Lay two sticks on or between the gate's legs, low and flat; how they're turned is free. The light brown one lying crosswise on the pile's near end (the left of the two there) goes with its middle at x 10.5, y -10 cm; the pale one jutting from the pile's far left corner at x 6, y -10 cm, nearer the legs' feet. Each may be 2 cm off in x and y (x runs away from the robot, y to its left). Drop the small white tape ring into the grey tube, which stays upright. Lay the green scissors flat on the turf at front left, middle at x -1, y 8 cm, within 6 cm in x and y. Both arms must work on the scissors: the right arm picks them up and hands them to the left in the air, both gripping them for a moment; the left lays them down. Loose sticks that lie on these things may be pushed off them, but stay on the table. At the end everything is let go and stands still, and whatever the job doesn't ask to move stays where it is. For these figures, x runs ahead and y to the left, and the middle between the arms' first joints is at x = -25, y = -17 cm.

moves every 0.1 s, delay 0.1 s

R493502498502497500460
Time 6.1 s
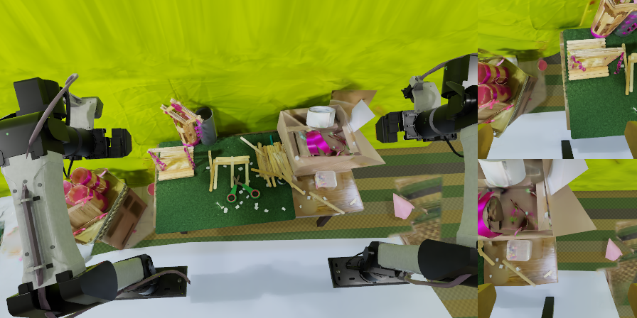C561 R595641349499591542600500503094 L419638339499587549600499503094

R487504496503494500460
R470515494505487502473
R454523493507479503490
R439535492506472505495
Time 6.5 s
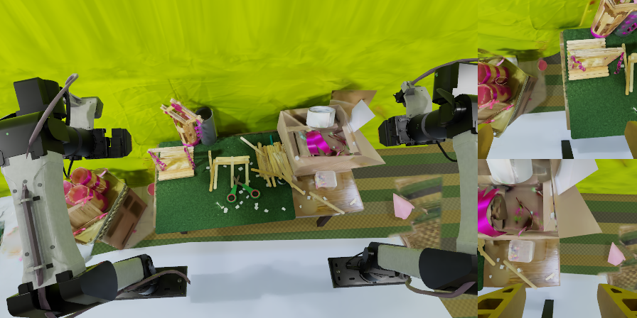C561 R588646348494589546599500513046 L419638339499587549600499503094

R432542492505469507500
R428547492504467507500
R427548490504466507500
R427549489503466507500
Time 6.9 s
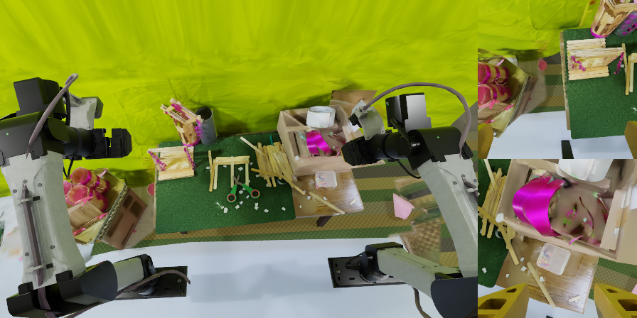C561 R565663347474585546589503546046 L419638339499587549600499503094

R428549487503466507500
R429548487503466507500
R429550486502466506500
R430551484502466505500
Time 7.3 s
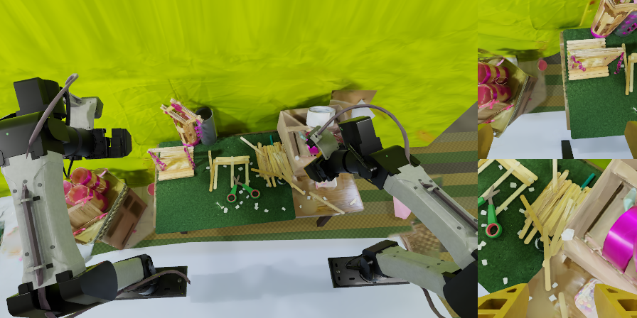C561 R541679345453580538567504574046 L419638339499587549600499503094

R430551483502465505500
R433546484503466505500
R435543485503467505500
R447537485503471505500
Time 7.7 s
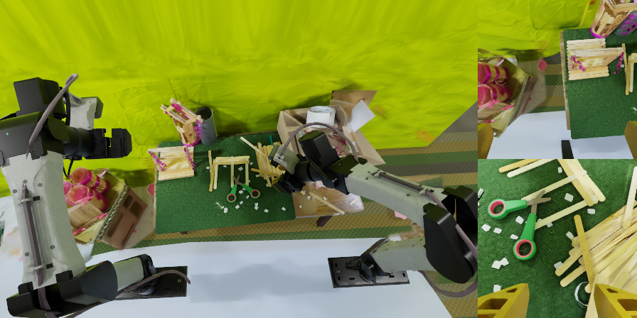C561 R518695343439575524538502592046 L419638339499587549600499503094

R457533486502475504500
R473522488501480504500
R483515490501484504500
R488502495502489505500
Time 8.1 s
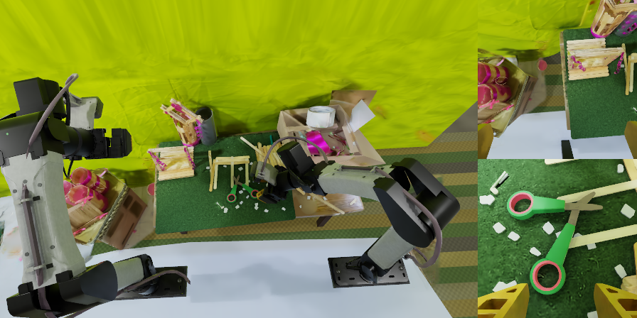C561 R510707339435575511519503598046 L419638339499587549600499503094

R490496497502492504500
R492495498501495503500
R493495499501496503500
R493495499501496503500
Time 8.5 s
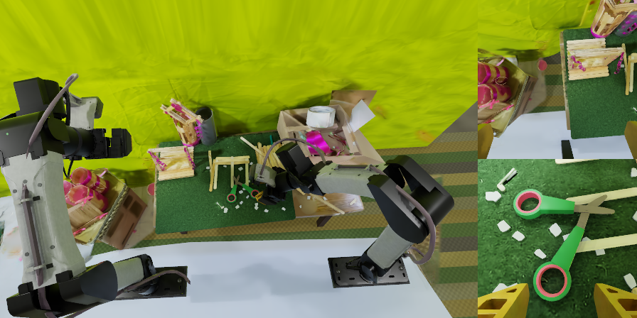C561 R510708339434574509516502599046 L419638339499587549600499503094

R493495499501497503500
R493495500501497503500
R494495500
R496497500
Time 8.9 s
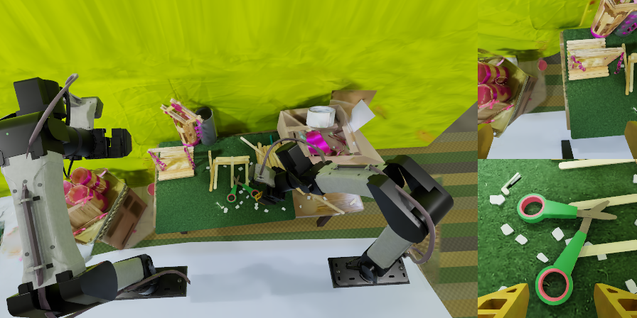C561 R508707338432573508513502599046 L419638339499587549600499503094

R498498500
hold
hold
hold
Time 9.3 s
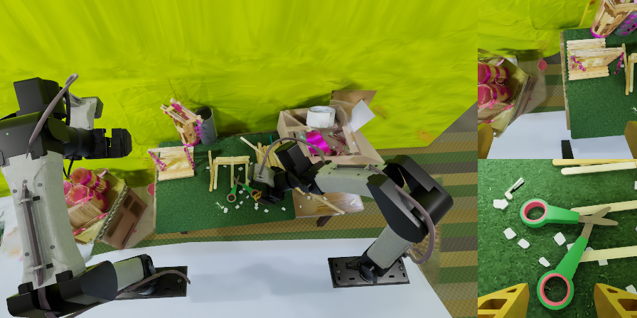C561 R508706338431572508512501599046 L419638339499587549600499503094

R498504498
R497507497
R498513495
R501517494498501498500
R504519494497501497500
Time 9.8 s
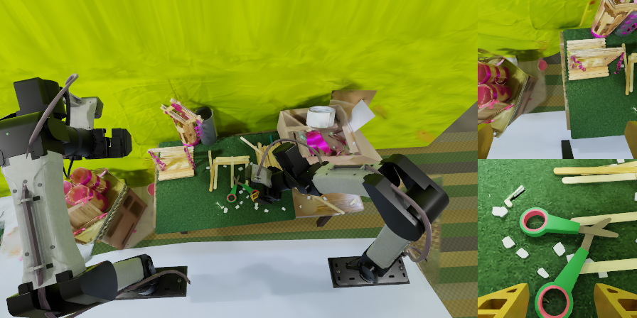C561 R505707338429570508510499599046 L419638339499587549600499503094

R507520493496502497500
R508516494496502497500
R509513493496502497500
R509511493497502497500
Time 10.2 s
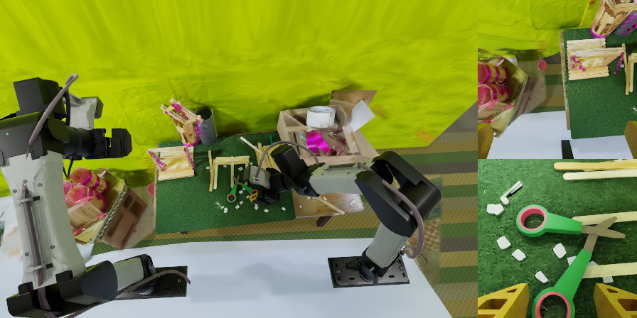C561 R504709339430571508510499599046 L419638339499587548600499503094

R509510493497502497500
R509510493497502497500
R508510494497502497500
R507507496497502498500
R504504498498502498500
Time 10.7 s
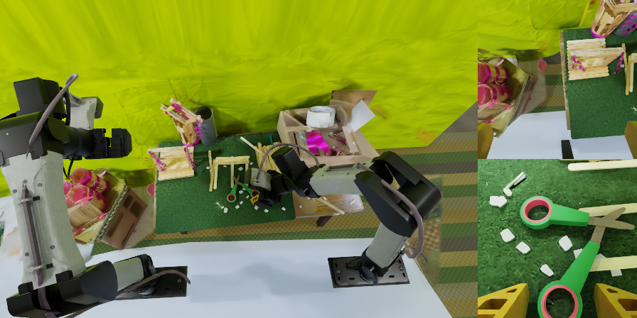C561 R506711337431572507510500599046 L419638339499587548600499503094

R503503499
R502502500
R502502500
hold
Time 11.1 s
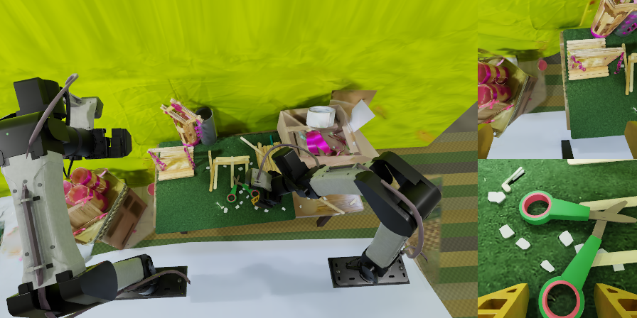C561 R506712337431572507512501599046 L419638339499587548600499503094

hold
hold
R500499500500500500477
R500499500500500501477
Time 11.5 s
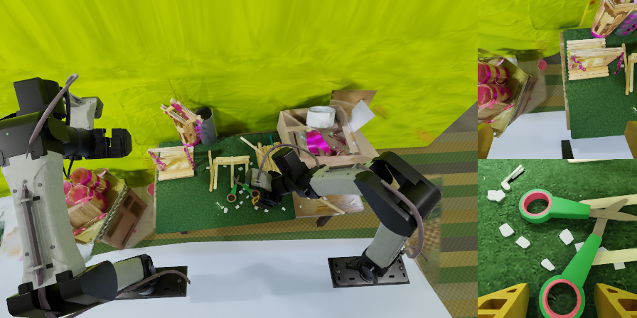C561 R506712337432573507512502599033 L419638339499587548600499503094

R500499501501500501489
R500498500501500501491
R496490504502500502492
R493483508504500504492
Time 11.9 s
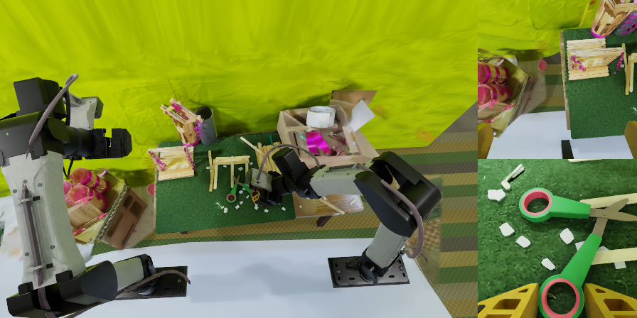C561 R507712337432573507512501599031 L419638339499587548600499503094

R493474509505500504490
R493466509505500504490
R489455510506500505490
R484446512507500506490
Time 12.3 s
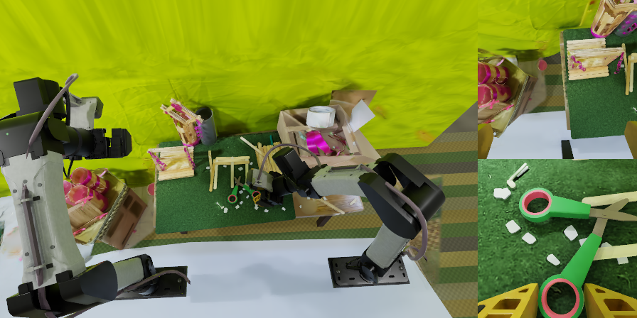C561 R507709336433574506512503599031 L419638339499587548600499503094

R485461507504500503490
R488478501501500501490
R491489500
R492488504
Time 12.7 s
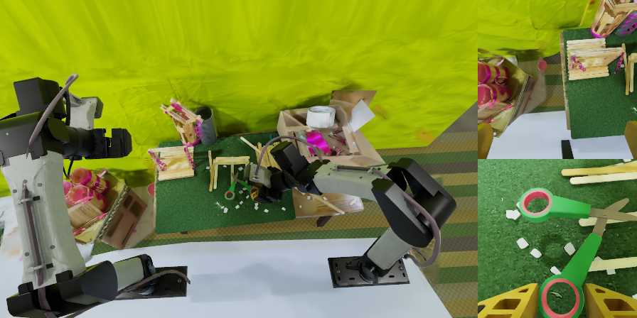C561 R506704335433574505512504599031 L419638339499587548600499503094

R492487506503500503490
R492487506503500503490
R492487506503499503490
R492487506503499503490
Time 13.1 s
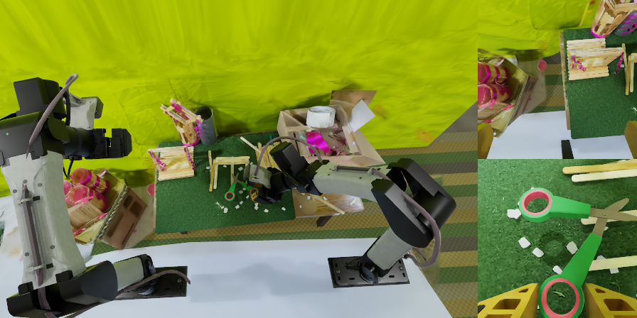C561 R505704335433574506513504599031 L419638339499587548600499503094

R493488505503499502490
R495491503502499502490
R497494501
R499496500
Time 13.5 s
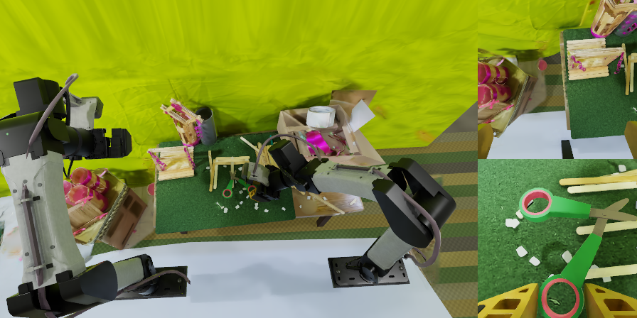C561 R504702337432573507512502599031 L419638339499587548600499503094

R499496500
R499497500
R499497500
R499498500
R500498500
hold
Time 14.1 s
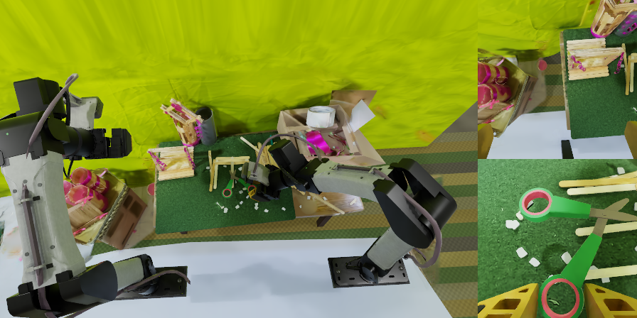C561 R504701337432573507512502599031 L419638339499587548600499503094

hold
hold
hold
R497499500 L506502496503503500460
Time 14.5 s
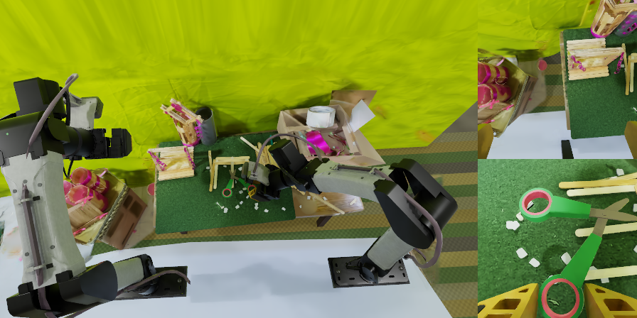C561 R504701337432573507512502599031 L419638339499587548600499503094

R495498500501501500490 L511505492505507500460
R489496500 L525518488509516498475
R485495501500502500490 L539528487512526497493
R478492503500505500490 L553544484512535495500
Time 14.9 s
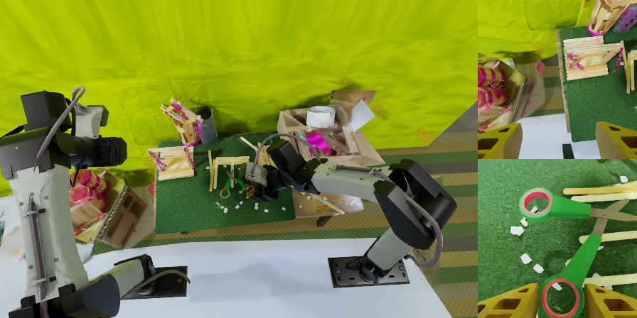C561 R500698336430571507510501599031 L423645336504584554600499493049

R475494502499506499490 L560554484511541494500
R475499501498507497490 L564559483511544493500
R476504502498508496490 L566560483511546493500
R481510502497509495490 L564556483511544492500
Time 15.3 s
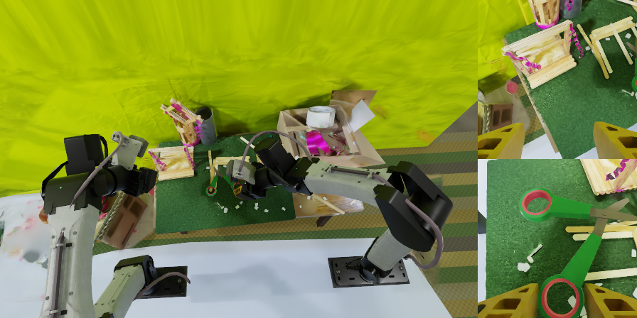C561 R490691335428568509512498599031 L440667332531577555589497454049

R484513502496509495490 L561554483511542492500
R489514503496508495490 L551544488509536493500
R491515503497507494490 L542537492507532493500
R496516503497506494490 L530522497506524494500
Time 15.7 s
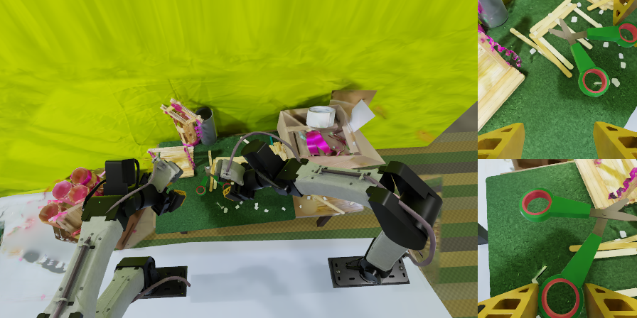C561 R484690334429569511515500599031 L455684331554570547566500425049

R498517503497505495490 L522516496504518496500
R501517504497505495490 L515504496504512496500
R502517504498504495490 L511498498504508497500
R502517503498504496490 L509497498503506497500
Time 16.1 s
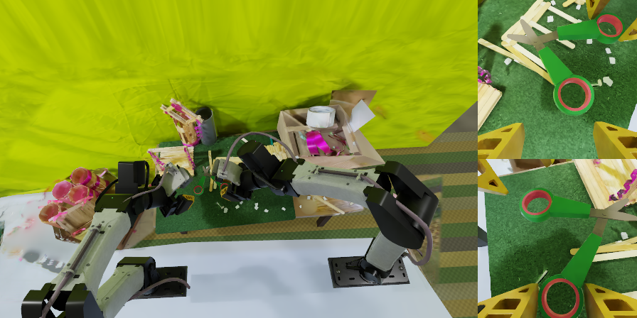C561 R483690334430570512517500599031 L459690330561568541557499418049

R502516503498503496490 L507497498502505498500
R502514502498503496490 L507497497501504498500
R501508502 L507497498501504498500
R500503501 L505497498501503498500
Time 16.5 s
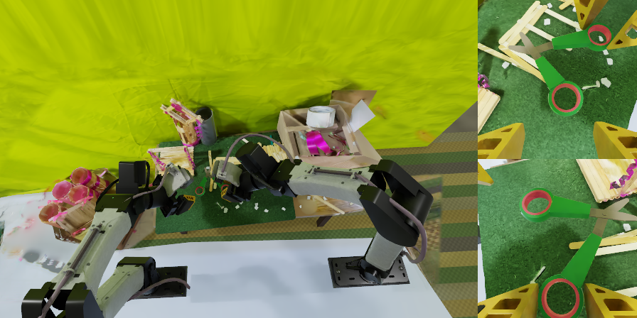C561 R484694335433573513520501598031 L460689330562567540555499416049

L503498499
L502498500
hold
hold
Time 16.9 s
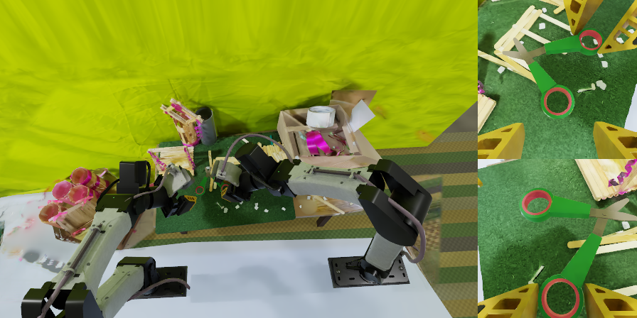C561 R483694335433573513521501598031 L461689330564566539553499415049

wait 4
L503503503
L506507505
L511515506
L513522506496498501500
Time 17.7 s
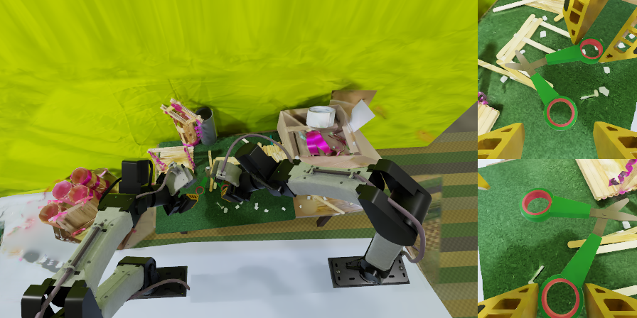C561 R483694335433573513521501598031 L464689332566564540550503414049

L509521505495496501500
L504518504495495501500
L499512502495495502500
L497508501496496502500
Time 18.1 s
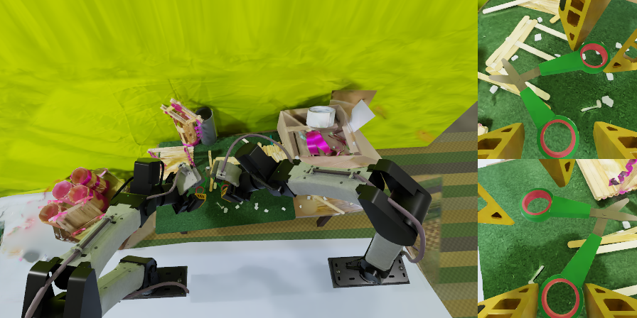C561 R483694335433573513521501598031 L467694334566564539550501413049

L496506501497496502500
L496505501497496501500
L496505500497497501500
L497505500498497501500
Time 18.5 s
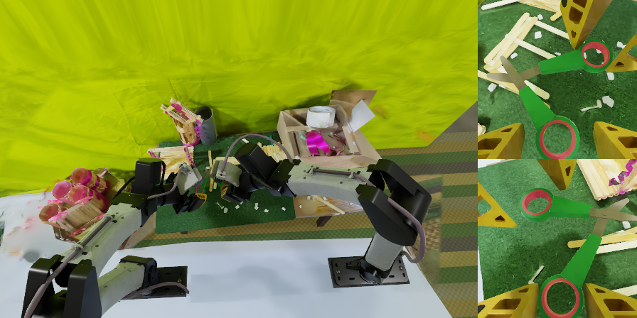C561 R483694335433573513521501598031 L467694334565565539551500414049

L497504500498497501500
L497503500
hold
hold
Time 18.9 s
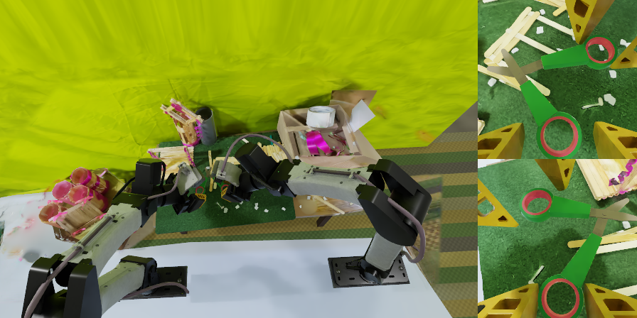C561 R483694335433573513521501598031 L466695334564566539553500415049

hold
L500500500500500500474
L500499500500500500474
L500499500500500500487
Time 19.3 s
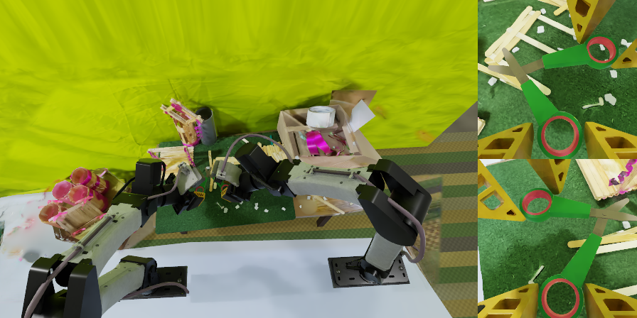C561 R483694335433573513521501598031 L466695334564566540553499415031

L500499501501500500491
L500498501501500500491
L500498501501500500491
L500499500
L500500500
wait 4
R500498500501500501522
R500497500501500501522 L500499501
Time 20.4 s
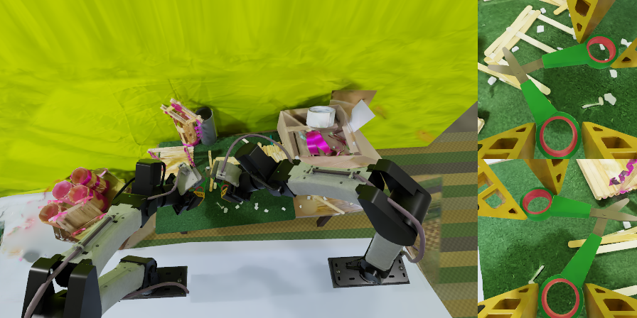C561 R483695335433573513520501598038 L466695333564566540553499415031

R500491500501500502513 L500498501
R500486501502500503500 L501497501
R508481499503500503500 L501497501
R517476498503500503500 L501497501
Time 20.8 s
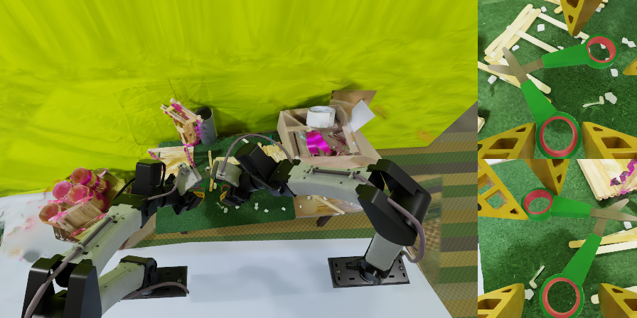C561 R483694335433573513520501598052 L466695333563566540554500416031

R529475503502502502500 L501495502
R537481508501504500500 L501493502502501500490
R535499535499511496500 L492497499
R528512555497517493500 L483502496
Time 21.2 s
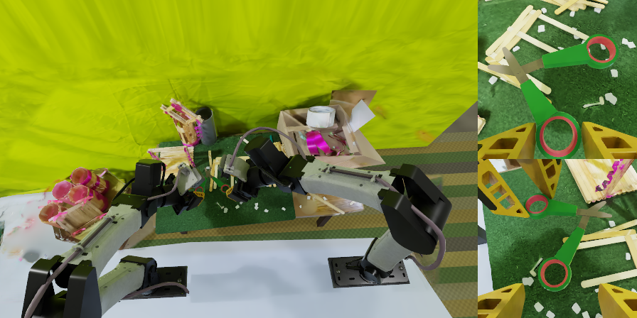C561 R491687338433572516524502597052 L466695333563566540553501415031

R522518575496523491500 L461511492
R520520588496527490500 L443520486
R523522590496529489500 L438525482502505500490
R525522589496530489500 L443524480506509499490
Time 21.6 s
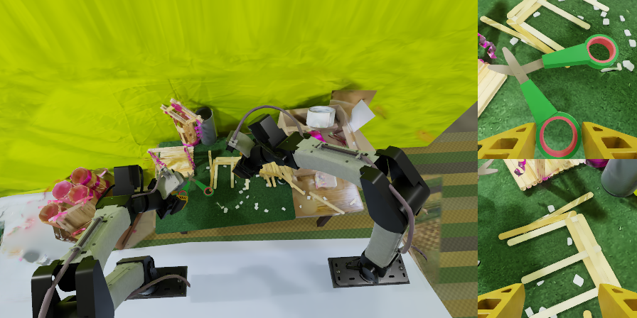C561 R495693364445580525546504589052 L447701329559570541561495421031

R525524574496527490500 L464525484508511499490
R525526561496525490500 L481524492511511499490
R522527537496520491500 L494518498511509499490
R518526522497516493500 L501515497507506498490
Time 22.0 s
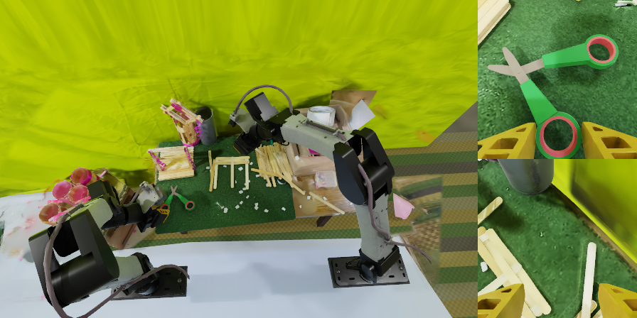C561 R499701384460586532565503576052 L436711325561569539555498417031

R515518511498511495500 L504508497503504497490
R512510508500508496500 L504503497501502496490
R510504507501506497500 L502503496
R509503507501505498500 L501502496
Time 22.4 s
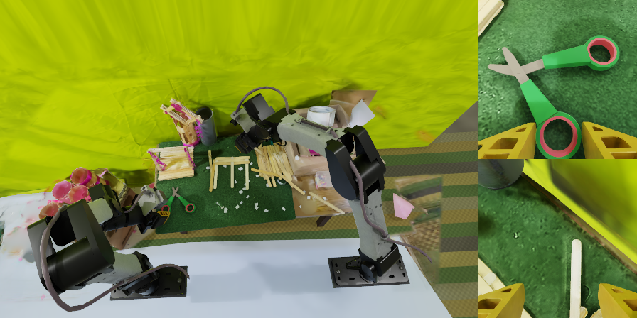C561 R501705385464588532570502572052 L437713325564566540553500415031

R509503506501504498500 L501502497
R508503506501504498500 L501502497
R508503505500503498500 L501502497
R506502504 L501502497
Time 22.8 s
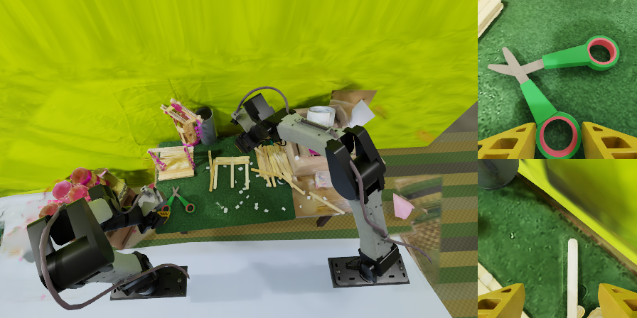C561 R502705386466588533571501570052 L437713325564565540552501415031

R504502502 L501502497
R502502500 L501502497
L500502498
L500502498
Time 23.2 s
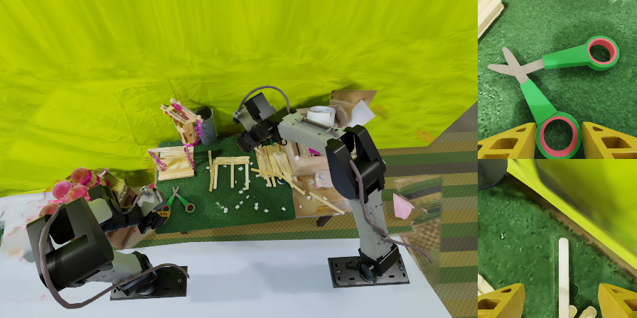C561 R503706387467588534572501569052 L437713325565565540553500415031

L500502498
L500502498
L500502498
L500502498
L500502498
L500502498
L500502498
L500502498
R498506503501500500470 L499500500500500501521
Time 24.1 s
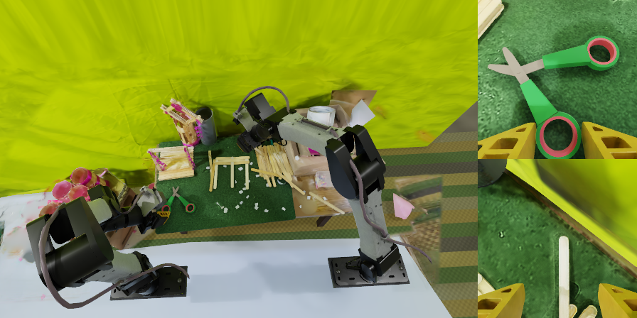C561 R503706386467588534572501569052 L437713325565565540553500415031

R497512505501500500470 L499499501501500502521
R497517506500500500486 L496493508504500503514
R497519505 L492488514506500504500
R497515504 L492480515507500504500
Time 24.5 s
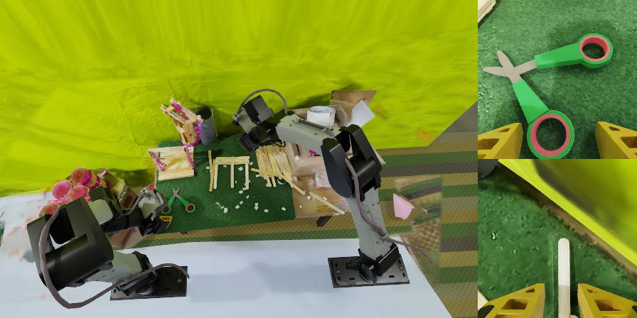C561 R502711387468589533572501569023 L438714324565566539552499415052

R498511504 L492470517508500504500
R499506502 L489453517509500503500
R500504501 L486439518511500503500
R501503500 L483436515512500503500
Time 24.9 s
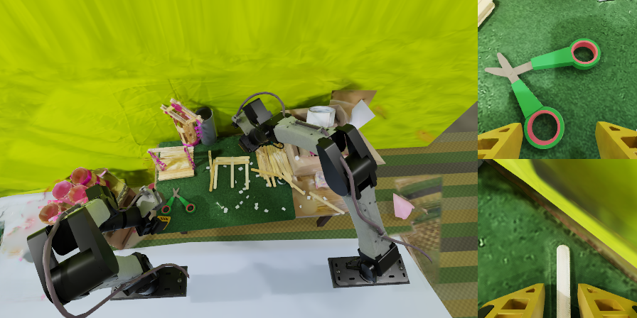C561 R502714388467588533572501569022 L437705321564568536553495415052

R501502500 L482439512512500503500
R501502500 L488457508510501501500
R501502500 L493472506508502500500
R501503499 L496481508507501500500
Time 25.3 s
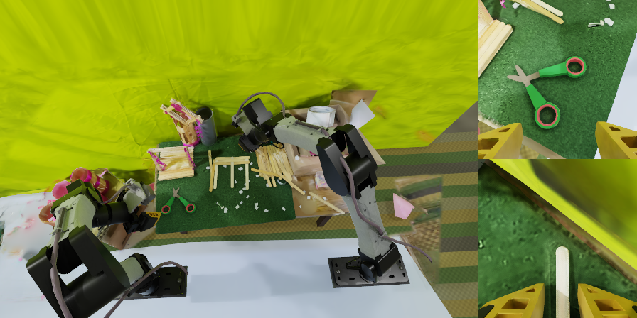C561 R502713389467588534572501569022 L435695319565567535553493416052

R502503498 L495483512508501501500
R502503497 L494483514509500501500
R502504497 L494483514509500501500
R502503498 L494483514508499501500
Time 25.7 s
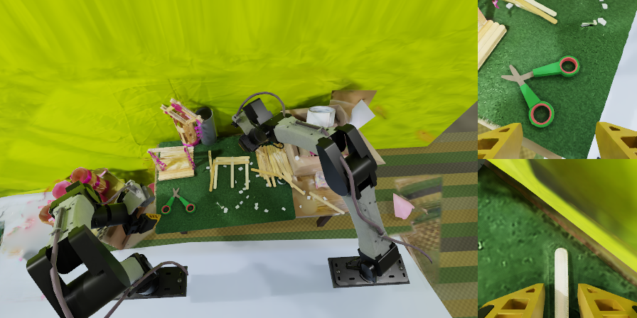C561 R502714389467588534572501569022 L435694319565568535552494415052

R501502498 L495483514508499501500
R501502498 L497486512507499500500
R501502498 L499490508505499499500
R501502498 L500493505504499499500
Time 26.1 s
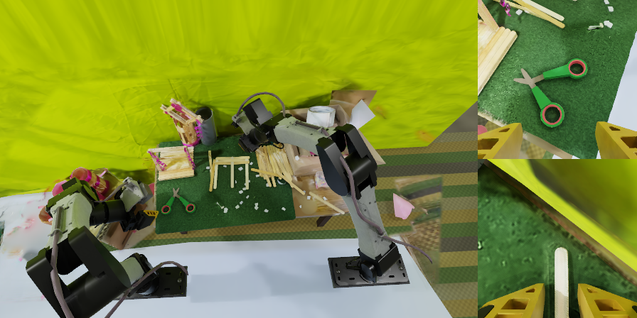C561 R502714389467588534572501569022 L433691321564567538552498415052

R501502498 L500495503
R501502498 L500497502
R501502498
R501502498
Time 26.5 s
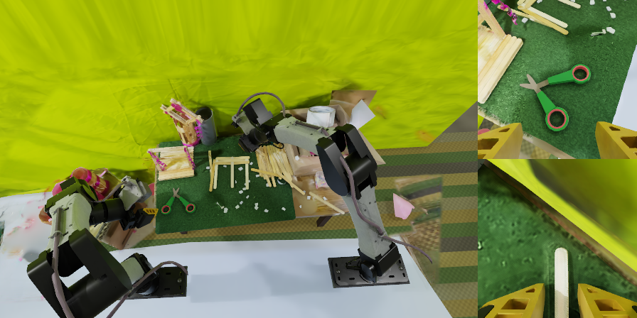C561 R502714389467588534572501569022 L433690322564565540553500415052

R501502498
R501502498
R501501498500500500478
R501501499500500500478
R500501499499500500495
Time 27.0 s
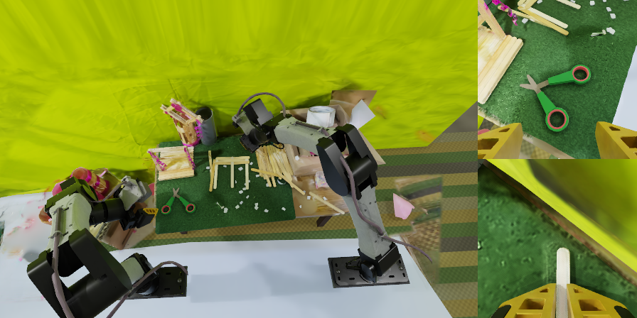C561 R502714389466588535572500569006 L433690322564565540553500415052

R500501499499500499495
R498490503502500501495
R495480507504500503495
R495473506504500503495
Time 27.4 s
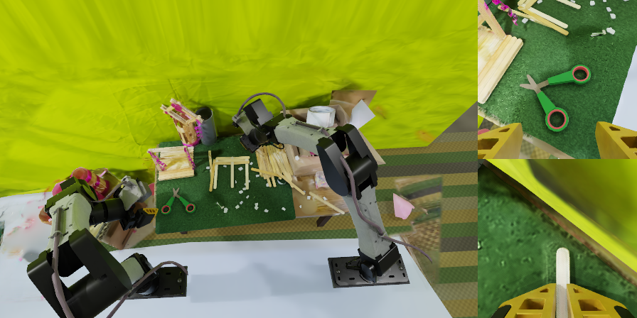C561 R502714389466588535572500569006 L433690322564565540553500415052

R495465506504500503495
R493455503504500503495
R490444503506500504495
R488453502505500504495
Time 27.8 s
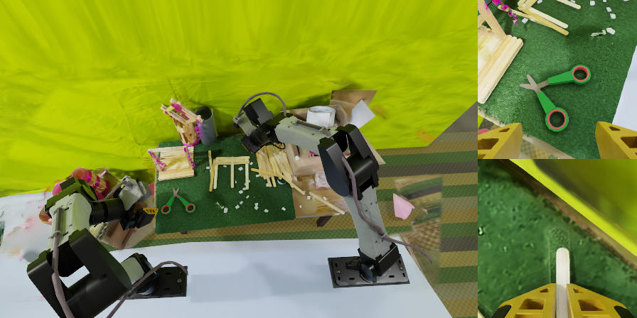C561 R504713385470591530572501569006 L433690322564565540553500415052

R487462503505501504495
R486464506507501505495
R484464508508500505495
R485464509508500506495
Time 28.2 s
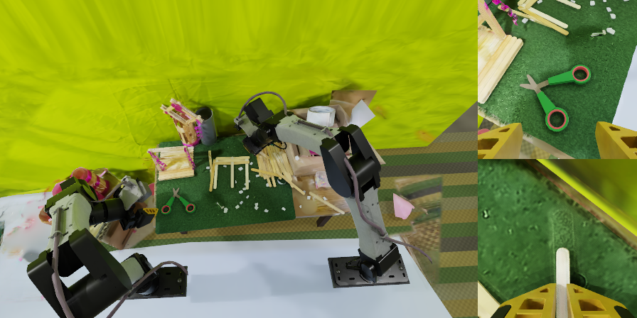C561 R505713384472592528573502568006 L433690322564565540553500415052

R485464510508500506495
R486464510508500506495
R486464510508500506495
R487466510507500505495
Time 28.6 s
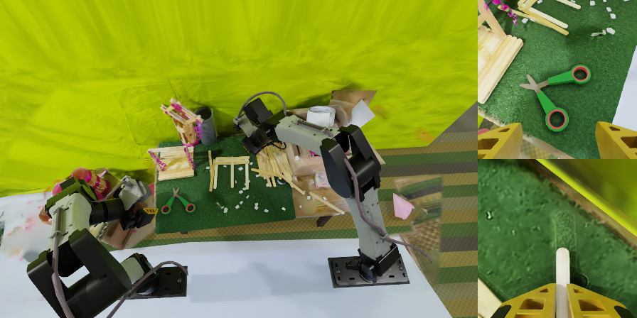C561 R504710384471591529573501568006 L433690322564565540553500415052

R489473509506500504495
R494486506503500502495
R499498501
R501504500
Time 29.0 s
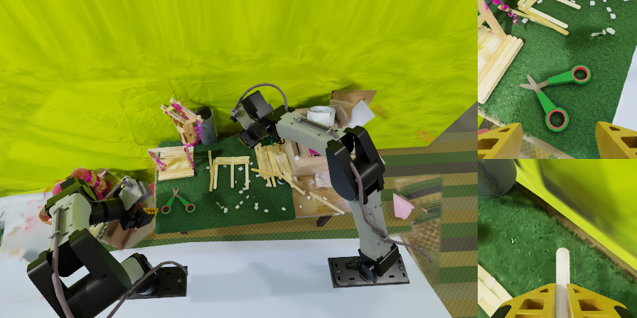C561 R501702386467588535573501569006 L433690322564565540553500415052

R501504499
R501504499
R501504499
R501504499
R501504500
R501504500
R500503500
R500503500
R496502494500496500495
R492501488501492501495
R482503469501480501495
R473504451501469502495
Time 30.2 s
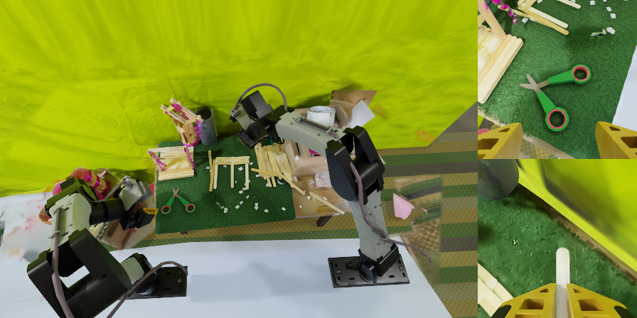C561 R499703384466588534570500572006 L433690322564565540553500415052

R464503434500457503495
R457498428501451504495
R460497432502452505495
R465498436502455505495
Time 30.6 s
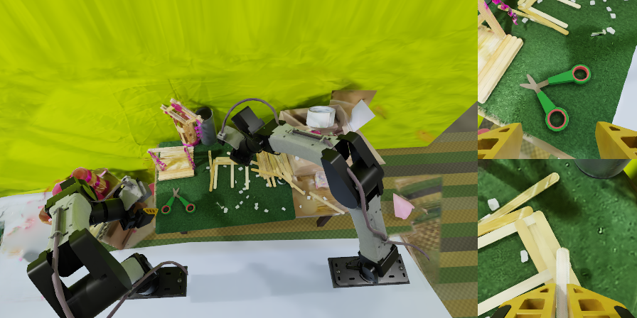C561 R487706364454588516534501594006 L433690322564565540553500415052

R477505451501466505495
R485512464500474504495
R494517477500484503495
R498520485499490502495
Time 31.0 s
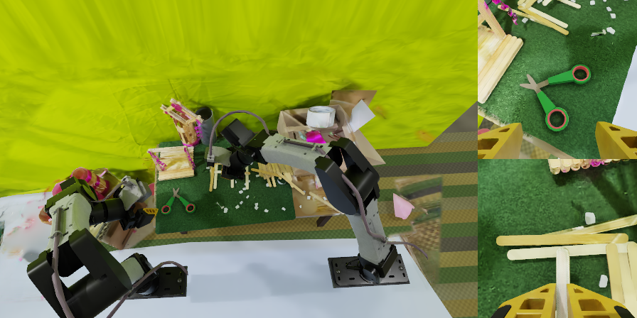C561 R480707354448585505508499600006 L433690322564565540553500415052

R503521487497493500495
R503518488496495499495
R503517488496496499495
R504517489496496499495
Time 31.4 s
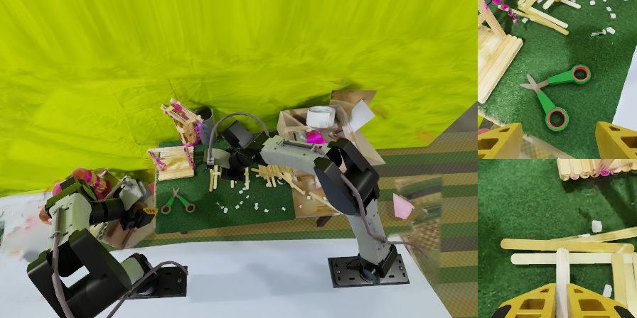C561 R480707353447585504505498600006 L433690322564565540553500415052

R504518489496496499495
R504518489496496499495
R503515491497497499495
R502509494
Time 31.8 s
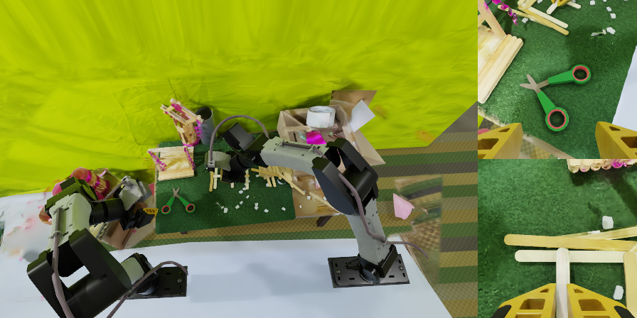C561 R481711351448585501502501600006 L433690322564565540553500415052

R500502497
hold
hold
hold
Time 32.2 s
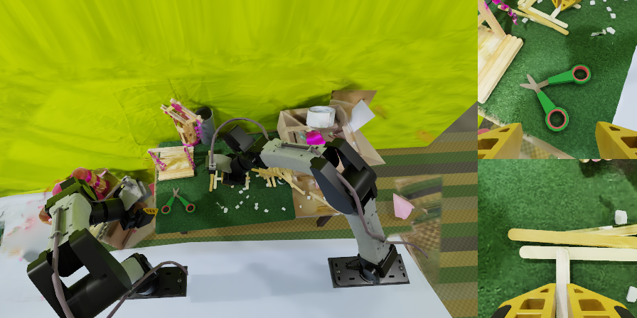C561 R481712350448585500501501600006 L433690322564565540553500415052

R499498501500500500517
R499495501501500500517
R496487504502500502512
R493479507504501504500
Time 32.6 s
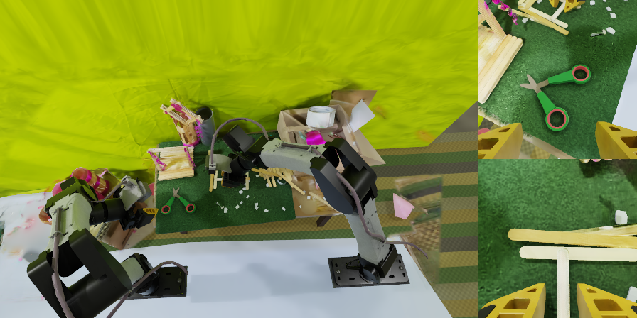C561 R481712350448585500501501600021 L433690322564565540553500415052

R493471507504501504500
R493464507504501504500
R495455507504501504500
R496446508505501505500
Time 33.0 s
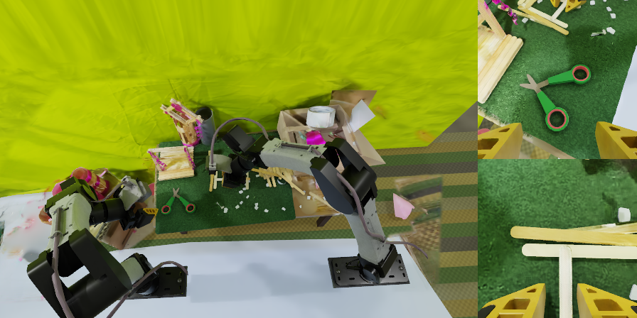C561 R482711349449586498501503600021 L433690322564565540553500415052

R511450512505506504500
R527459516505510503500
R547470520503515501500
R563481526502520498500
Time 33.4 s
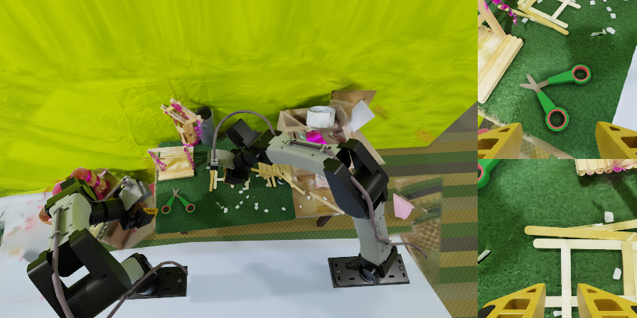C561 R488703350448585501505502600021 L433690322564565540553500415052

R559487527502520497500
R550489524503518498500
R532496517502514498500
R521504511501512497500
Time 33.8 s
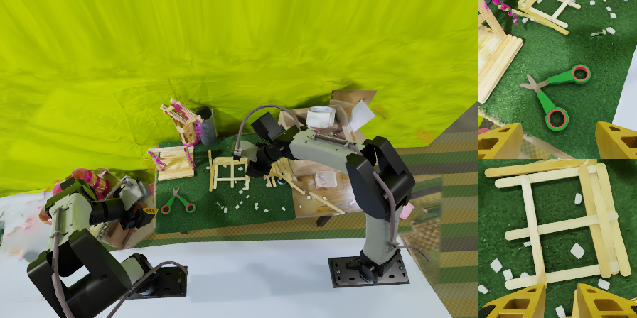C561 R504704356452587508521502598021 L433690322564565540553500415052

R511501508501509498500
R508497507501507499500
R506494508502506500500
R505493508502505500500
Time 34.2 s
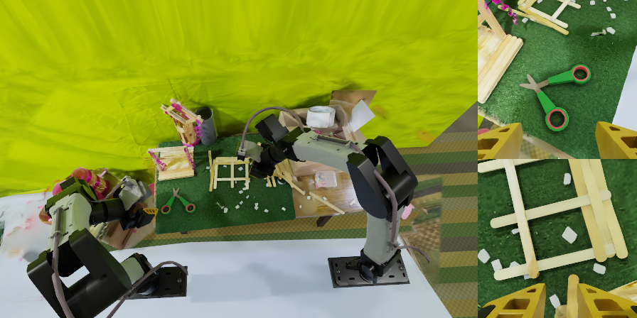C561 R506706357453588510525502597021 L433690322564565540553500415052

R506493507502505499500
R506493507502504499500
R505493507501504500500
R504492505501503500500
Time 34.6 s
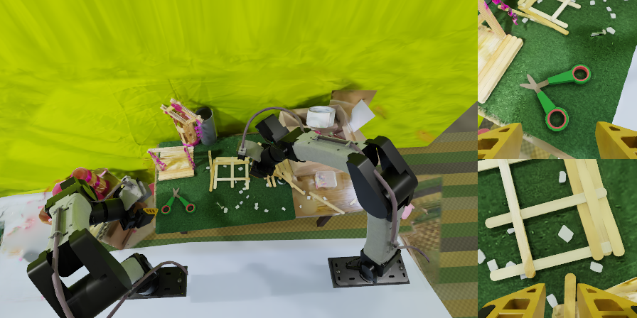C561 R507706358455588511527502596021 L433690322564565540553500415052

R501492503
R499492502
R498494502
R498496501
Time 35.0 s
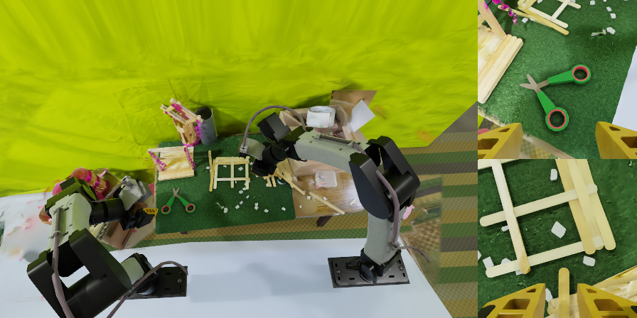C561 R507705358455588512529501596021 L433690322564565540553500415052

R498497501
R498497501
R498497502
R498497502
R498498501
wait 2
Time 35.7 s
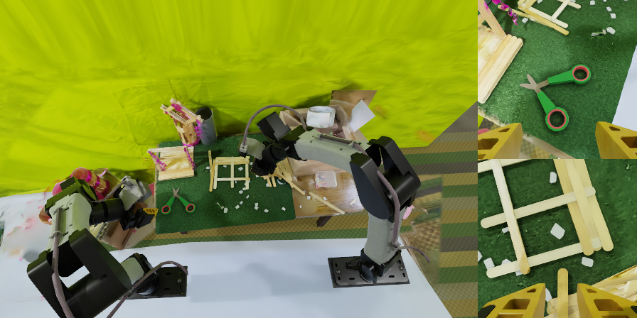C561 R507704359455588513529501596021 L433690322564565540553500415052

hold
R500506500
R500512501
R501518500500501500500
R503527497
R506532493496501497500
R508536490495501496500
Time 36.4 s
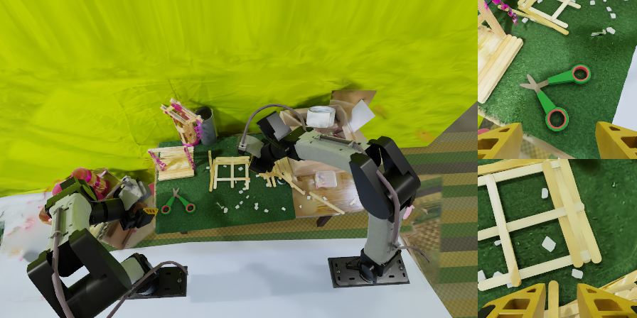C561 R505704361451585518529497596021 L433690322564565540553500415052

R508534490494501496500
R509533489493501495500
R508530490494501496500
R508528490494500496500
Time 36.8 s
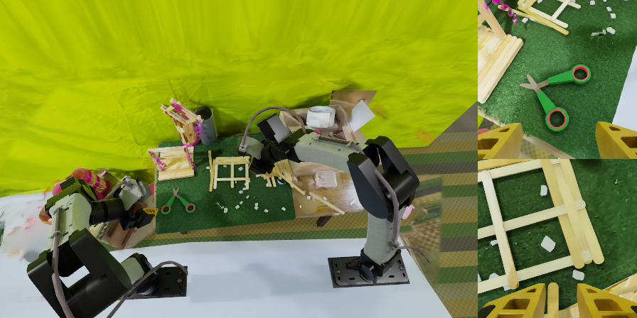C561 R505705361451585518530497595021 L433690322564565540553500415052

R508528490494500496500
R508527490494500495500
R507523492495500496500
R504513496497500498500
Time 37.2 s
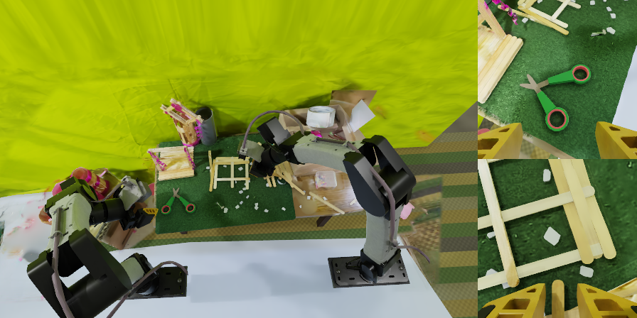C561 R507711359454588514530500596021 L433690322564565540553500415052

R502504499
hold
hold
hold
R500500500500500500479
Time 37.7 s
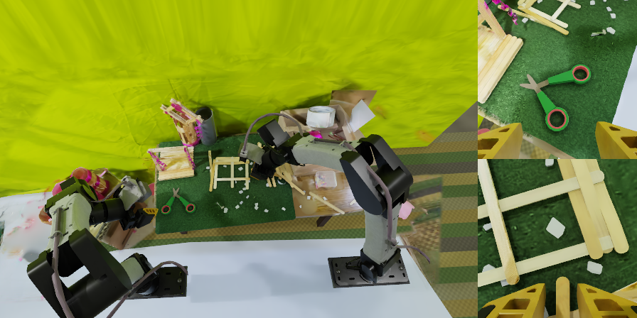C561 R507712359454588513530501595021 L433690322564565540553500415052

R500500500500500500479
R500499500500500500495
R500499500500500500495
R498495504501500501495
R495491507503500502495
R490486509503500502495
R485482511503500502495
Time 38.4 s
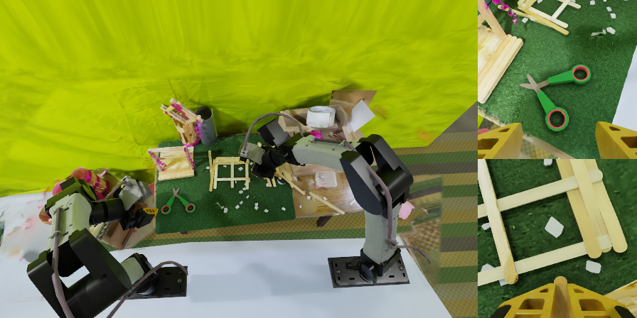C561 R507712359454588514530501595006 L433690322564565540553500415052

R476477514503500502495
R469477515503500502495
R468473511503500502495
R470469505
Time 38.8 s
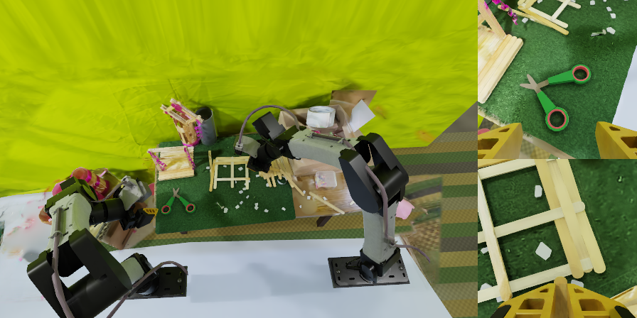C561 R501707363454587515530500595006 L433690322564565540553500415052

R480477500500501500495
R488487497499501499495
R493495497
R493496499
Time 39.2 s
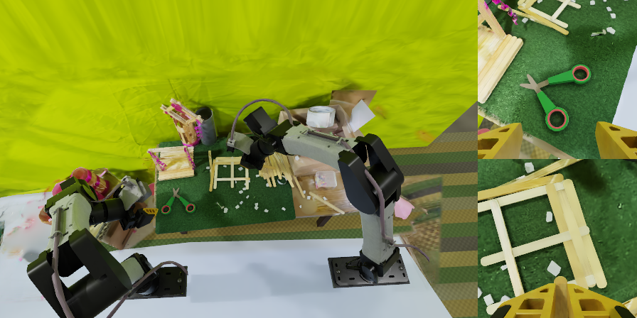C561 R499703362455588513530502595006 L433690322564565540553500415052

R492494501
R492493501
R492493501
R493494501
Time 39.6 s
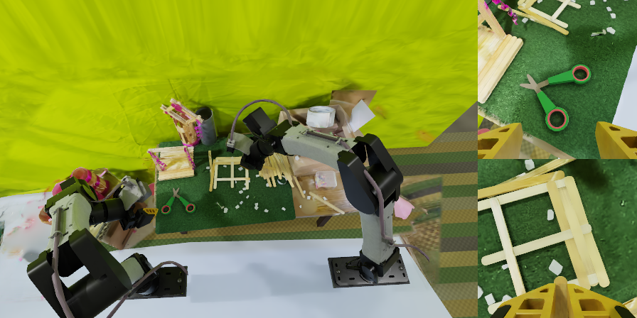C561 R498702362455588513531501595006 L433690322564565540553500415052

R496496501
R499498501
hold
hold
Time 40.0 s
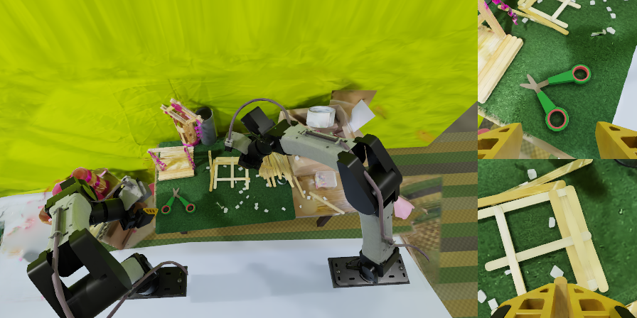C561 R497701362455588514531501595006 L433690322564565540553500415052

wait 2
R491494503501498501495
R483488505502496502495
R466485505503490502495
R454487503502484501495
R451505499501479500495
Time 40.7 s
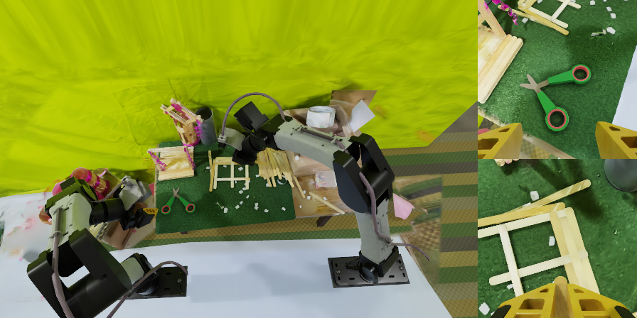C561 R488697364454588512525500597006 L433690322564565540553500415052

R455523494500476500495
R471536492499481499495
R483541491498485499495
R492529494499491501495
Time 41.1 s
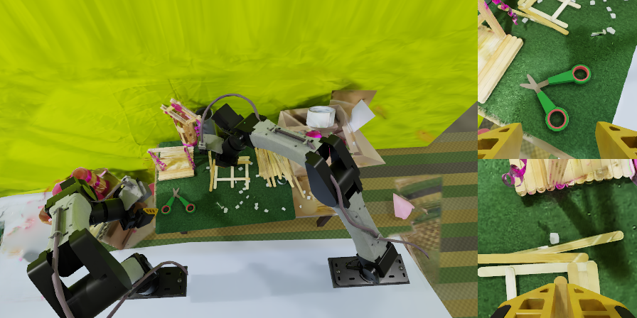C561 R477708362456590502507502600006 L433690322564565540553500415052

R494516498501494503495
R496505498501495503495
R500505494499496501495
R501505493498496500495
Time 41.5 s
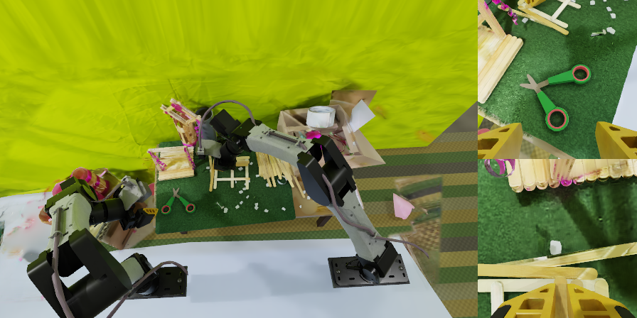C561 R475711363454589503505499600006 L433690322564565540553500415052

R501505493498497500495
R501505494498497501495
R501505494498497501495
R501505494498497500495
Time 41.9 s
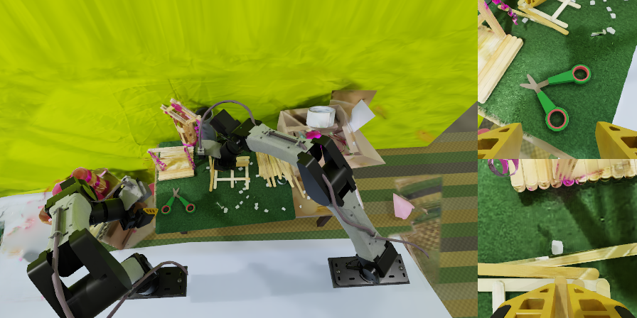C561 R475711362454589501504500600006 L433690322564565540553500415052

R501504496
R501504498
R502504498
R502503499
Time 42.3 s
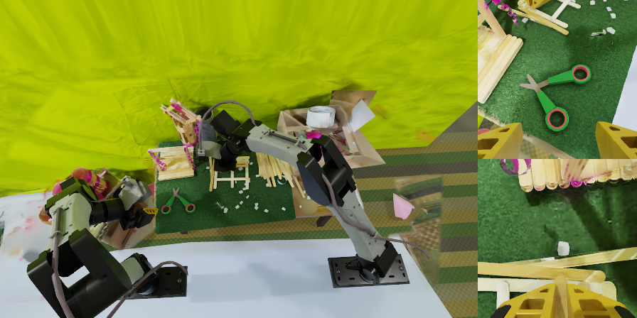C561 R475711361453589500501501600006 L433690322564565540553500415052

R502502499
hold
hold
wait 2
R500498501501500500514
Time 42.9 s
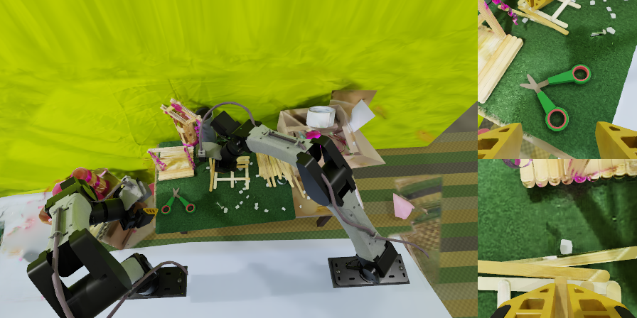C561 R475712361454589499501501600006 L433690322564565540553500415052

R499496502501500501514
R497487504503500502510
R494478507504500504500
R494470507504501504500
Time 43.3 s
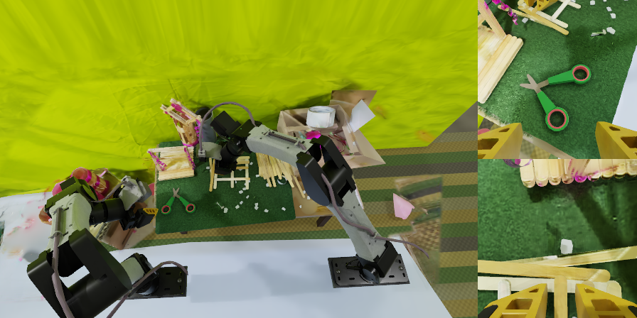C561 R475712361454589499501501600019 L433690322564565540553500415052

R494462507504501504500
R496453507505500504500
R497447508507499505500
R514453502508496499500
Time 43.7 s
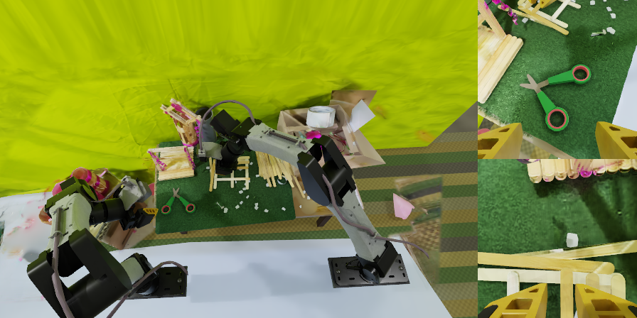C561 R477710359457590496501505600019 L433690322564565540553500415052

R530458497510492494500
R551463494513487487500
R568472490514484481500
R578479492516482477500
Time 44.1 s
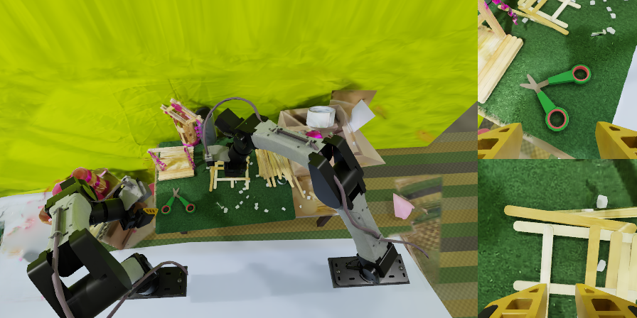C561 R491705352472596493489504599019 L433690322564565540553500415052

R582482494517480475500
R580484495516480475500
R577485496515480475500
R566489499514483478500
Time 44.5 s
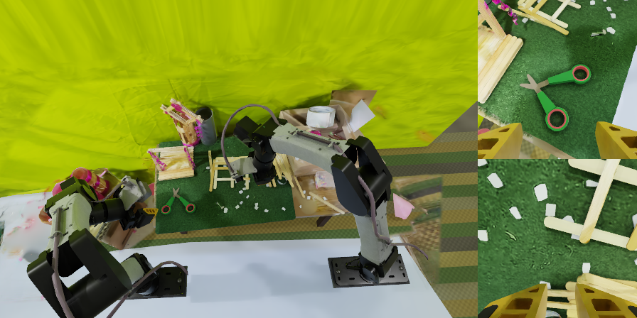C561 R517705346499600499470501595019 L433690322564565540553500415052

R556493501512485480500
R538498505510489484500
R524503507508491488500
R513498509507495493500
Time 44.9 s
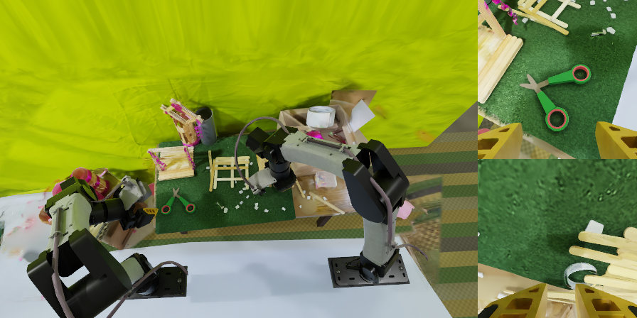C561 R531708343517598504458504591019 L433690322564565540553500415052

R507495510506497496500
R504493510506499498500
R503493509505499499500
R502493508505500499500
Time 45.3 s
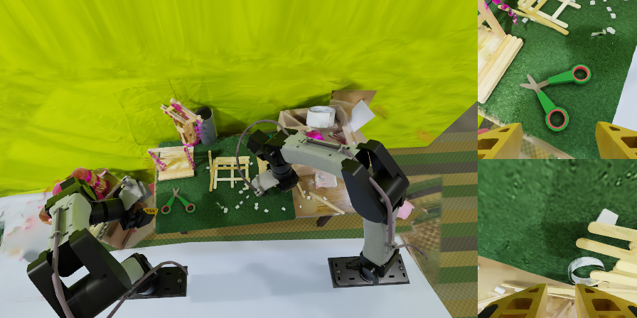C561 R532708343520598506456504590019 L433690322564565540553500415052

R502493508504500500500
R501493507504500500500
R499494505503500501500
R499494504
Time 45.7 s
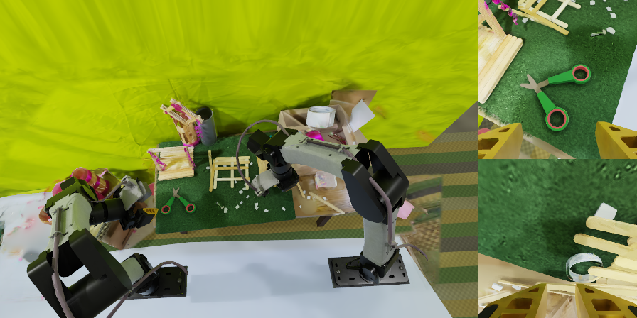C561 R533708344521597508456503590019 L433690322564565540553500415052

R499494503
R499495502
R499496502
R499497501
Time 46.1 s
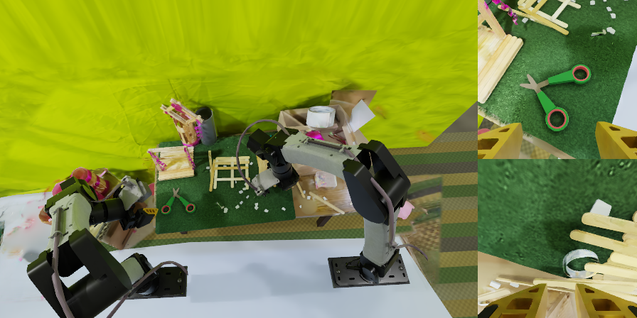C561 R533707345520597509455501590019 L433690322564565540553500415052

hold
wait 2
R501504501
R502509502
R503513501
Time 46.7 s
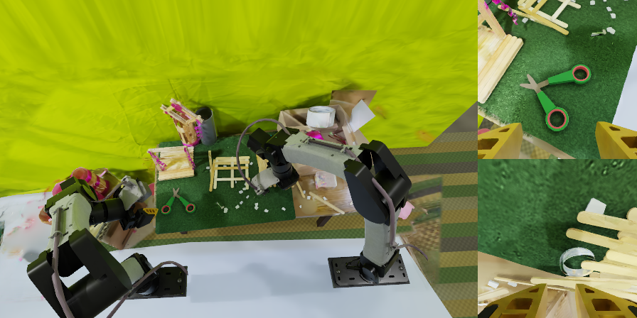C561 R532707346519598511456499590019 L433690322564565540553500415052

R506516497
R506519495497499497500
R506520494497499497500
R505521494497499497500
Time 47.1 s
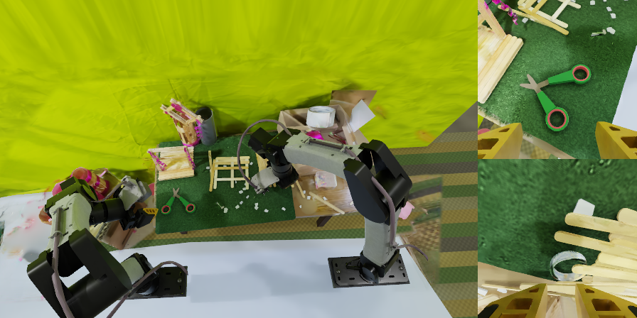C561 R532709347517598513456496590019 L433690322564565540553500415052

R506522493496500496500
R507519493496500496500
R507518492496500496500
R507518492495500496500
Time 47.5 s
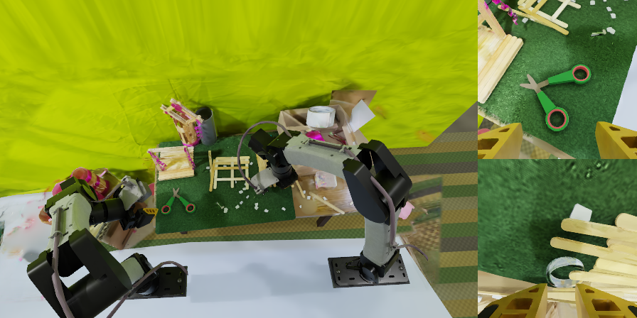C561 R532710347516598513456495589019 L433690322564565540553500415052

R507516492495500496500
R506516493496500496500
R506516493496500496500
R505514494496500496500
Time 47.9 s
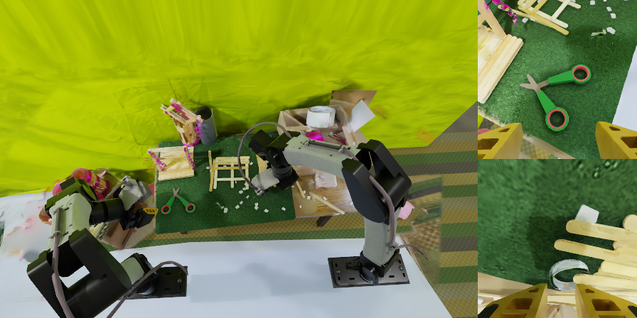C561 R533712346518598511456498590019 L433690322564565540553500415052

R503508496498500498500
R501503498
hold
hold
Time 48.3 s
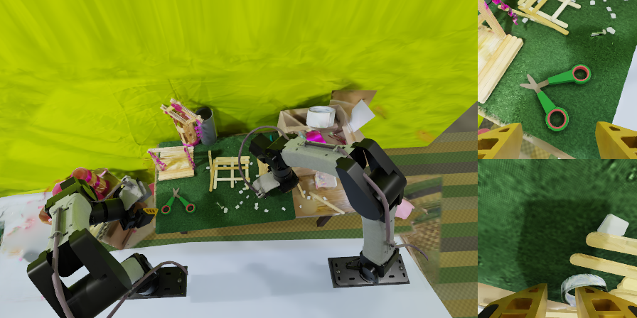C561 R533715345520598509456501590019 L433690322564565540553500415052

hold
R499499500500500500481
R499499500500500500481
hold
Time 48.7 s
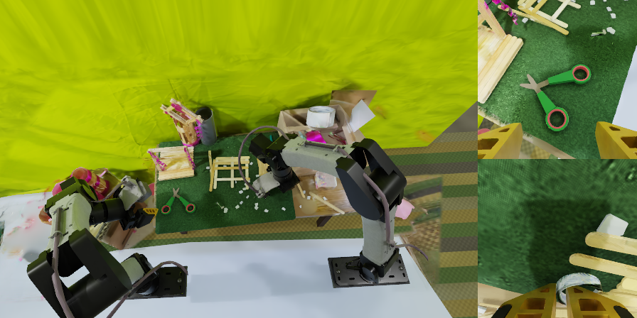C561 R533715345520598509456500590005 L433690322564565540553500415052

hold
R499495502501500501500
R498492503502500502496
R495489501503500502496
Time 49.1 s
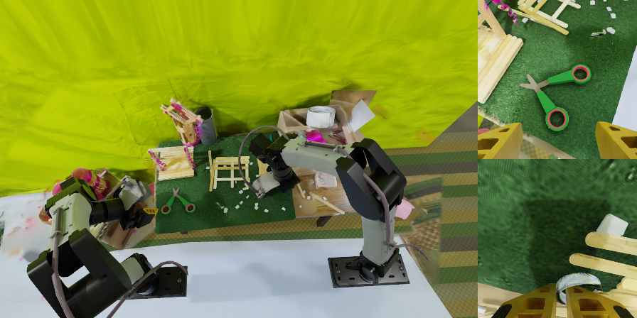C561 R533715345520598509456500590005 L433690322564565540553500415052

R493486499504500503496
R492480498504500504496
R491474496504500504496
R489465497504501504496
R489459499503501503496
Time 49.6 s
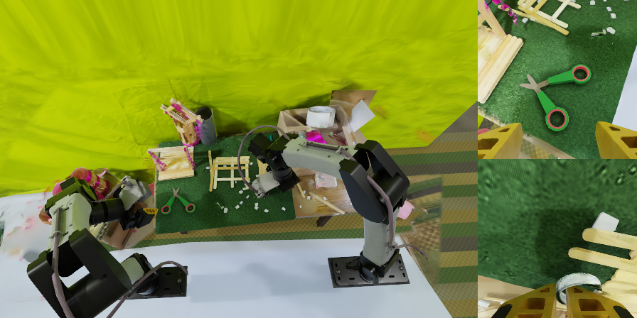C561 R533711344520597510455500589005 L433690322564565540553500415052

R490468501502501502496
R493479499501501502496
R495487498
R494489500502501502496
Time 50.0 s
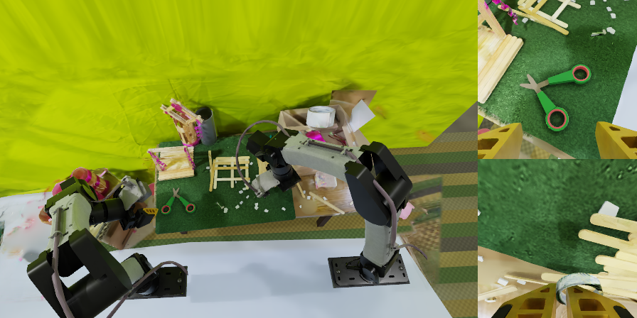C561 R533706342522597508455503589005 L433690322564565540553500415052

R493489502503501503496
R493489502503501503496
R494489502502501503496
R494489502502500503496
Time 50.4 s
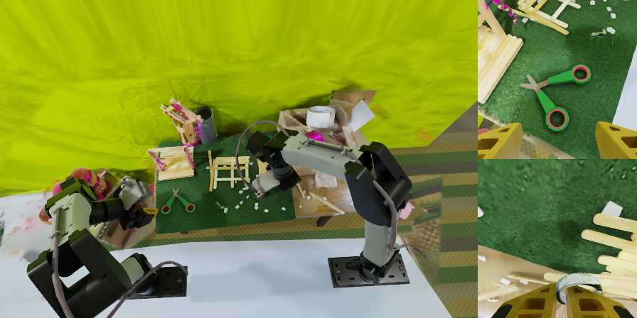C561 R533706342522597508456503590005 L433690322564565540553500415052

R494490502502500503496
R495491502502500503496
R496493501
R498497501
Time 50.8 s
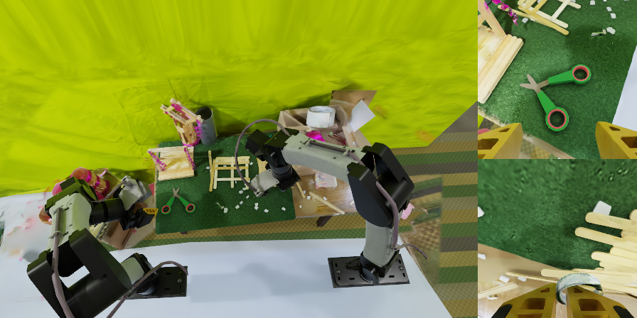C561 R532704343520597510455500590005 L433690322564565540553500415052

hold
hold
hold
R495496505500501503496
R490491510501503507496
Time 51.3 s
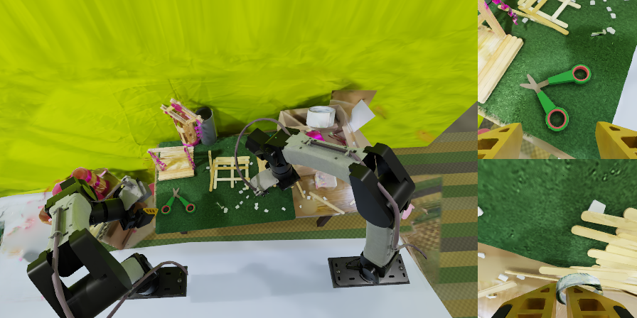C561 R531703343520597510456499590005 L433690322564565540553500415052

R478482521500506517496
R470476529499509525496
R462468538497513534496
R456466542496514539496
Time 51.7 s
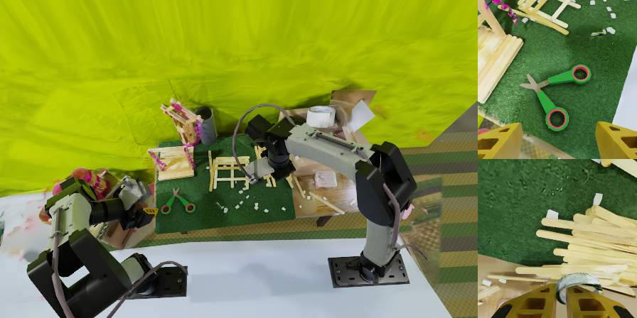C561 R522694352499599512464488592005 L433690322564565540553500415052

R451467542494514542496
R449472540491514543496
R449478538488513543496
R449480537486513544496
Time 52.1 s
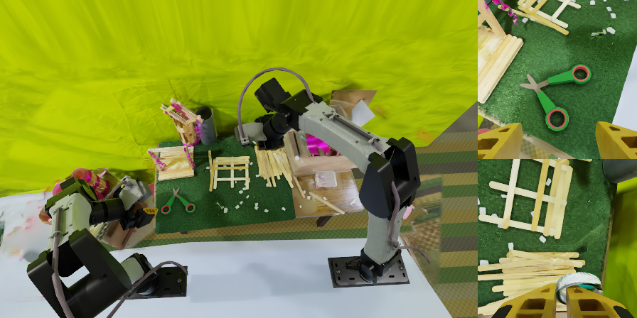C561 R506678369456588518487474596005 L433690322564565540553500415052

R452481534486512542496
R456481531485511539496
R463487526485509532496
R468492524486507526496
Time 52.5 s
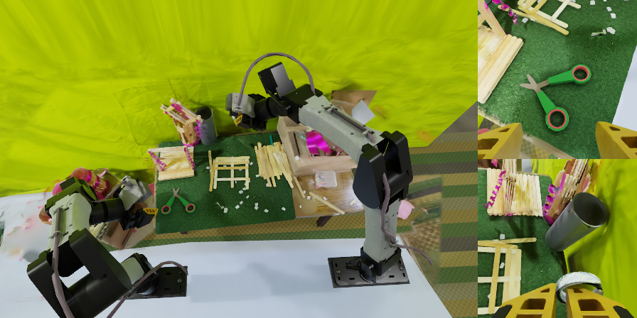C561 R490666382424561523509476597005 L433690322564565540553500415052

R471502522487505516496
R471510522489503508496
R476520518491501503496
R481529511491500500496
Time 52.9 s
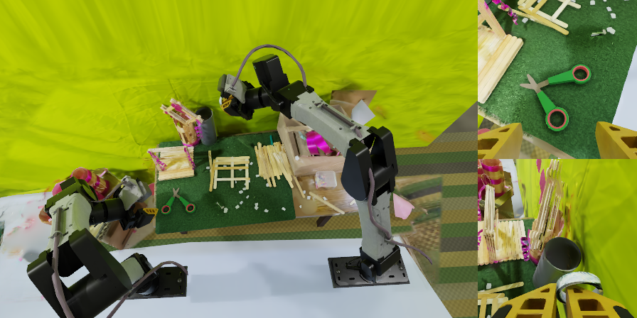C561 R482662390417551524518483597005 L433690322564565540553500415052

R488529504492499499496
R493524501494499499496
R496519501496499499496
R496517501497499500496
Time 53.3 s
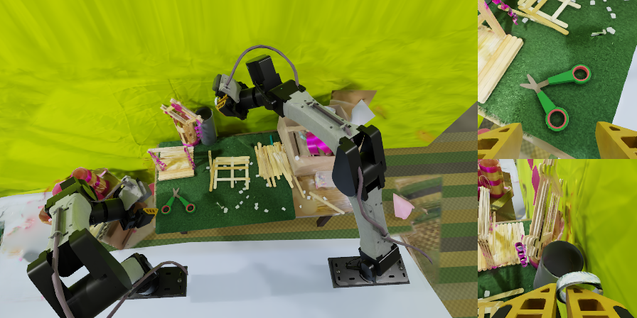C561 R480665390418553522518487598005 L433690322564565540553500415052

R496517502497499500496
R496517501497499499496
R497516501497499499496
R498511501
R499504500
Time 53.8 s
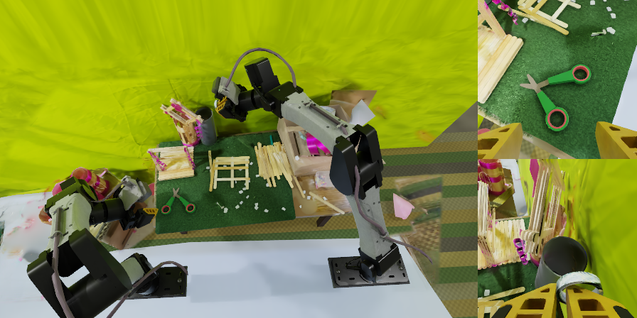C561 R479669390418554520517490598005 L433690322564565540553500415052

hold
R500498500
R500498500
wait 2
R495496503501499500496
R490493506502498500496
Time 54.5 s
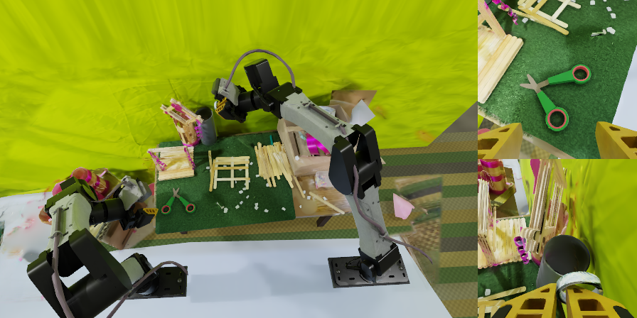C561 R478669391418554520517490598005 L433690322564565540553500415052

R485500506502497498496
R482512505500495496496
R482521503499496495496
R483523502500497496496
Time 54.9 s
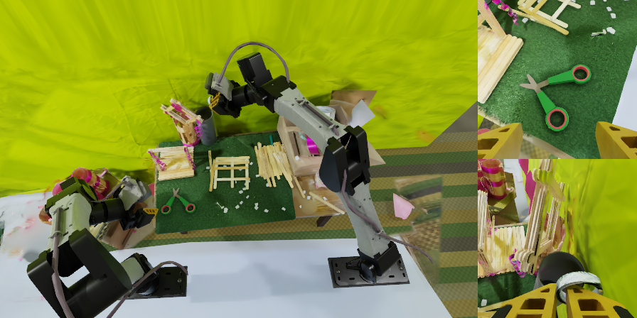C561 R472668393418555517513490599005 L433690322564565540553500415052

R488520500500499497496
R491515500
R496510502
R499507504
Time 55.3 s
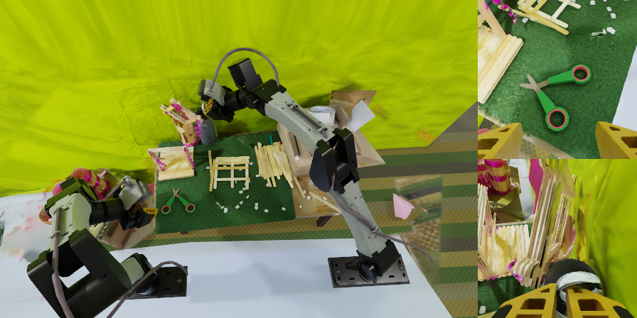C561 R468673391418556514511491599005 L433690322564565540553500415052

R501506505
R502506505
R502506504
R502506503
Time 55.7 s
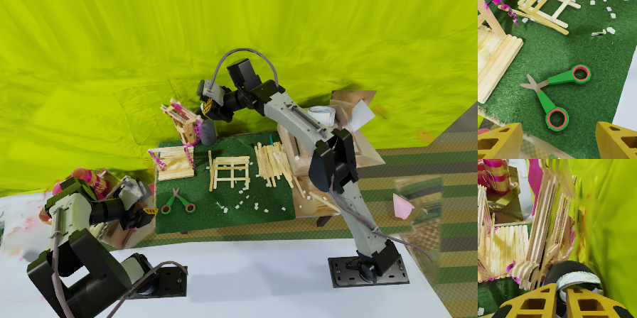C561 R468673392419556515511490599005 L433690322564565540553500415052

R501505502
R501504501
R501504501
R501503500
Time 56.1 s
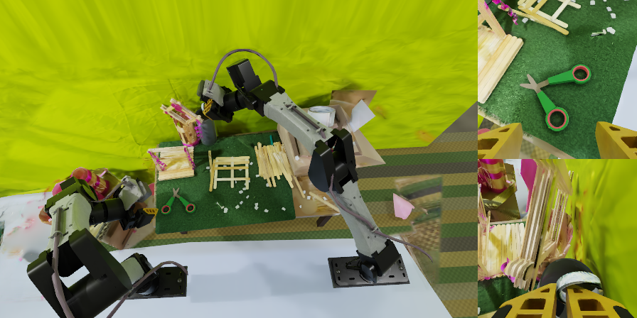C561 R468674392419557516512490599005 L433690322564565540553500415052

hold
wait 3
R501501499499500500514
R501501499499500500511
R501501499499500500507
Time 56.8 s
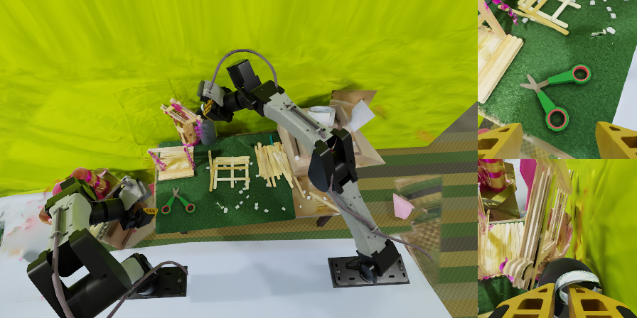C561 R468674392419557516512489599016 L433690322564565540553500415052

hold
hold
R500498500
R500498500
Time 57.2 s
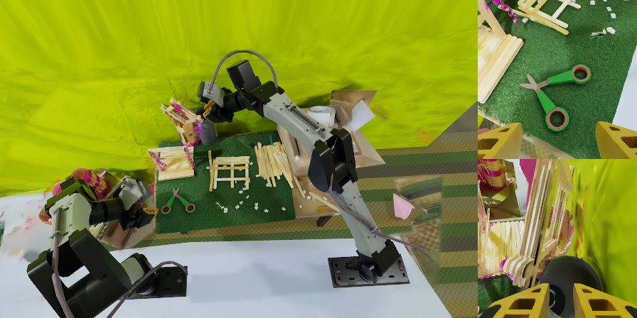C561 R469675392420557516512490599016 L433690322564565540553500415052

R500498500
R500498500
R500498500
R499498500
R499498499
R499498500
R500498500
R500498500
R499498500
R499498500
R500498500
R508481499502500501500
R516465496504500502500
R528456489505499503500
R541448483506500503500
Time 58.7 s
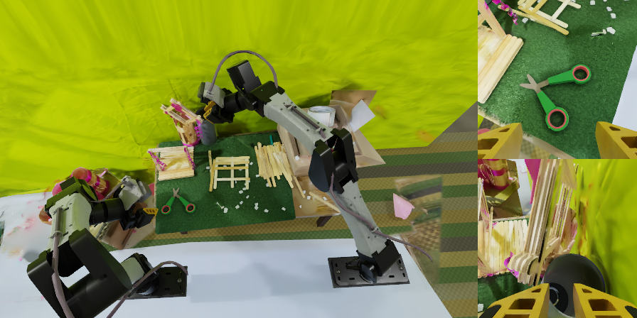C561 R471674390420558514511492599016 L433690322564565540553500415052

R546450480506500503500
R546460477505499502500
R534484481502499500500
R523505487499498499500
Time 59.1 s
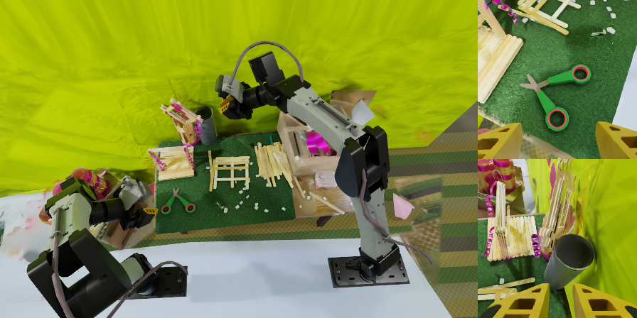C561 R485662385419556516513489599016 L433690322564565540553500415052

R512509492
R507504495
R504495497
R504494497
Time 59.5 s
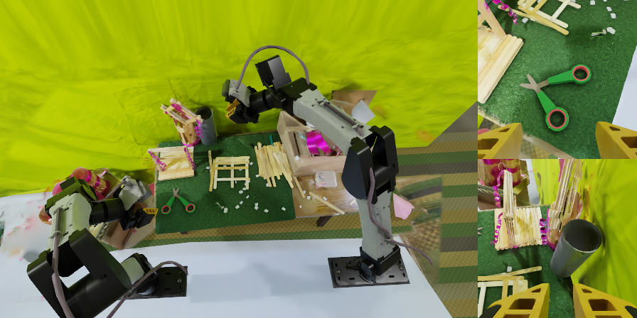C561 R487665384420558514511492599016 L433690322564565540553500415052

R504494497
R504494497
R504493498
R504491499
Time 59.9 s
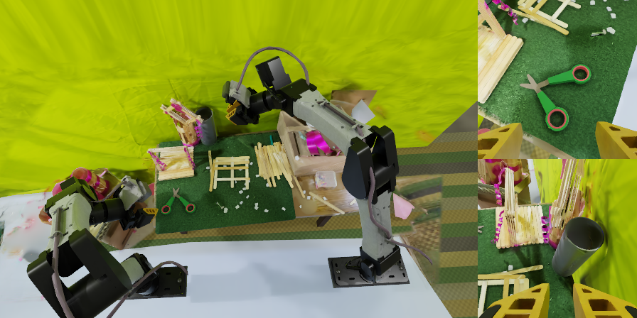C561 R488666383420558513511492599016 L433690322564565540553500415052

R502491499
R501495499
hold
R500503500
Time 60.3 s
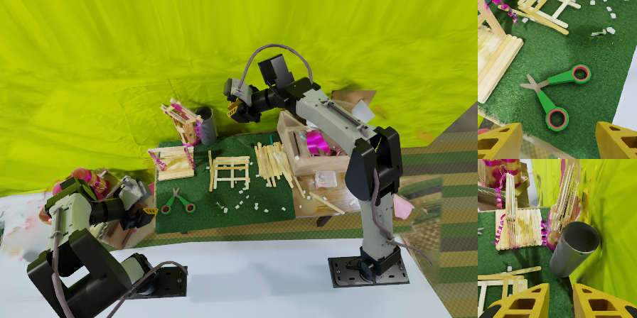C561 R488663383419557515511490599016 L433690322564565540553500415052

R500503500
R500502500
R500502500
R500502500
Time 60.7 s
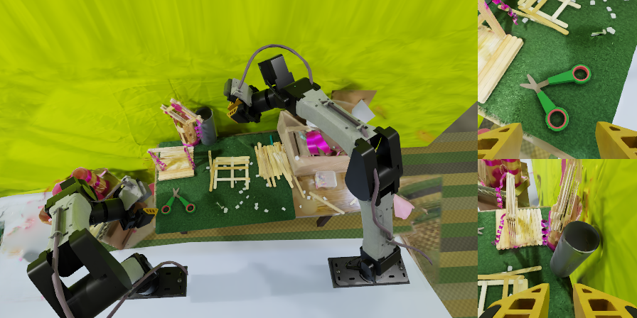C561 R488663383419557515511490599016 L433690322564565540553500415052

R500502500
R500502500
hold
hold
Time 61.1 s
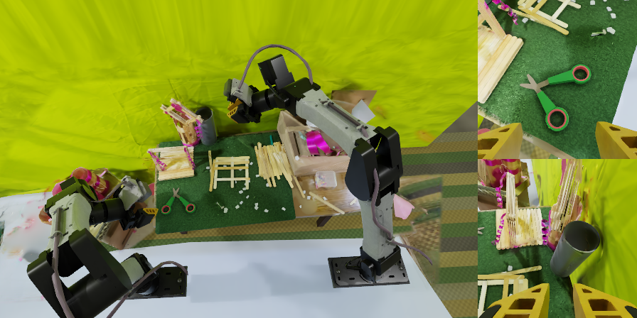C561 R488664383419557515511490599016 L433690322564565540553500415052

hold
hold
hold
hold
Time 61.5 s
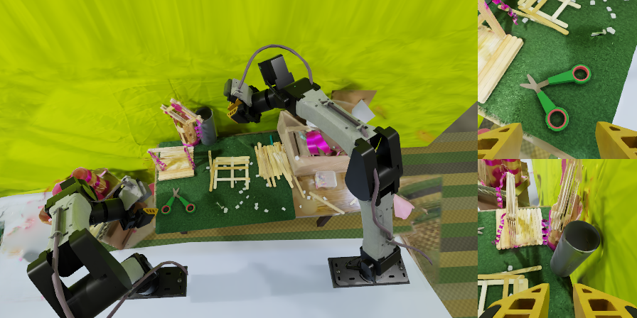C561 R488664383419557515511490599016 L433690322564565540553500415052

done
